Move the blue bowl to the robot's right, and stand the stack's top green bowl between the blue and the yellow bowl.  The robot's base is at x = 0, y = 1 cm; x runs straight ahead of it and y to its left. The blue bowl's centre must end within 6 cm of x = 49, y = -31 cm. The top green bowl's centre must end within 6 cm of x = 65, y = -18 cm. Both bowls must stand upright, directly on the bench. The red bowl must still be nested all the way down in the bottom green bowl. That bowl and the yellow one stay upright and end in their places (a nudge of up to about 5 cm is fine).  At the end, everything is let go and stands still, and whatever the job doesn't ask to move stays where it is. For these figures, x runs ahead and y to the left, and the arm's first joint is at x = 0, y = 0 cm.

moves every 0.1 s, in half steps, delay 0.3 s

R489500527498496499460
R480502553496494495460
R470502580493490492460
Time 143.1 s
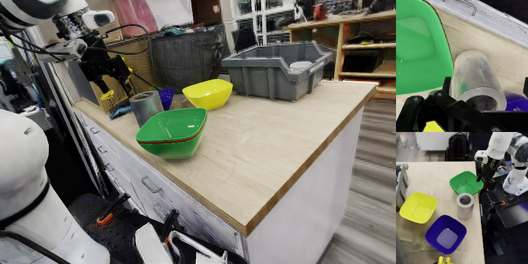C528 R433539400508597522410498543088e398452272

R464502598492488491466
R466504602489488492476
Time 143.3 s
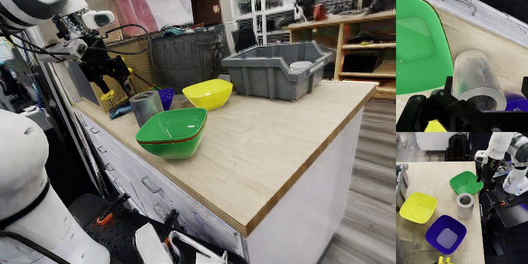C528 R432539401508597522409498542074e398451274

R469504607487486490486
R470504610487486490500
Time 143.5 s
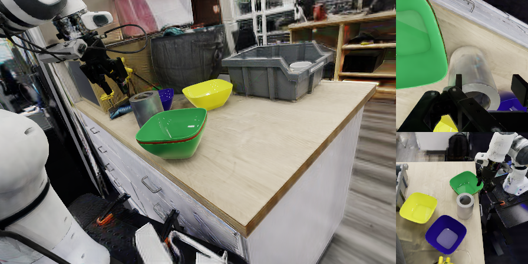C528 R430539406510597521408501539054e399448278

R471504608488486489500
R471504611487484488500
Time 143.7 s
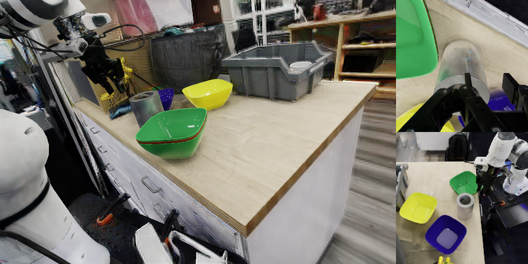C528 R427539412511598519407504535040e400446285

R472504609487484488500
R475502606485484486500
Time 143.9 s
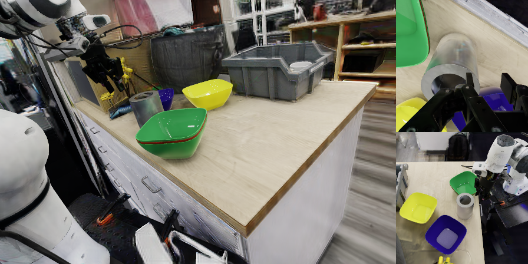C528 R423540421513598517405508530040e403443295

R473504605484486488500
R473502605482486487500
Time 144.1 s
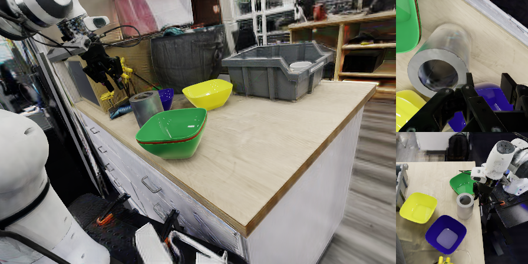C528 R421540426515597516404511526040e404442301

R474502603484486488500
R473506605485484486500
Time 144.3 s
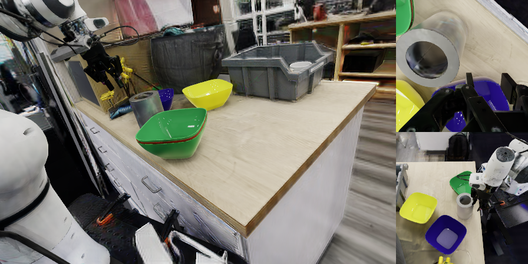C528 R419540433518597514403515521040e406441309

R475510606485484486500
R474512603485486486500
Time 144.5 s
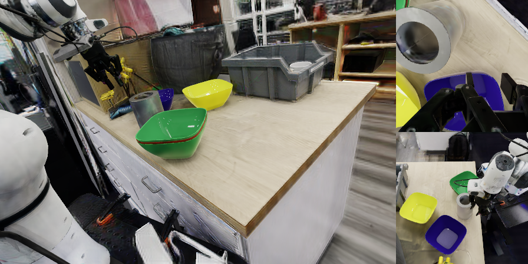C528 R416541439520597512403518516040e408442317

R472518604484486488500
R472526604486488489500
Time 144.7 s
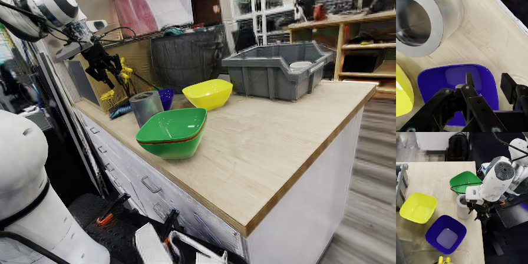C528 R414541446523597511403522511040e411443325

R471530601486488489500
R476540595488490489500
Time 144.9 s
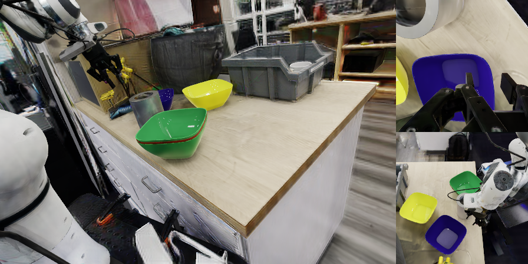C528 R413542452526596509403526506040e413445333

R479544584490490490500
R484544571492492491500
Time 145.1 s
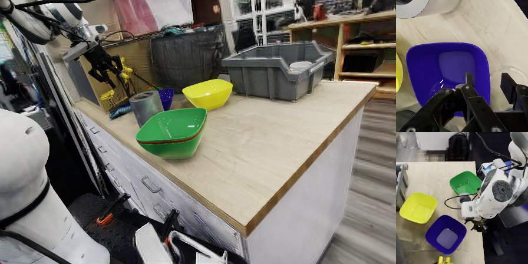C528 R410545459528596507404528501040e415448341

R490538560493496492500
R496522542495498494500
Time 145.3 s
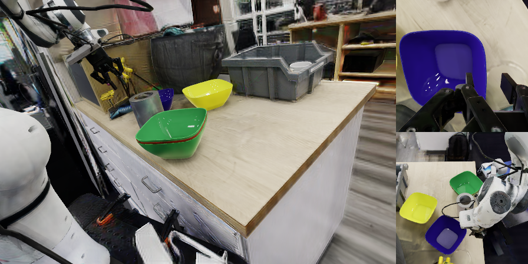C528 R408548465530595506405530497040e416451348

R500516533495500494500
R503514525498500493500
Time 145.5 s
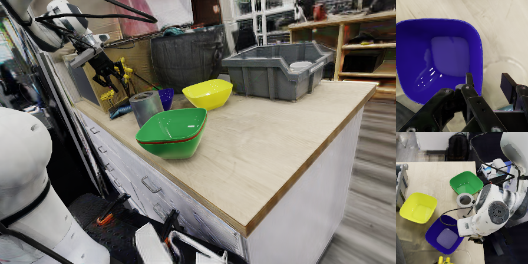C528 R407552468531595505405531494040e416454353

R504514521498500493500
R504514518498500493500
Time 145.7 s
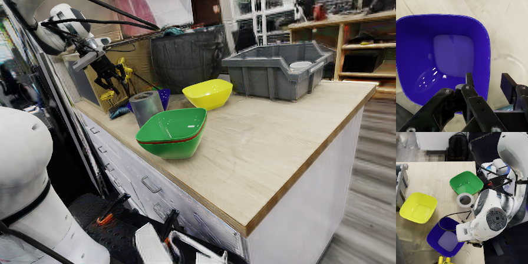C528 R406554471531595504405531493040e417456356

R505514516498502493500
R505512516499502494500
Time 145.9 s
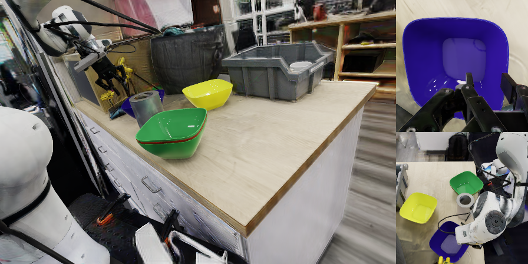C528 R406556472531595504405531492040e417458358

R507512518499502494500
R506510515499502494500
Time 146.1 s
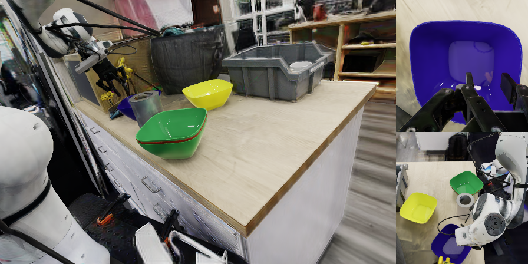C528 R406557472531595504406532491040e417458359

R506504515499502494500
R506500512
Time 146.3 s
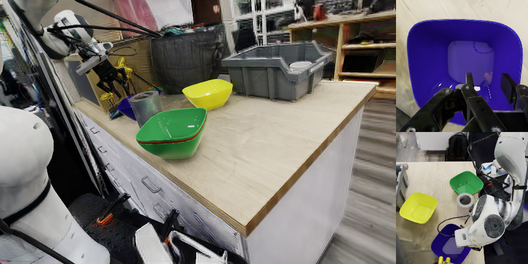C528 R406559473532595503406532491040e417459360

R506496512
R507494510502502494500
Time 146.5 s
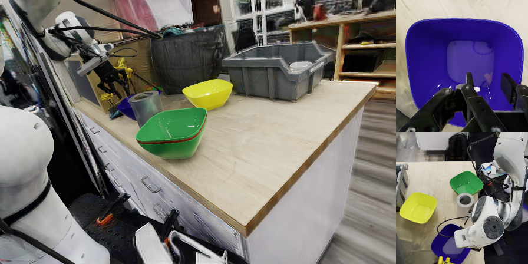C528 R406560473532595503406532491040e417460361

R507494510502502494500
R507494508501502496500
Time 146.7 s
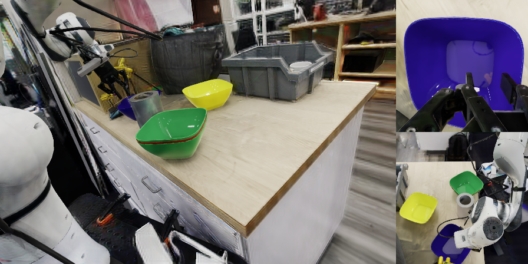C528 R406560473532595503406532491040e417460361

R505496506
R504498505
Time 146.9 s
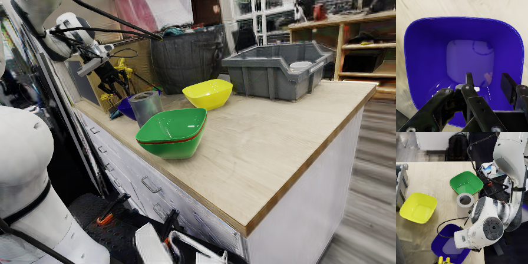C528 R406560473532595503406532491040e417460361

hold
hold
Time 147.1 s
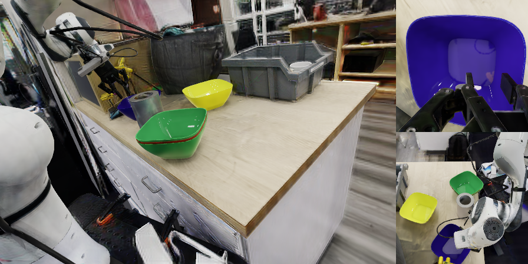C528 R407559474533594504406533491040e416460361

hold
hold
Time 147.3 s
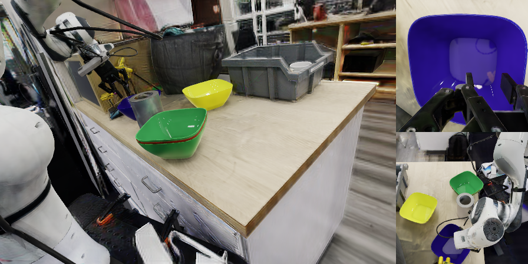C528 R407559474534594503406534492040e416461362

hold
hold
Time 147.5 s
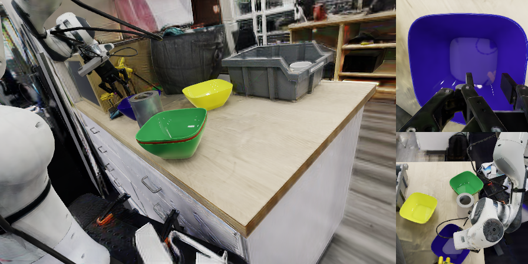C528 R407559475534594503406534492040e416461362

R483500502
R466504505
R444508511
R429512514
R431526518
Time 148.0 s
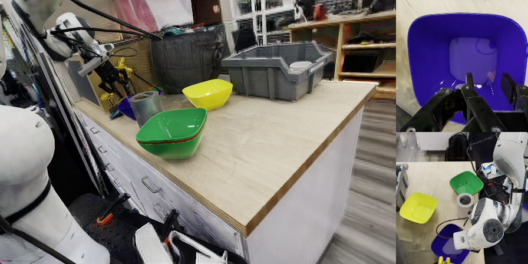C528 R406559475534594503406534492040e416461363

R440538520
R470550517
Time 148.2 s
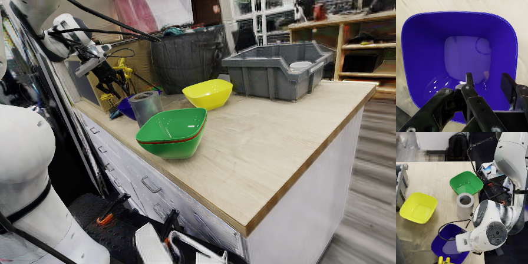C528 R401560475534594503406534492040e414462364

R495556514
R510550513
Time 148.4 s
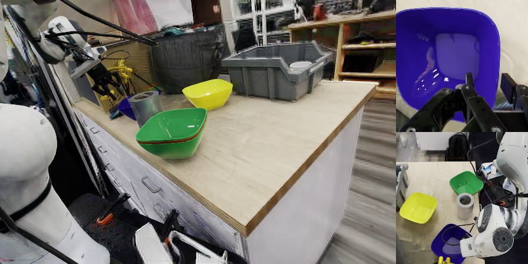C528 R395562476534594503406534491040e413464366

R513542512
R508528513
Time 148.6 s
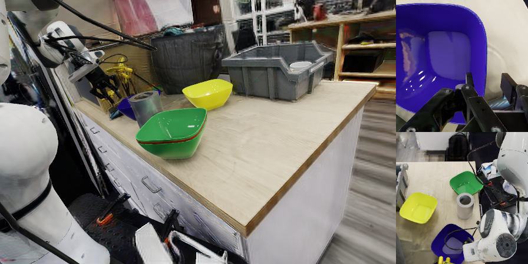C528 R394566476534594502407534491040e412466368

R503518512
R500510510
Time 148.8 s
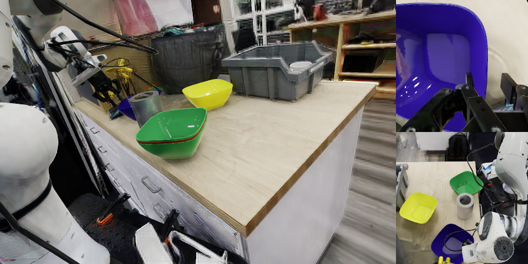C528 R395570477535594501407535492040e412468369

R497504510
R496502509503498502460
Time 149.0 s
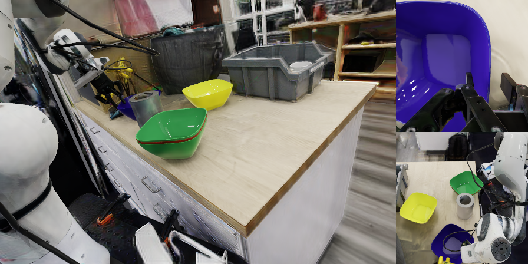C528 R396571477535594501407535492040e412468370

R496502509503498502460
R497502508503498502464
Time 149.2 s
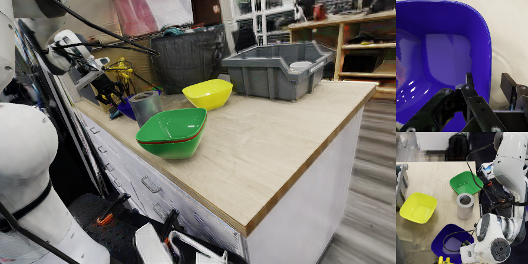C528 R396572477535594501407535492040e412468370

R497504508503498502475
R497502508503498502485
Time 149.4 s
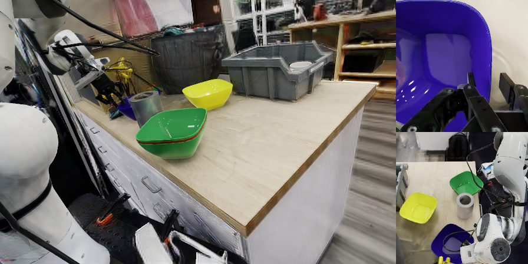C528 R396571477535594501407535492026e412468370

R498502503502498501495
hold
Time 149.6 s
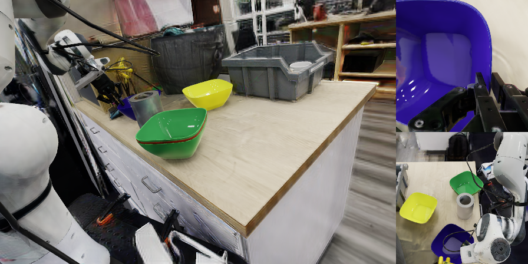C528 R396571477535594502407535492006e412469370

hold
hold
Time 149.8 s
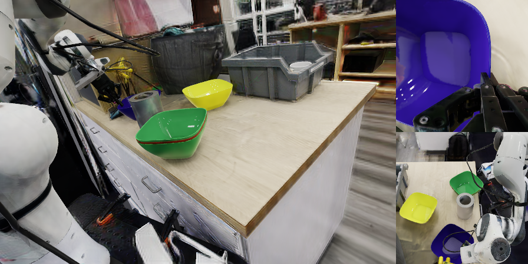C528 R396572478534594502407534491003e412469370

hold
hold
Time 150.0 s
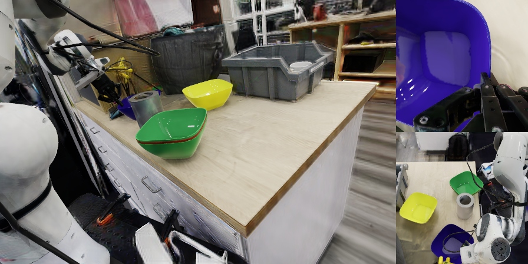C528 R396572478534594503406534491003e412469370

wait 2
R505490496
R510476493
R521454488
R532430487
R550402480
R563384470
R572374461
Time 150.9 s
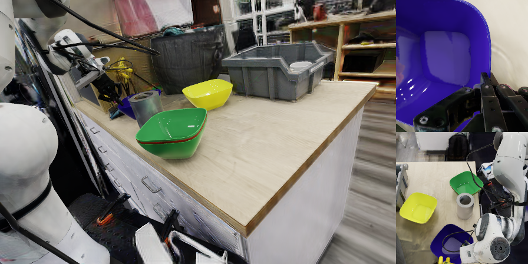C528 R397569479534594504407535491003e413468369

R574372456
R568382453
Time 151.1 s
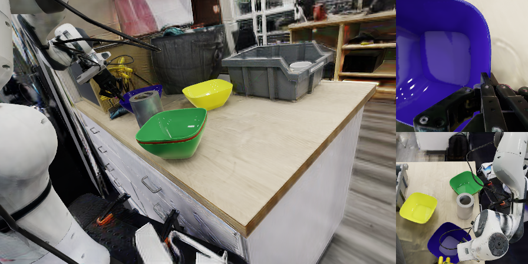C528 R401563480534594505407535491003e414465367

R559394455
R536428459
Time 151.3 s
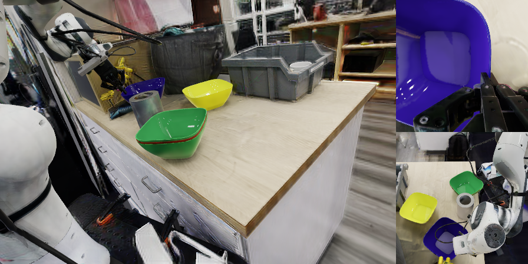C528 R408554479535594506407535492003e415462363

R515458464
R500480467493500502498
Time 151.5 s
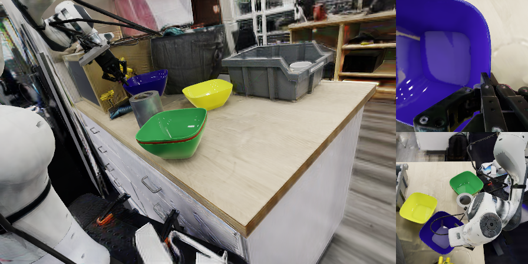C528 R413546478535594506407535492003e416459360

R495490471493500502498
R495490474495500504498
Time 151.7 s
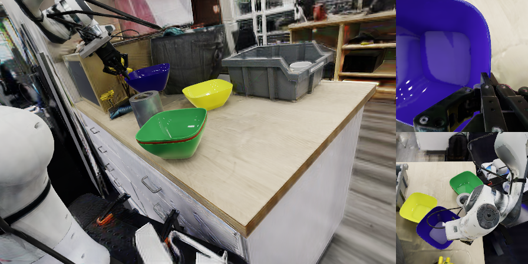C528 R416542477535594506407535492003e417457358

R495488476
R497486480
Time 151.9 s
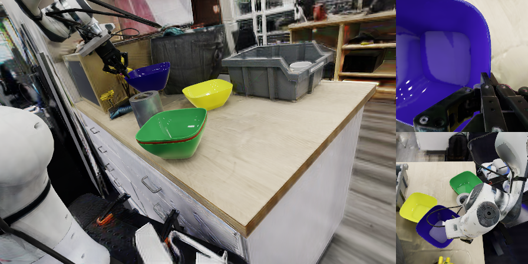C528 R416542476535594505407535491003e417457357

R499488484
R500492490
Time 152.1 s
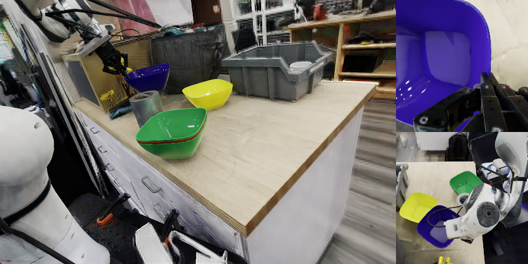C528 R415542475534594505407534491003e417457357

R498498496
hold
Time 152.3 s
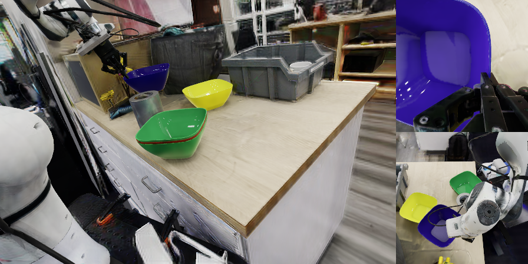C528 R415541474534594504406534491003e417456356

R498504503
R499504504
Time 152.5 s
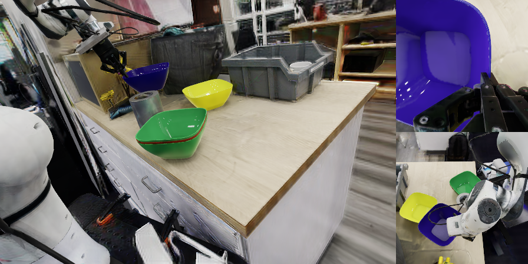C528 R415540473534594504406534491003e416455355

R499502504
R499502504
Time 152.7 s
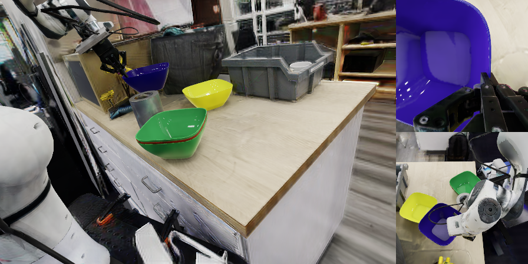C528 R415540473534594503406534491003e416455355

R499502504
R499502504
R499502504
R499502504
R524502495
R545500487
R571500476
R587496465
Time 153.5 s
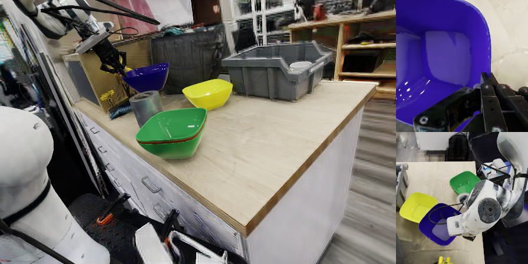C528 R415541473534594503406534491003e417455355

R577492465
R579490459
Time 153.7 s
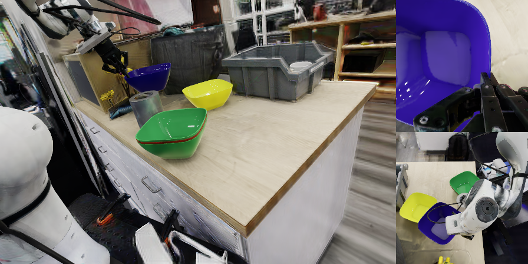C528 R420541472534594502406534491003e418455354

R579490455
R585490451
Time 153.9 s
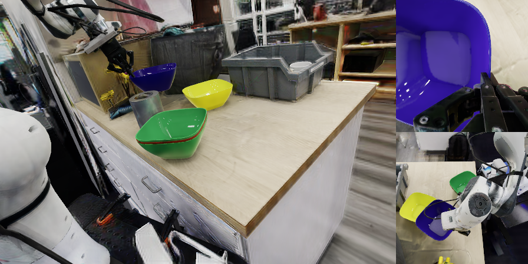C528 R426541470533594502406533491003e419454352

R564492458
R564492455504496498498
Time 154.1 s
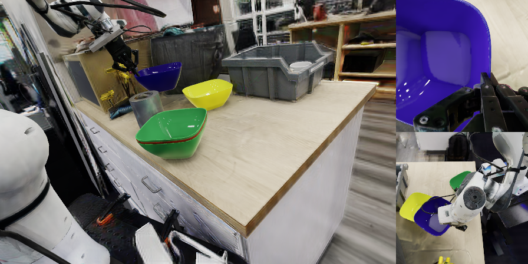C528 R432541468533594502406533491003e420452350

R566492452
R577492445
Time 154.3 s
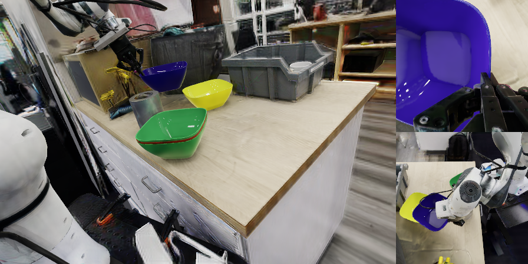C528 R438541465533594502406533491003e421451347

R563492453
R564492448
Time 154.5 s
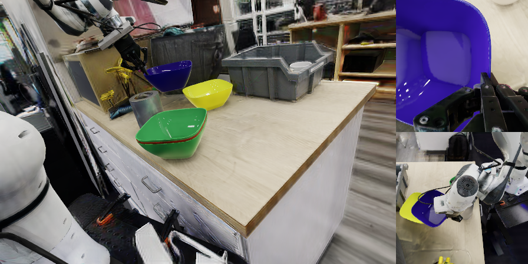C528 R442541463534594502406534490003e421450345

R564492445
R571492439
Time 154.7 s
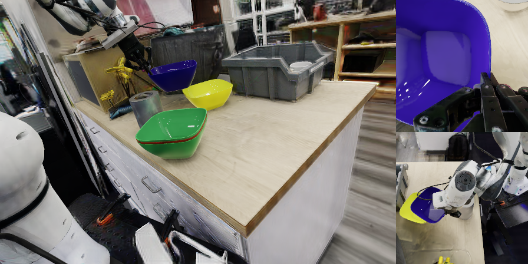C528 R448541460534594502406534490003e421449342

R557492448
R558492443504496501498
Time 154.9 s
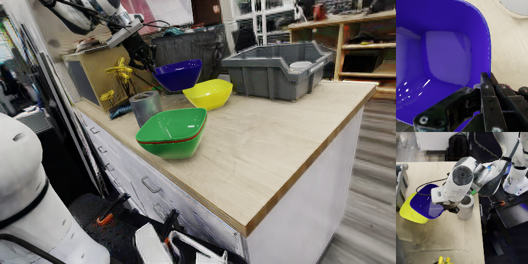C528 R452541457534594502406534490003e421447339

R557492438504496501498
R565492431506496499498
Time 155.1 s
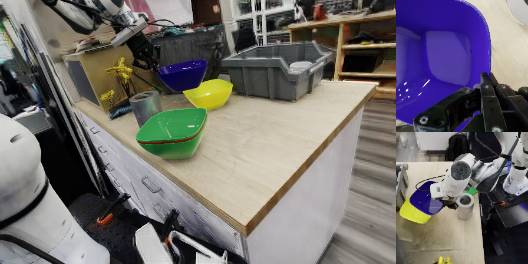C528 R458541453534594502406534490003e421446337

R551492443
R551492439
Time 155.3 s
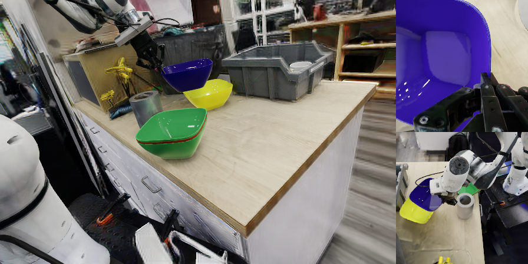C528 R462541449533594502406533489003e421445334

R551494433
R557494425504496501498
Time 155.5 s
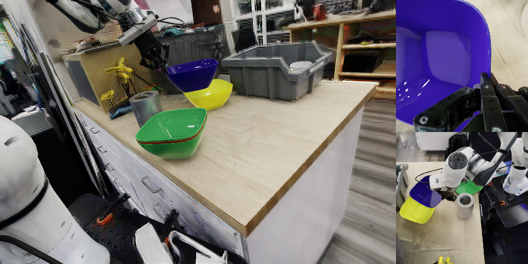C528 R467541445534594502407534489003e421445331

R547494438
R545492434506496499498
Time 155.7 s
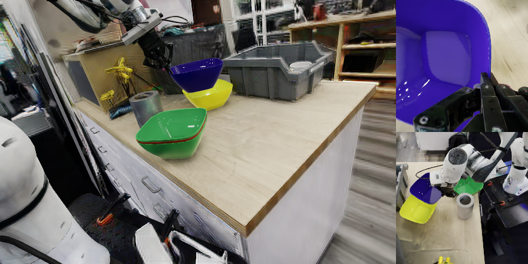C528 R470541441534594502407534489003e420444328

R545494431506496499498
R548494421506496499498
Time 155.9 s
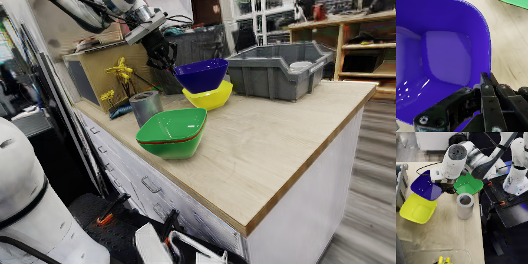C528 R476541435534594502407534488003e419443325

R538494436506498499498
R539494432506498499498
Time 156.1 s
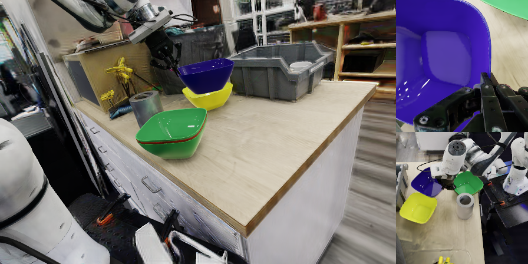C528 R478541432534594502407534487003e418442323

R539494429506498499498
R544496418507496500498
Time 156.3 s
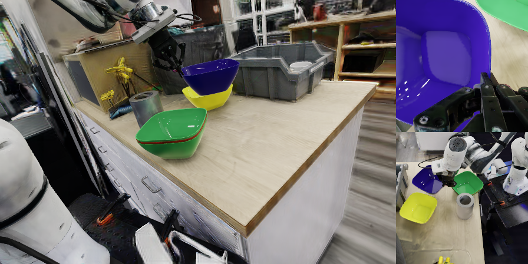C528 R482541427534594502407534487003e417442320

R535494434507496500498
R536494429507496500498
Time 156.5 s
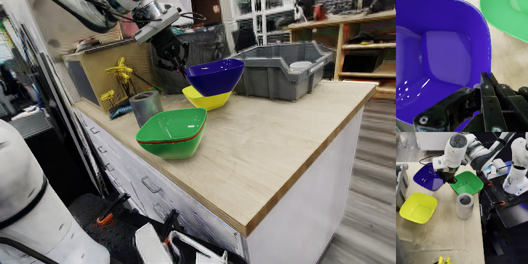C528 R485541423534594502407534487003e416442318

R537494428506498499498
R542496421506498499498
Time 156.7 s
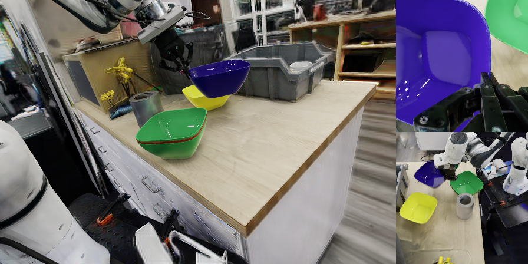C528 R488542417534594502407534486003e415441315

R533496437506498499498
R537494435507496500498
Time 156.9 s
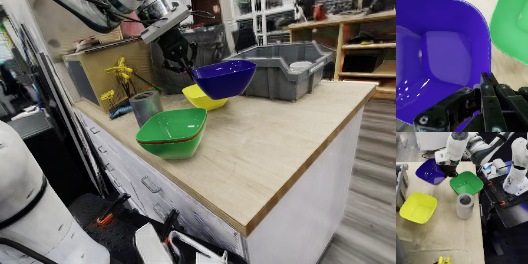C528 R491541412534594502407533486003e414441312

R537494431508496499498
R544496423508496499498
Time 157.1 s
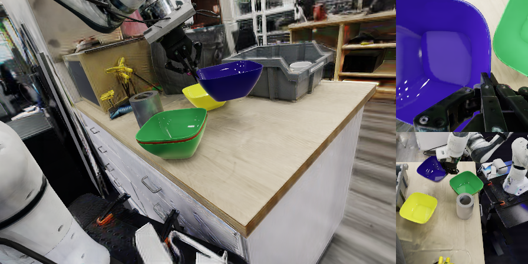C528 R495542407533594502407533486003e413441310

R534496438508498499498
R534498435507498498498
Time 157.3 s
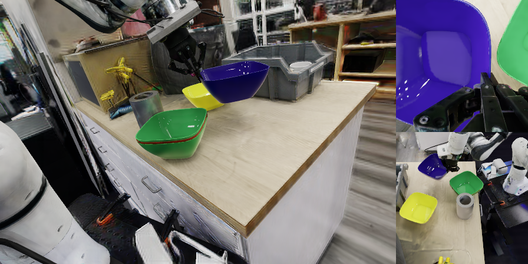C528 R497542402533594502407533485003e412441307

R537502435506496499498
R544506425506496499498
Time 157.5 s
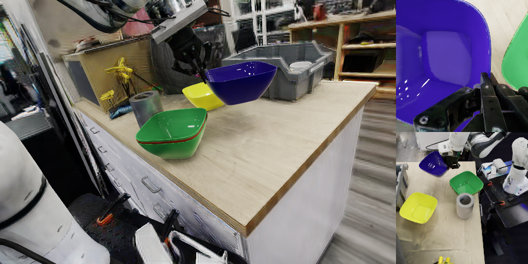C528 R501542396533594503407533486003e411441305

R536504439507496498498
R537512438507498498498
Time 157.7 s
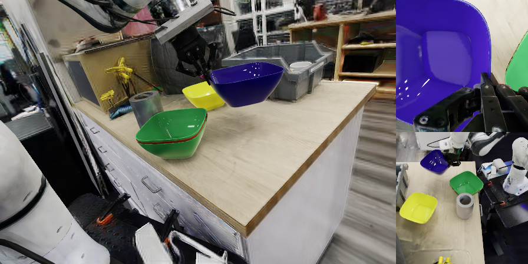C528 R503542392533594503407533485003e411441303

R537518438505496496498
R543526430505496496498
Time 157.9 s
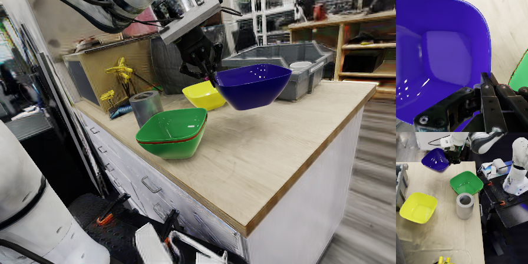C528 R507543387532595503407532485003e410441302

R535520444505496496498
R533534450504498495498
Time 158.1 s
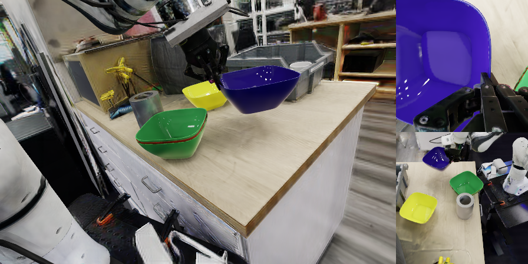C528 R509545383532595503406532485003e410442301

R531548456504496495498
R532562454504496495498
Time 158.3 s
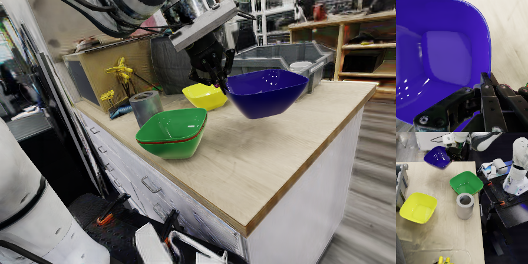C528 R512547377531595504406532485003e410442300

R528576463504496495498
R524580475
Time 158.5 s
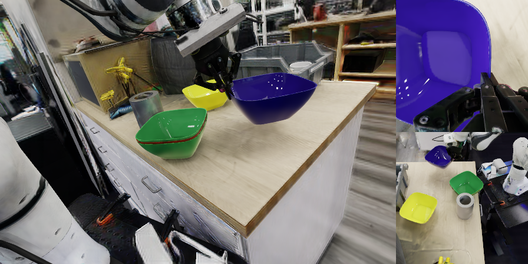C528 R514549374532595504406532485003e411442300

R517574488
R514552495
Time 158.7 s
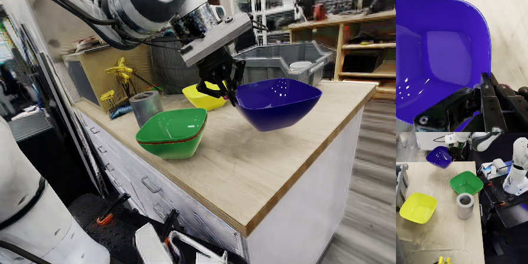C528 R516555370532595505407532485003e413441301

R513542500
R512532501
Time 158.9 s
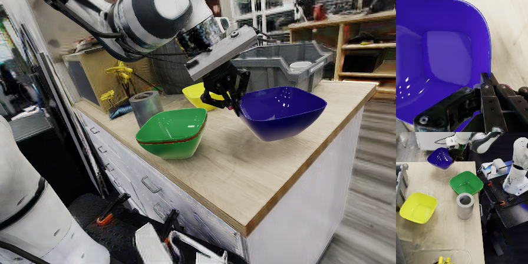C528 R516561369532595505407532484003e415441304

R509530502
R509528502
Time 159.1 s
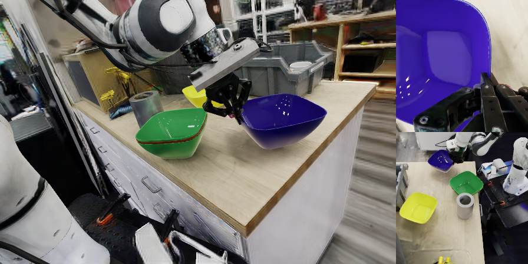C528 R517564369532595505407532483003e418441306

R507524500
R507522500
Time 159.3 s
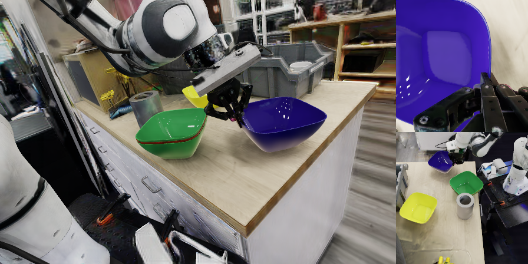C528 R517567369532595505407532483003e419441307

R507520500
R506520502
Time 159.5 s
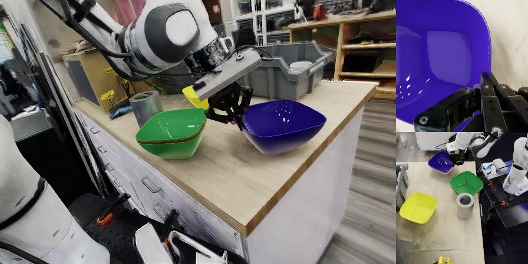C528 R517569369532595505407532483003e420441308

R504522501
R503518500
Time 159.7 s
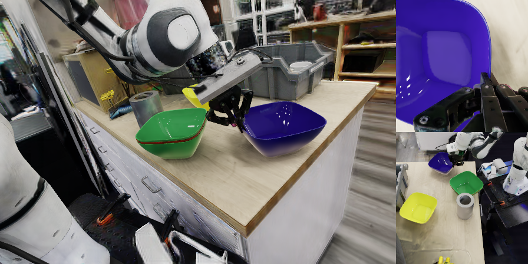C528 R517570369532594505407533483003e421441309

R501516498
R501512498501504498532
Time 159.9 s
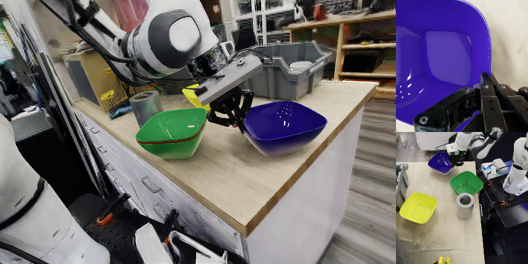C528 R518570369533594506407533483003e422442310

R500512497501504498532
R501510498501502498528
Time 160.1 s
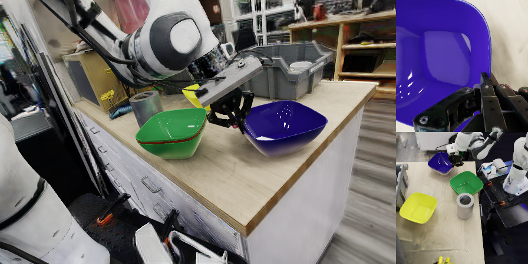C528 R518571369533594506407533483003e422442310

R501508498501502498518
R503504500502502497509
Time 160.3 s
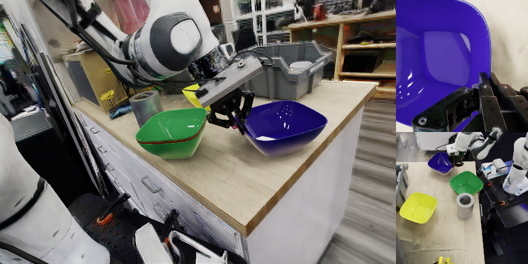C528 R518571369533594505407533483016e423442310

hold
hold
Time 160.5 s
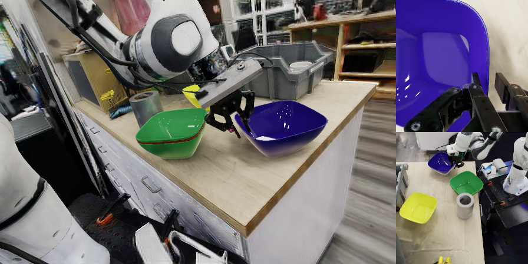C528 R518572369533594505407533483034e423442311

hold
hold
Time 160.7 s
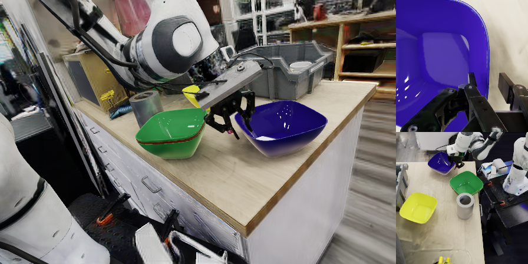C528 R518572369534594505407534484034e423442311

hold
hold
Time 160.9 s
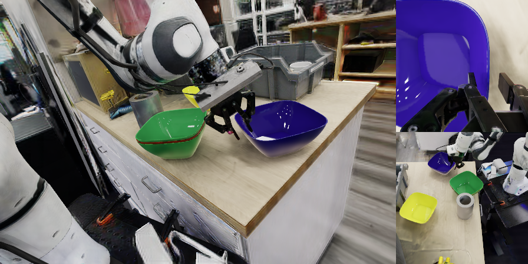C528 R518573369534594506407534485034e424442311

hold
hold
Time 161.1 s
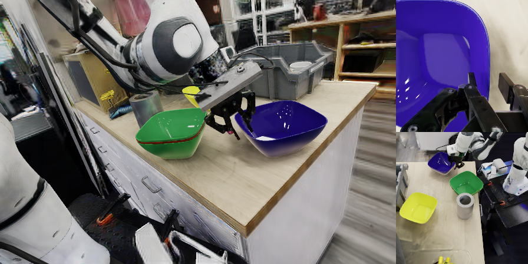C528 R518572369534594506407535485034e423442310

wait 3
R488472499
R480446497
R454416501499502502490
R428394503500506503490
R403404512500510503493
R390422520502512504500
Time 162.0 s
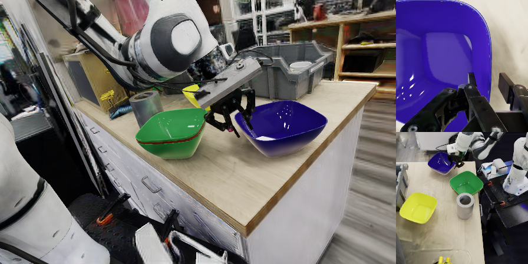C528 R518568369535593505408536485031e420441308

R383444522502514504500
R412468514499510504500
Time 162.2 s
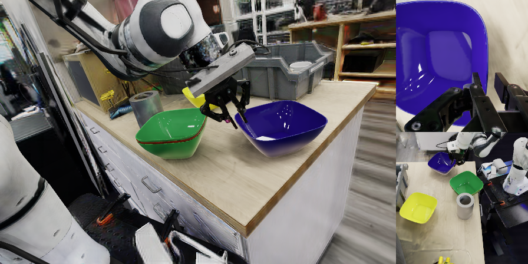C528 R514561370535593505408536486024e414441302

R414480515499512504500
R411486518499514504500
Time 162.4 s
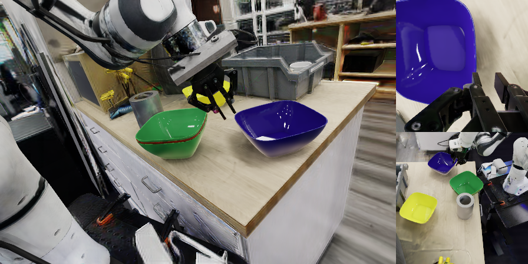C528 R506556372536593505407536489024e407442297

R399488527498516506500
R419490521499512504500
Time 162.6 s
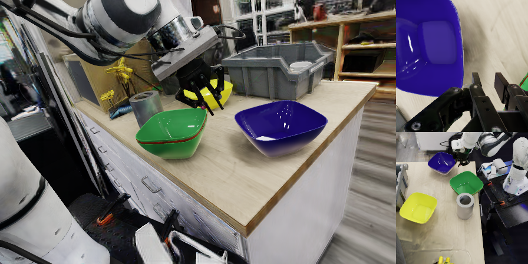C528 R500554374536593504407536492024e403443294

R416492522499512504500
R413494522499514504500
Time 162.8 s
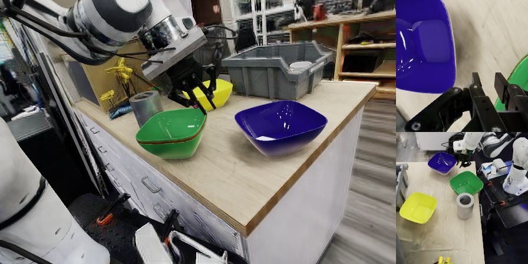C528 R495553375536593503407536495024e401444293

R401494525498516506500
R419496521496514505500
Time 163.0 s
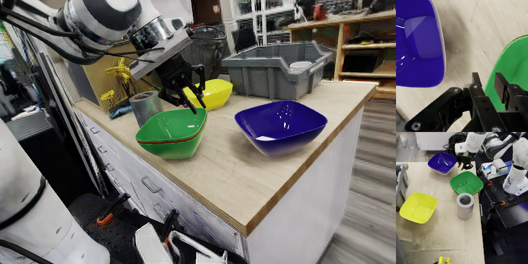C528 R490552377536593502407536497024e399444291

R417494520498514503500
R413496522498514503500
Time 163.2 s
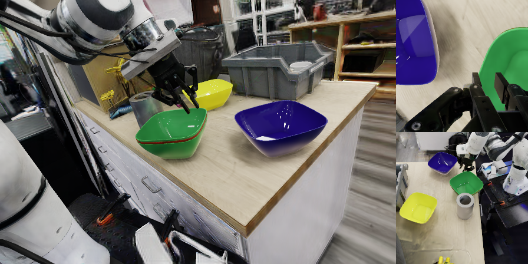C528 R483552380536593501407536501024e397445290

R402496526498516503500
R420496520496512505500
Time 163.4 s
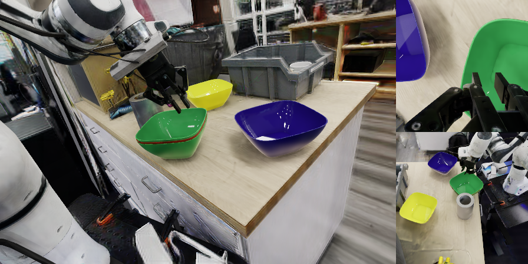C528 R479552382536593500407536503024e396445289

R417496520496514505500
R415494523496514505500
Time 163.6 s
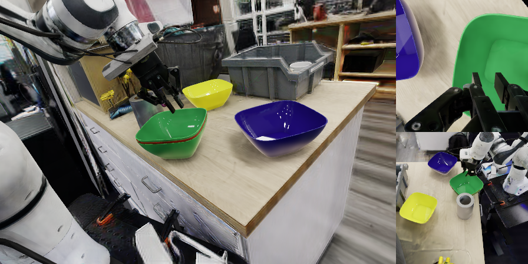C528 R474552384536593499407536507024e395446289

R403494529496516505500
R421494525496512505500
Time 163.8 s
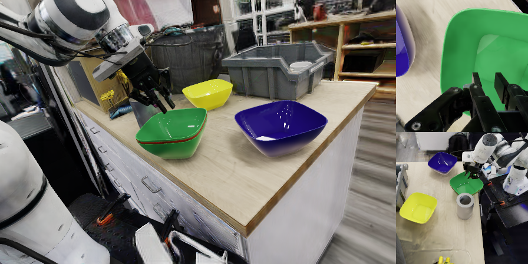C528 R468552385536593498407536509024e395446288

R421498525496510505500
R425502523496510505500
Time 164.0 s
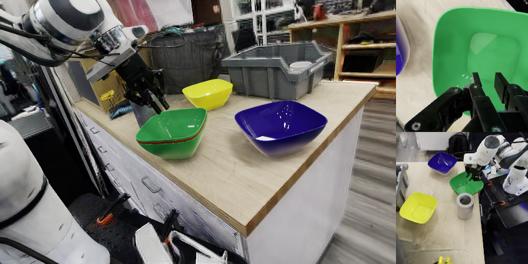C528 R463552387536593497408536513024e394446288

R422504524495510506500
R426506524495510506500
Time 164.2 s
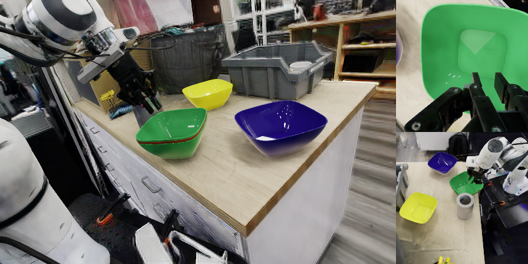C528 R458552389536593497408536515024e394446288

R440506520495508506500
R451512515492506507500
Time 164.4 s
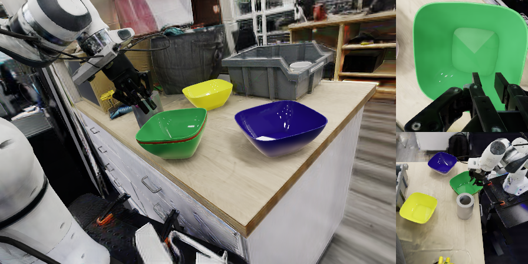C528 R454552391536593497408536517024e393446288

R459518511492506507500
R463522509492504507500
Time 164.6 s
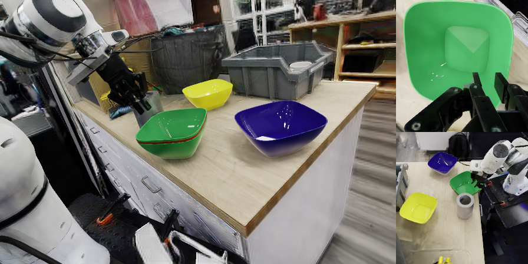C528 R450552393536593497409536519024e393446288

R464522511494504508500
R466520512495504506500
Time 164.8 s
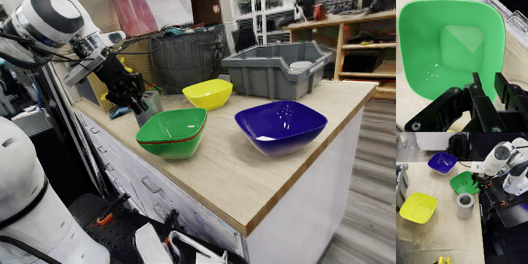C528 R448553393536593496409536520024e394446289

R466518512495504506500
R466518515495502506500
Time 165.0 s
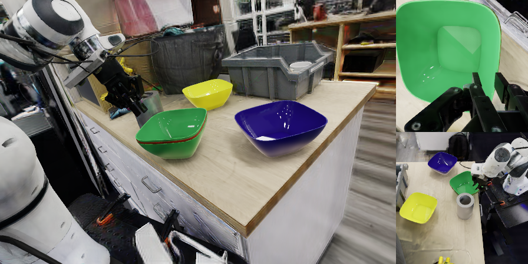C528 R447554393536593495409537520024e394446290

R469516514497502508500
R473512512498502506500
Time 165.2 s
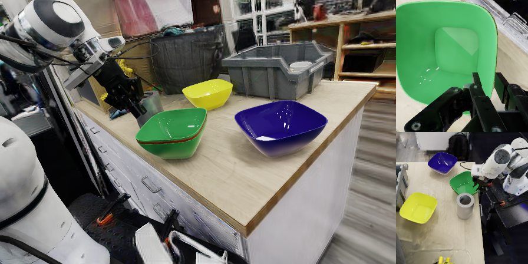C528 R446555393536593494409537521024e395445291

R476510512498502506500
R477506510498500506500
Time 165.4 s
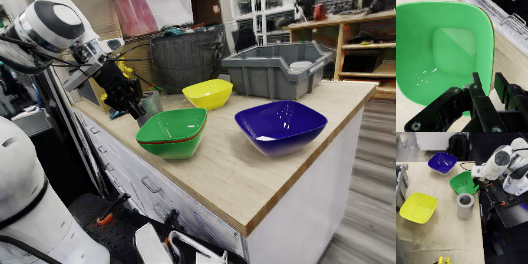C528 R445556394536593494409537521024e395445292

R477506510498500506500
R480504510498500506500
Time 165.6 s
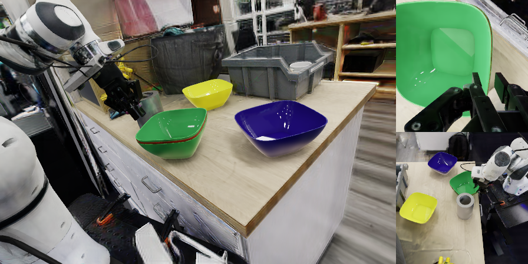C528 R445557394536593494409536521024e395445293

R480504510498500506500
R482504507
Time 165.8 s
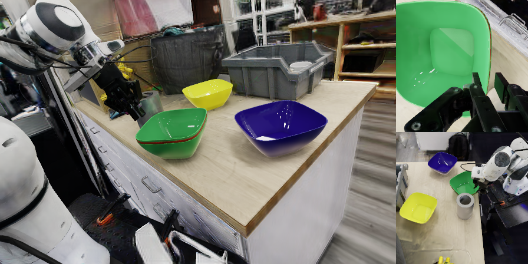C528 R445557394536593494409536521024e395445293

R489502504
R494502501
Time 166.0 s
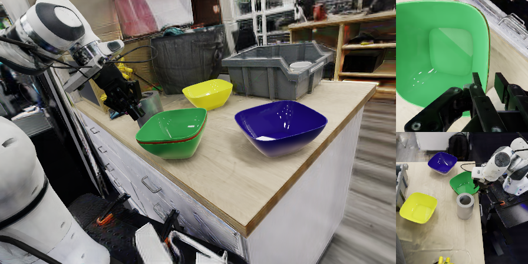C528 R444557395535593494409536521024e395445293

hold
R502498497
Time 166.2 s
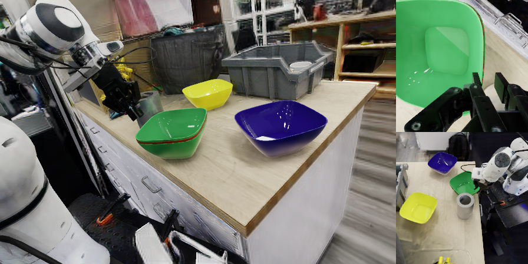C528 R442558395534594494409534521024e395444294

R504498495
R504496495
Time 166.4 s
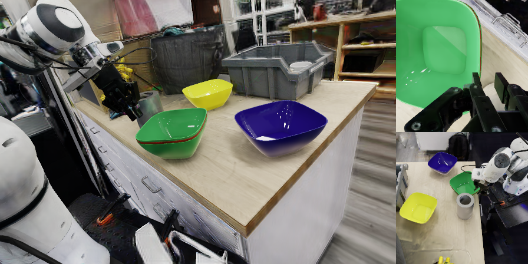C528 R442558396533594494408534521024e396444295

R504498495
R502498497
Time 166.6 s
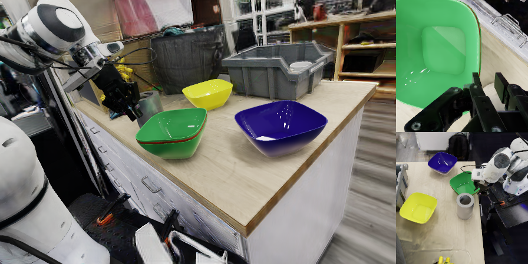C528 R442558396533594493408534521024e396444295

R504498498
R504498498
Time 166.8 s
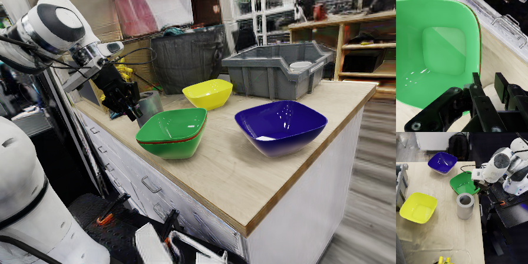C528 R442558395533594493408534521024e396444295

R504498498
hold
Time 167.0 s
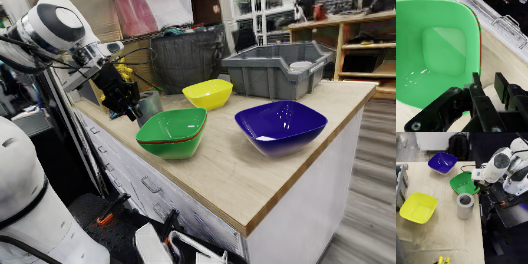C528 R442558395533594493408534521024e396444295

hold
hold
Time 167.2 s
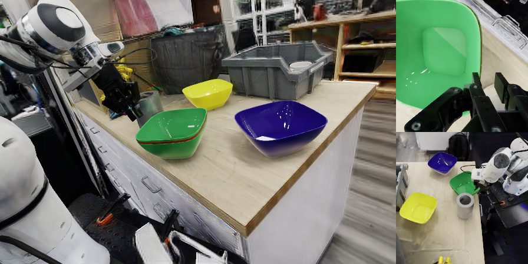C528 R442558395533594492408534521024e396444295

hold
R505510496
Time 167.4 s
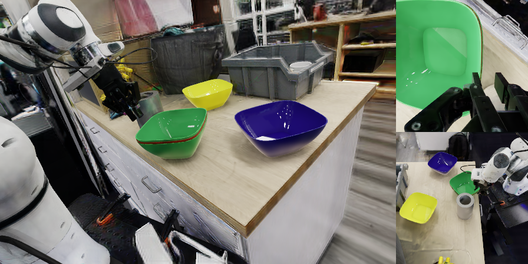C528 R442558395533594493408534521024e396444295

R511522496
R515530494500502500500
R514530495
R512532501
R510532503
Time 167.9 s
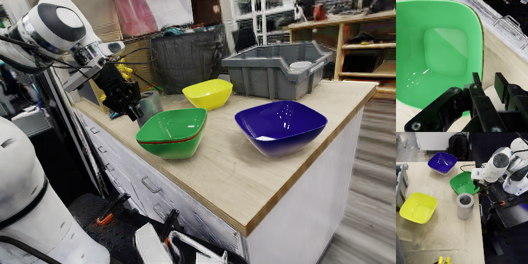C528 R443558394533594492408534522024e396444295

R509534504
R511534506
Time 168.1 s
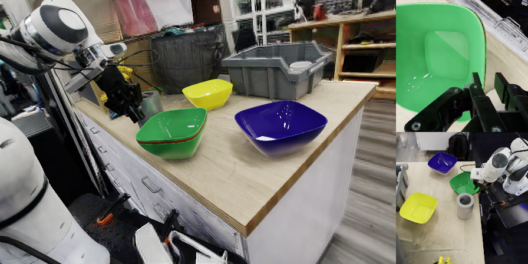C528 R444560394533594491409534522024e396444296

R511528506
R511526506
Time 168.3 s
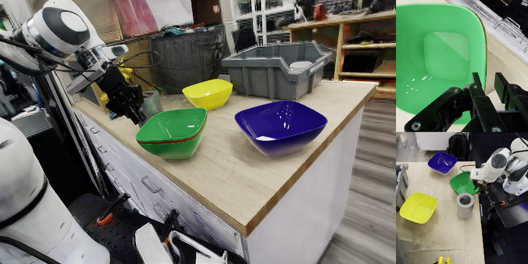C528 R444561393532594491408533522024e396444297

R509526504
R508522506
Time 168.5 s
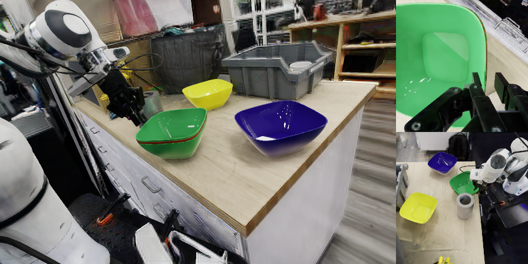C528 R445562393532594491408533522024e396444297

R506520505
R505516506
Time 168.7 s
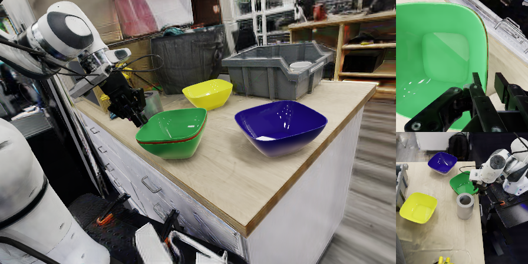C528 R445563393532594491408533522024e397444298

R505514506
R505514506
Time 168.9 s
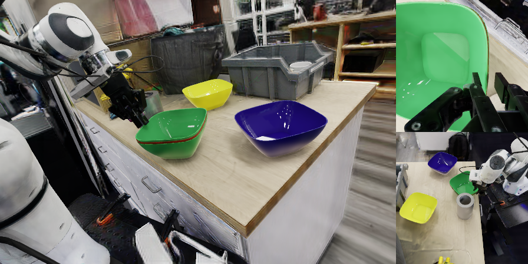C528 R445564393532594491408533522024e397443298

R505514506
R502514504
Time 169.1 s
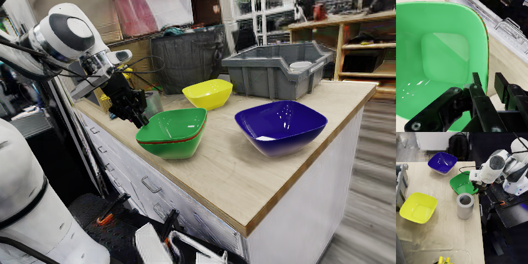C528 R445564393532594491408533522024e397443299

R500510503
R500504503
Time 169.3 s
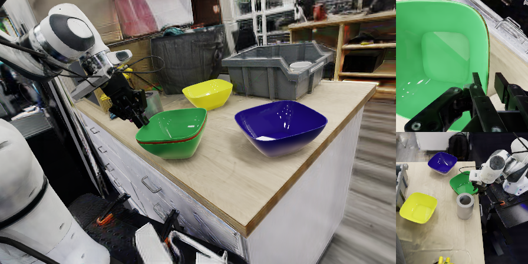C528 R446564394533594492408534521024e397443299

R502500501
hold
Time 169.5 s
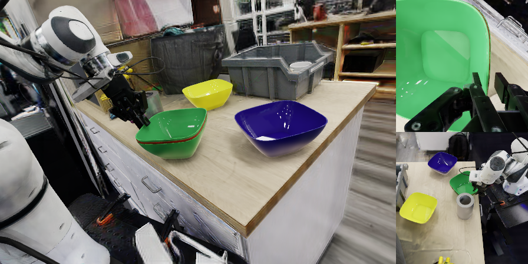C528 R446566394533594492408534521024e398443300

hold
hold
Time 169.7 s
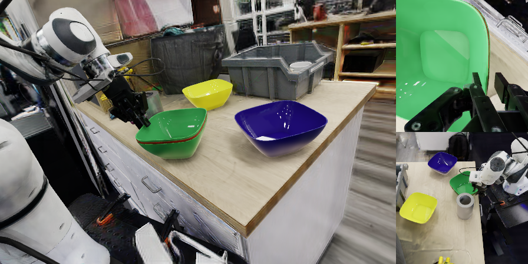C528 R446566394533594492408534522024e398443300

R500494500
R497490500
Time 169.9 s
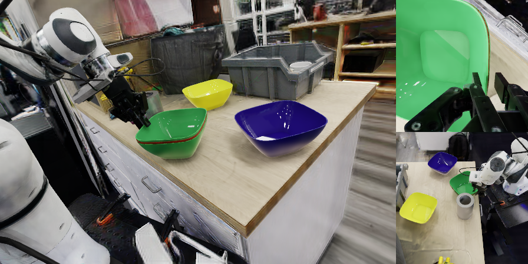C528 R446566394533594492409534522024e398443300

R497490500
R497490500
R497490500
R497490500
R498490499
R497492498
R497496498
R495498496
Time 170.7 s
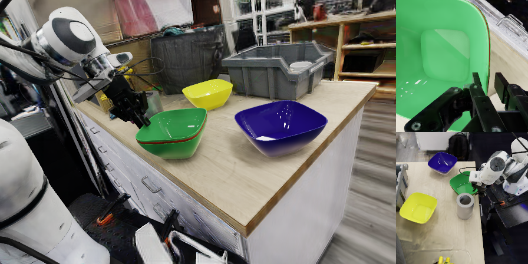C528 R446565395534594493409534522024e397443300

R495500496
R497500498
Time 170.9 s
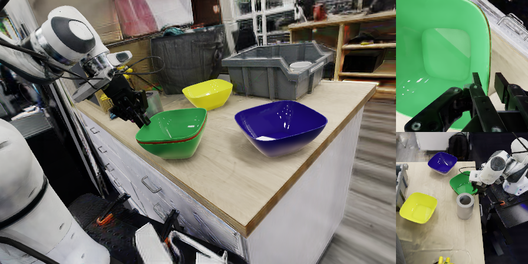C528 R446565395534594493409535522024e397443299

hold
hold
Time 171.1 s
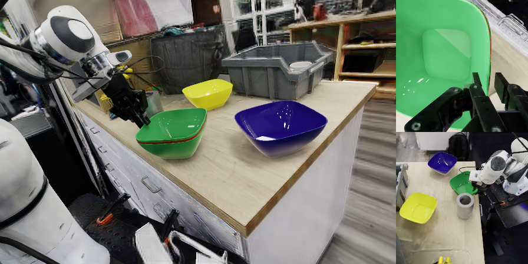C528 R446564394534594493409535522024e397443299

hold
R497502500499500502476
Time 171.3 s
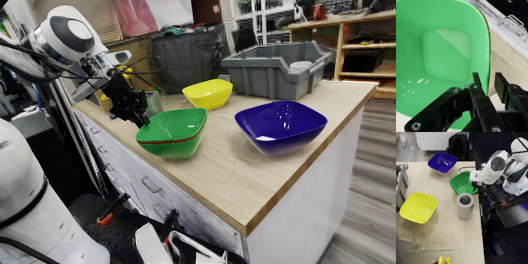C528 R446564394534594492409535522024e397443299

R500502500500500500476
R500502500500500500480
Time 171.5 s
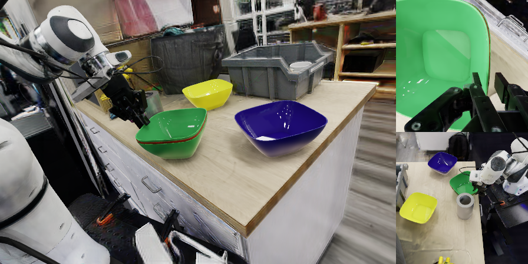C528 R446564394534594492409535522022e397443299

R500502500500500500490
hold
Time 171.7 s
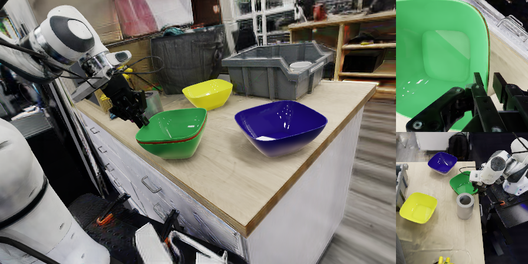C528 R446564394534594492409535522010e397443299

hold
hold
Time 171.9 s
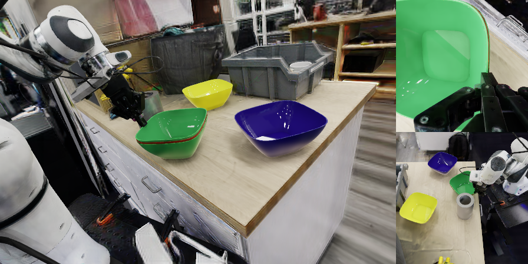C528 R446564394534594492409535522002e397443299

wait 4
R502488501
R502474501
R506446502
R510420503
R520392503
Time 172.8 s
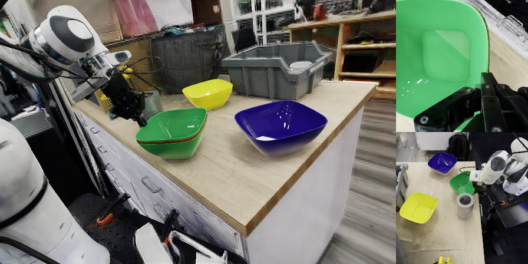C528 R445564394533594492409534522002e397443299

R528374503
R530374503
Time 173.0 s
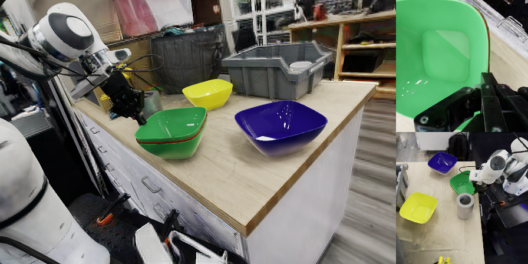C528 R446561394533594491409534522002e396444297

R530380503
R520418503
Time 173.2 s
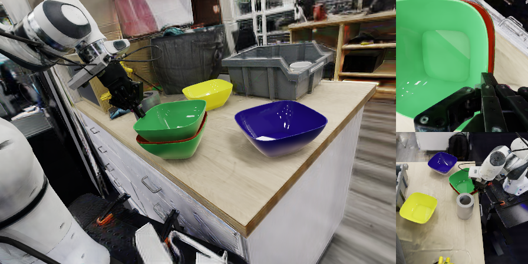C528 R448553395533594491409534522002e395445294

R512452501
R506480499
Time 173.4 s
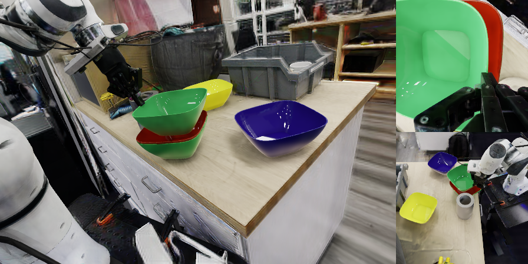C528 R450544395534594492409535522002e394445291

R503492500
R503494500
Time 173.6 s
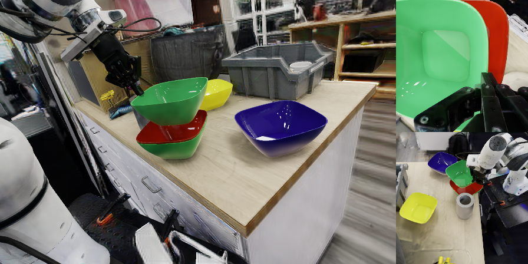C528 R451539395534594492409535522002e394446290

R503494500
R503494500
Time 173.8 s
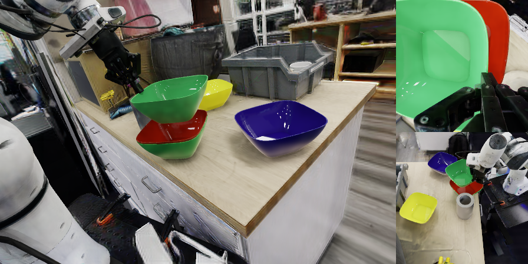C528 R451539395534594492409535522002e394446289

R502494501
R502494501
hold
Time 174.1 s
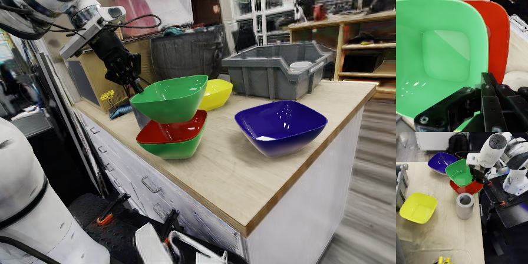C528 R451538395534594492409535522002e394446289

hold
hold
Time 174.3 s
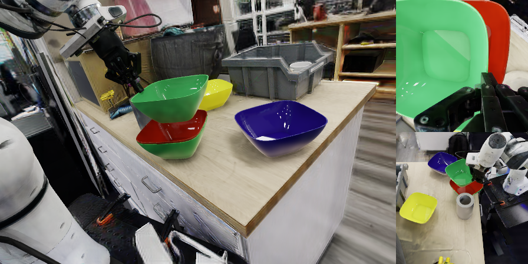C528 R451538395533594492409534522002e394446289

hold
hold
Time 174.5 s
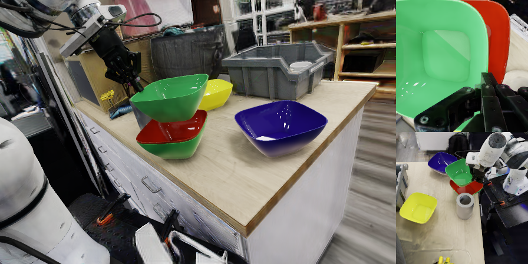C528 R451538395533594492409534522002e394446289

R521500508500496500499
R542502517500492500499
R568502529500486500499
R591504542501480498499
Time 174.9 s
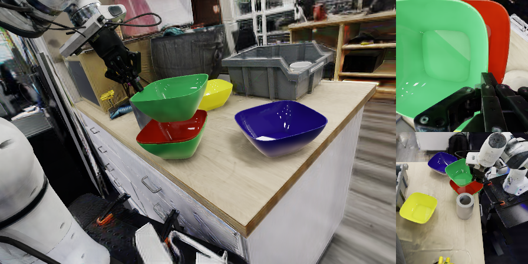C528 R452538395533594492409534522002e394446289

R583506540500482497499
R587508544500478497499
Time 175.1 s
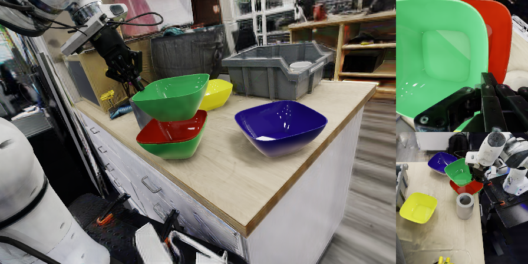C528 R454537396533594493408533519002e395445290

R589508548500474497499
R593506550501472496499
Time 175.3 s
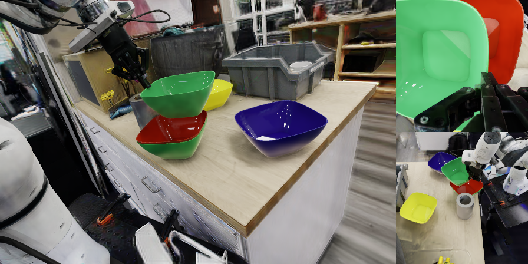C528 R460537398533594495407533515002e397445292

R601508552501470496499
R603510553501468496499
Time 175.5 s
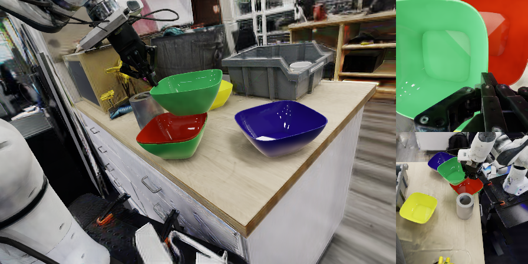C528 R465537400533594496406533510002e399444295

R603510553500466497499
R603516556500466497499
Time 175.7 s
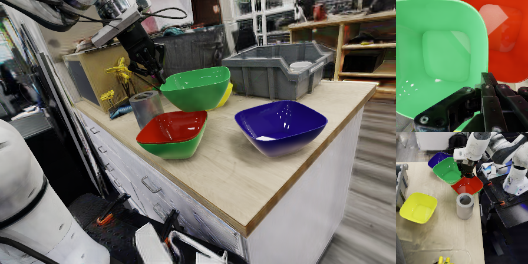C528 R471537402533594499406533503002e402443298

R603522556501466496499
R602526557501466496499
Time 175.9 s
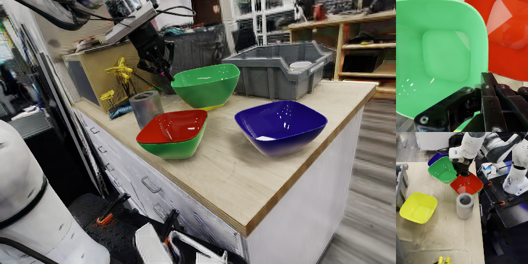C528 R478537405533594502406533496002e405442301

R597540554501468496499
R596550552501470496499
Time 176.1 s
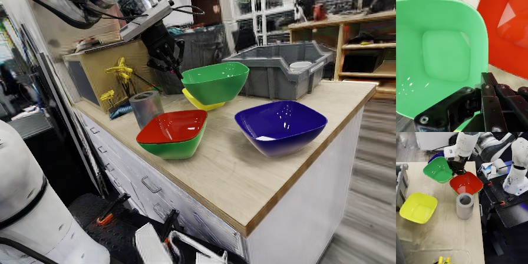C528 R484538408532595504406533488002e408441305

R590556550501474496499
R579570545501480496499
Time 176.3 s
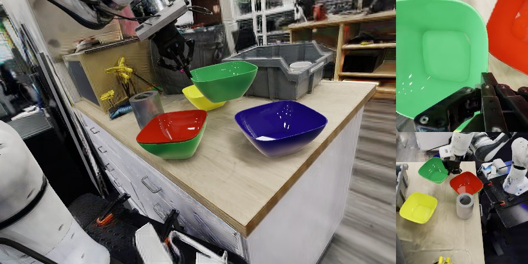C528 R491540411532595507407532481002e412441309

R567582541501488496499
R552578534501492496499
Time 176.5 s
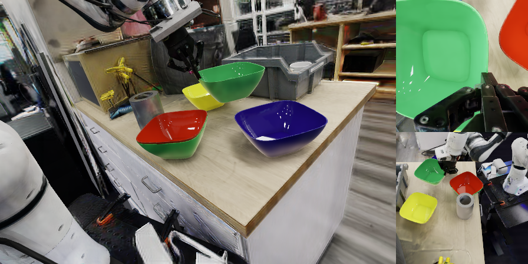C528 R497543413531595509409532475002e416441313

R540584530502494497499
R532588527502496497499
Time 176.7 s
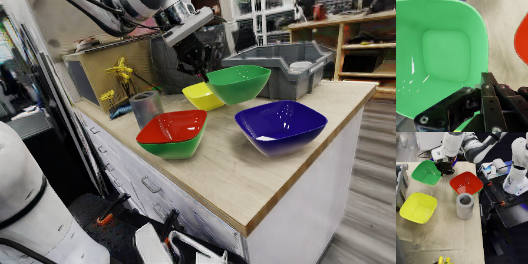C528 R501548415531595510410532472002e420442317

R526582522504496495499
R523578520
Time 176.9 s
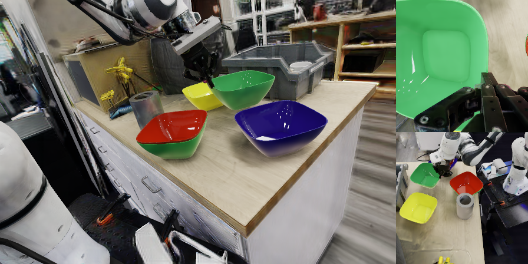C528 R504554416531595509410532471002e424443321

R518562519
R512548517
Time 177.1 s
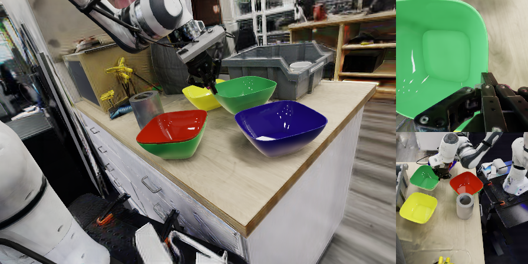C528 R505560417531595509410532469002e427444325

R511530516505502496499
R508516513
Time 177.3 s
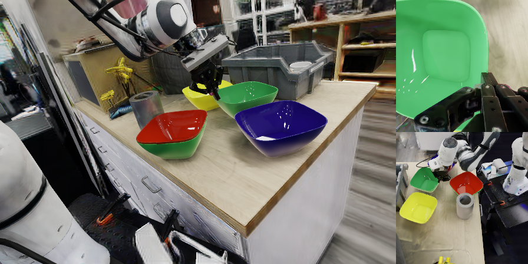C528 R506565417531595509411532468002e429445328

R507514510504502498525
R506512509504502498525
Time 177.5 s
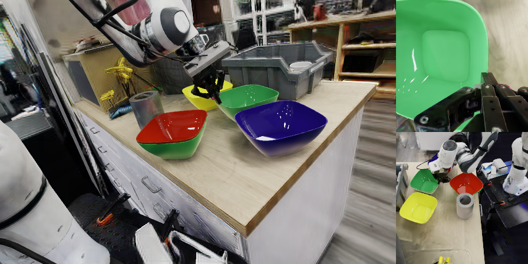C528 R507567418531595510411533468002e430445329

R506512509504502498521
R506512509504502498511
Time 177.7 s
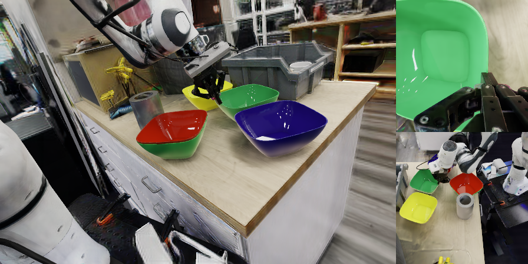C528 R507567418531595510411533469005e430445329

R504510508
R502508507
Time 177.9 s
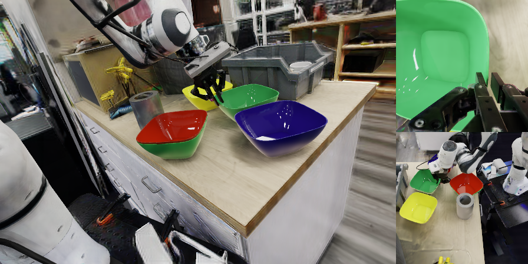C528 R507568418531594510411533469025e431446329

R501504506
R499500504
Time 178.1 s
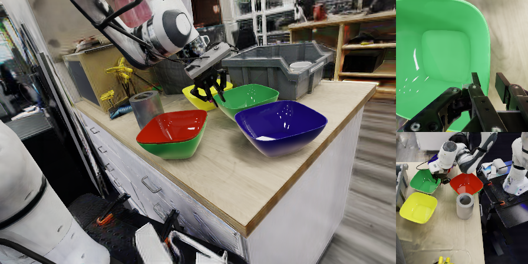C528 R508568419532594510411533470027e431446330

hold
R497498500
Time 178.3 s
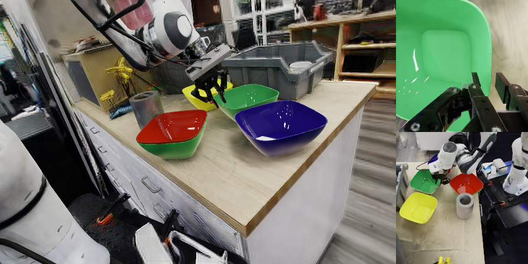C528 R508569419532594511411534470027e432446330

hold
hold
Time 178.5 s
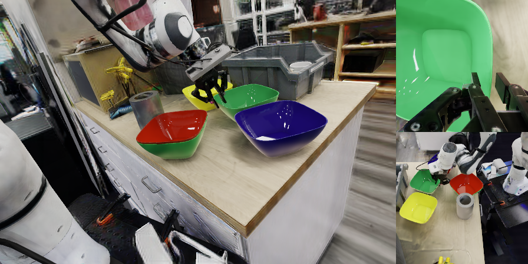C528 R508569419532594511411534470027e432446331

R491478496
R485458494
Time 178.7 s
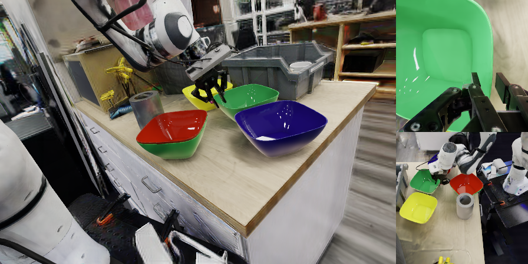C528 R508569419532594511411534470027e432446331

R474428488500500500540
R464404481499500502540
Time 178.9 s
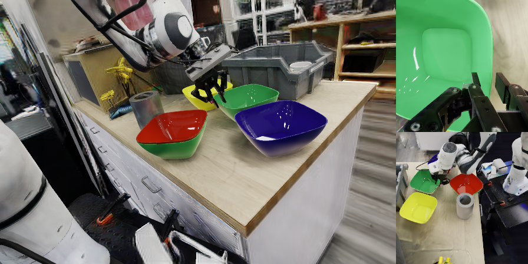C528 R508569420532594511411534470027e432446331

R458396476499500502540
R452398474498498503540
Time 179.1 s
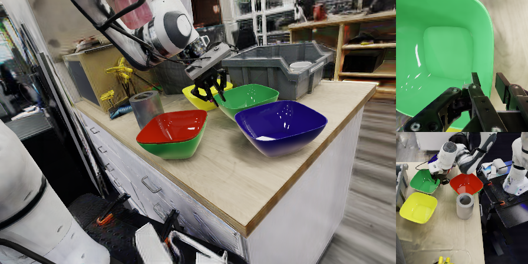C528 R507566420533594512411535470030e430445329

R458430476496498505539
R464464478496498505530
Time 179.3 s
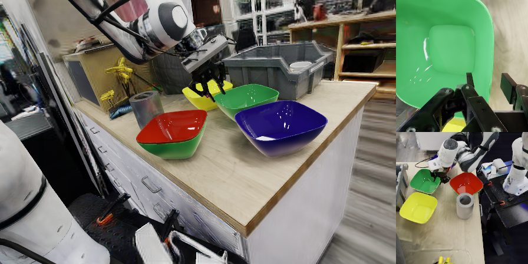C528 R506559420534593512411536471049e427444326

R472490481498498506520
R476504482497498508510
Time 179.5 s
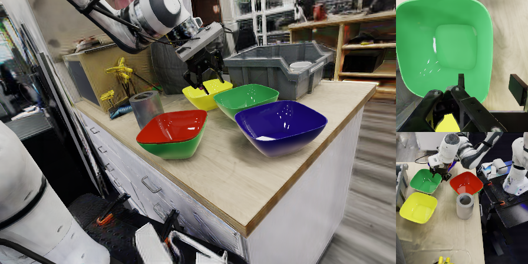C528 R505551420535593512412537471069e424443322

R479506484497498508500
R480504487498498506500
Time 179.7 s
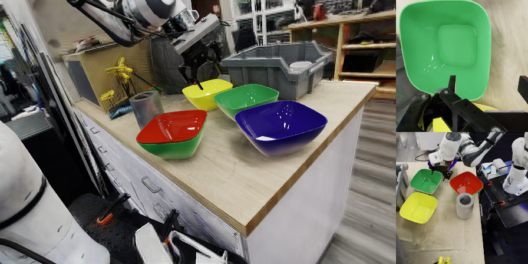C528 R504549419535593512412537471088e422442320

R483500490
R487496490
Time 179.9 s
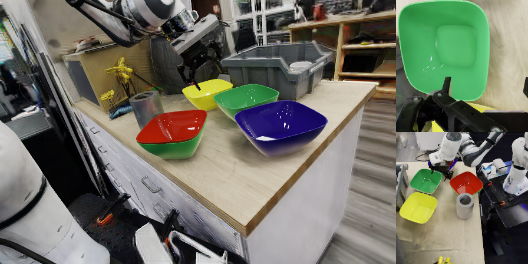C528 R503550418534593512411536471089e422442320

R493496492
R499496494
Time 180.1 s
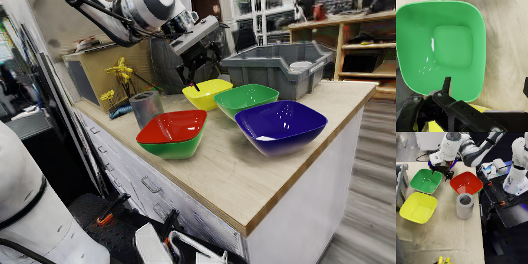C528 R502551418533594511411535471089e422442320

hold
hold
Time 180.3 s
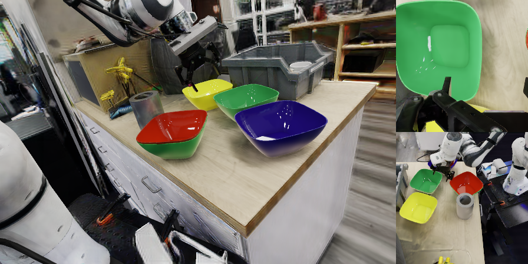C528 R501550417532594511411534470089e421442319

hold
R502502504
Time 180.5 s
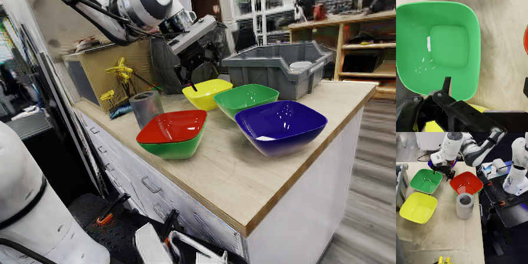C528 R501550417532594511411534470089e421442318

R502502504
R502502504
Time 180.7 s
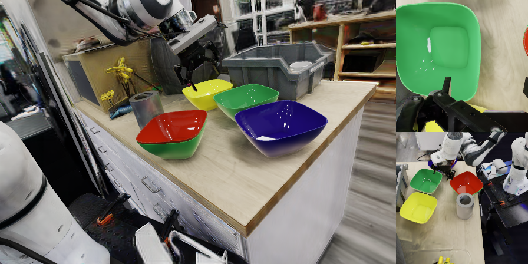C528 R501550417532594511411534470089e421442318

R502502504
R502502504
R502502504
R502502504
R503502502
R503502502
R503502502
R502500504
R502500504
R502498504
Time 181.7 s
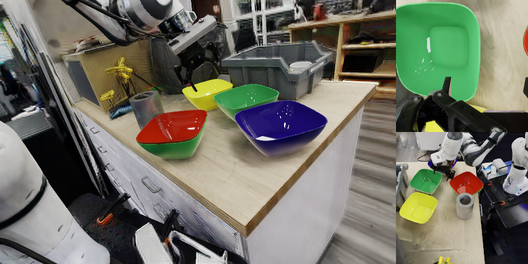C528 R501550417532594511411534470089e421442318

R503498502
R503498502
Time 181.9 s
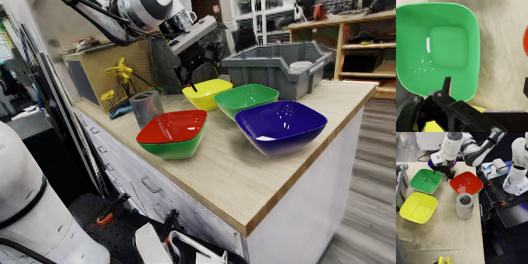C528 R501550417532594511411534470089e421442319

hold
hold
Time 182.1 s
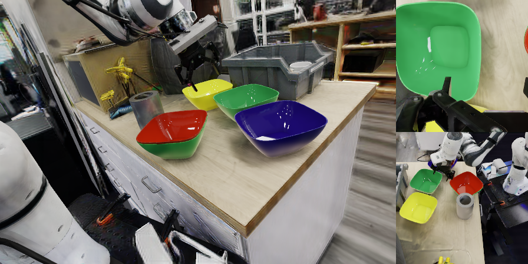C528 R501550417532594511411534470089e421442319

done
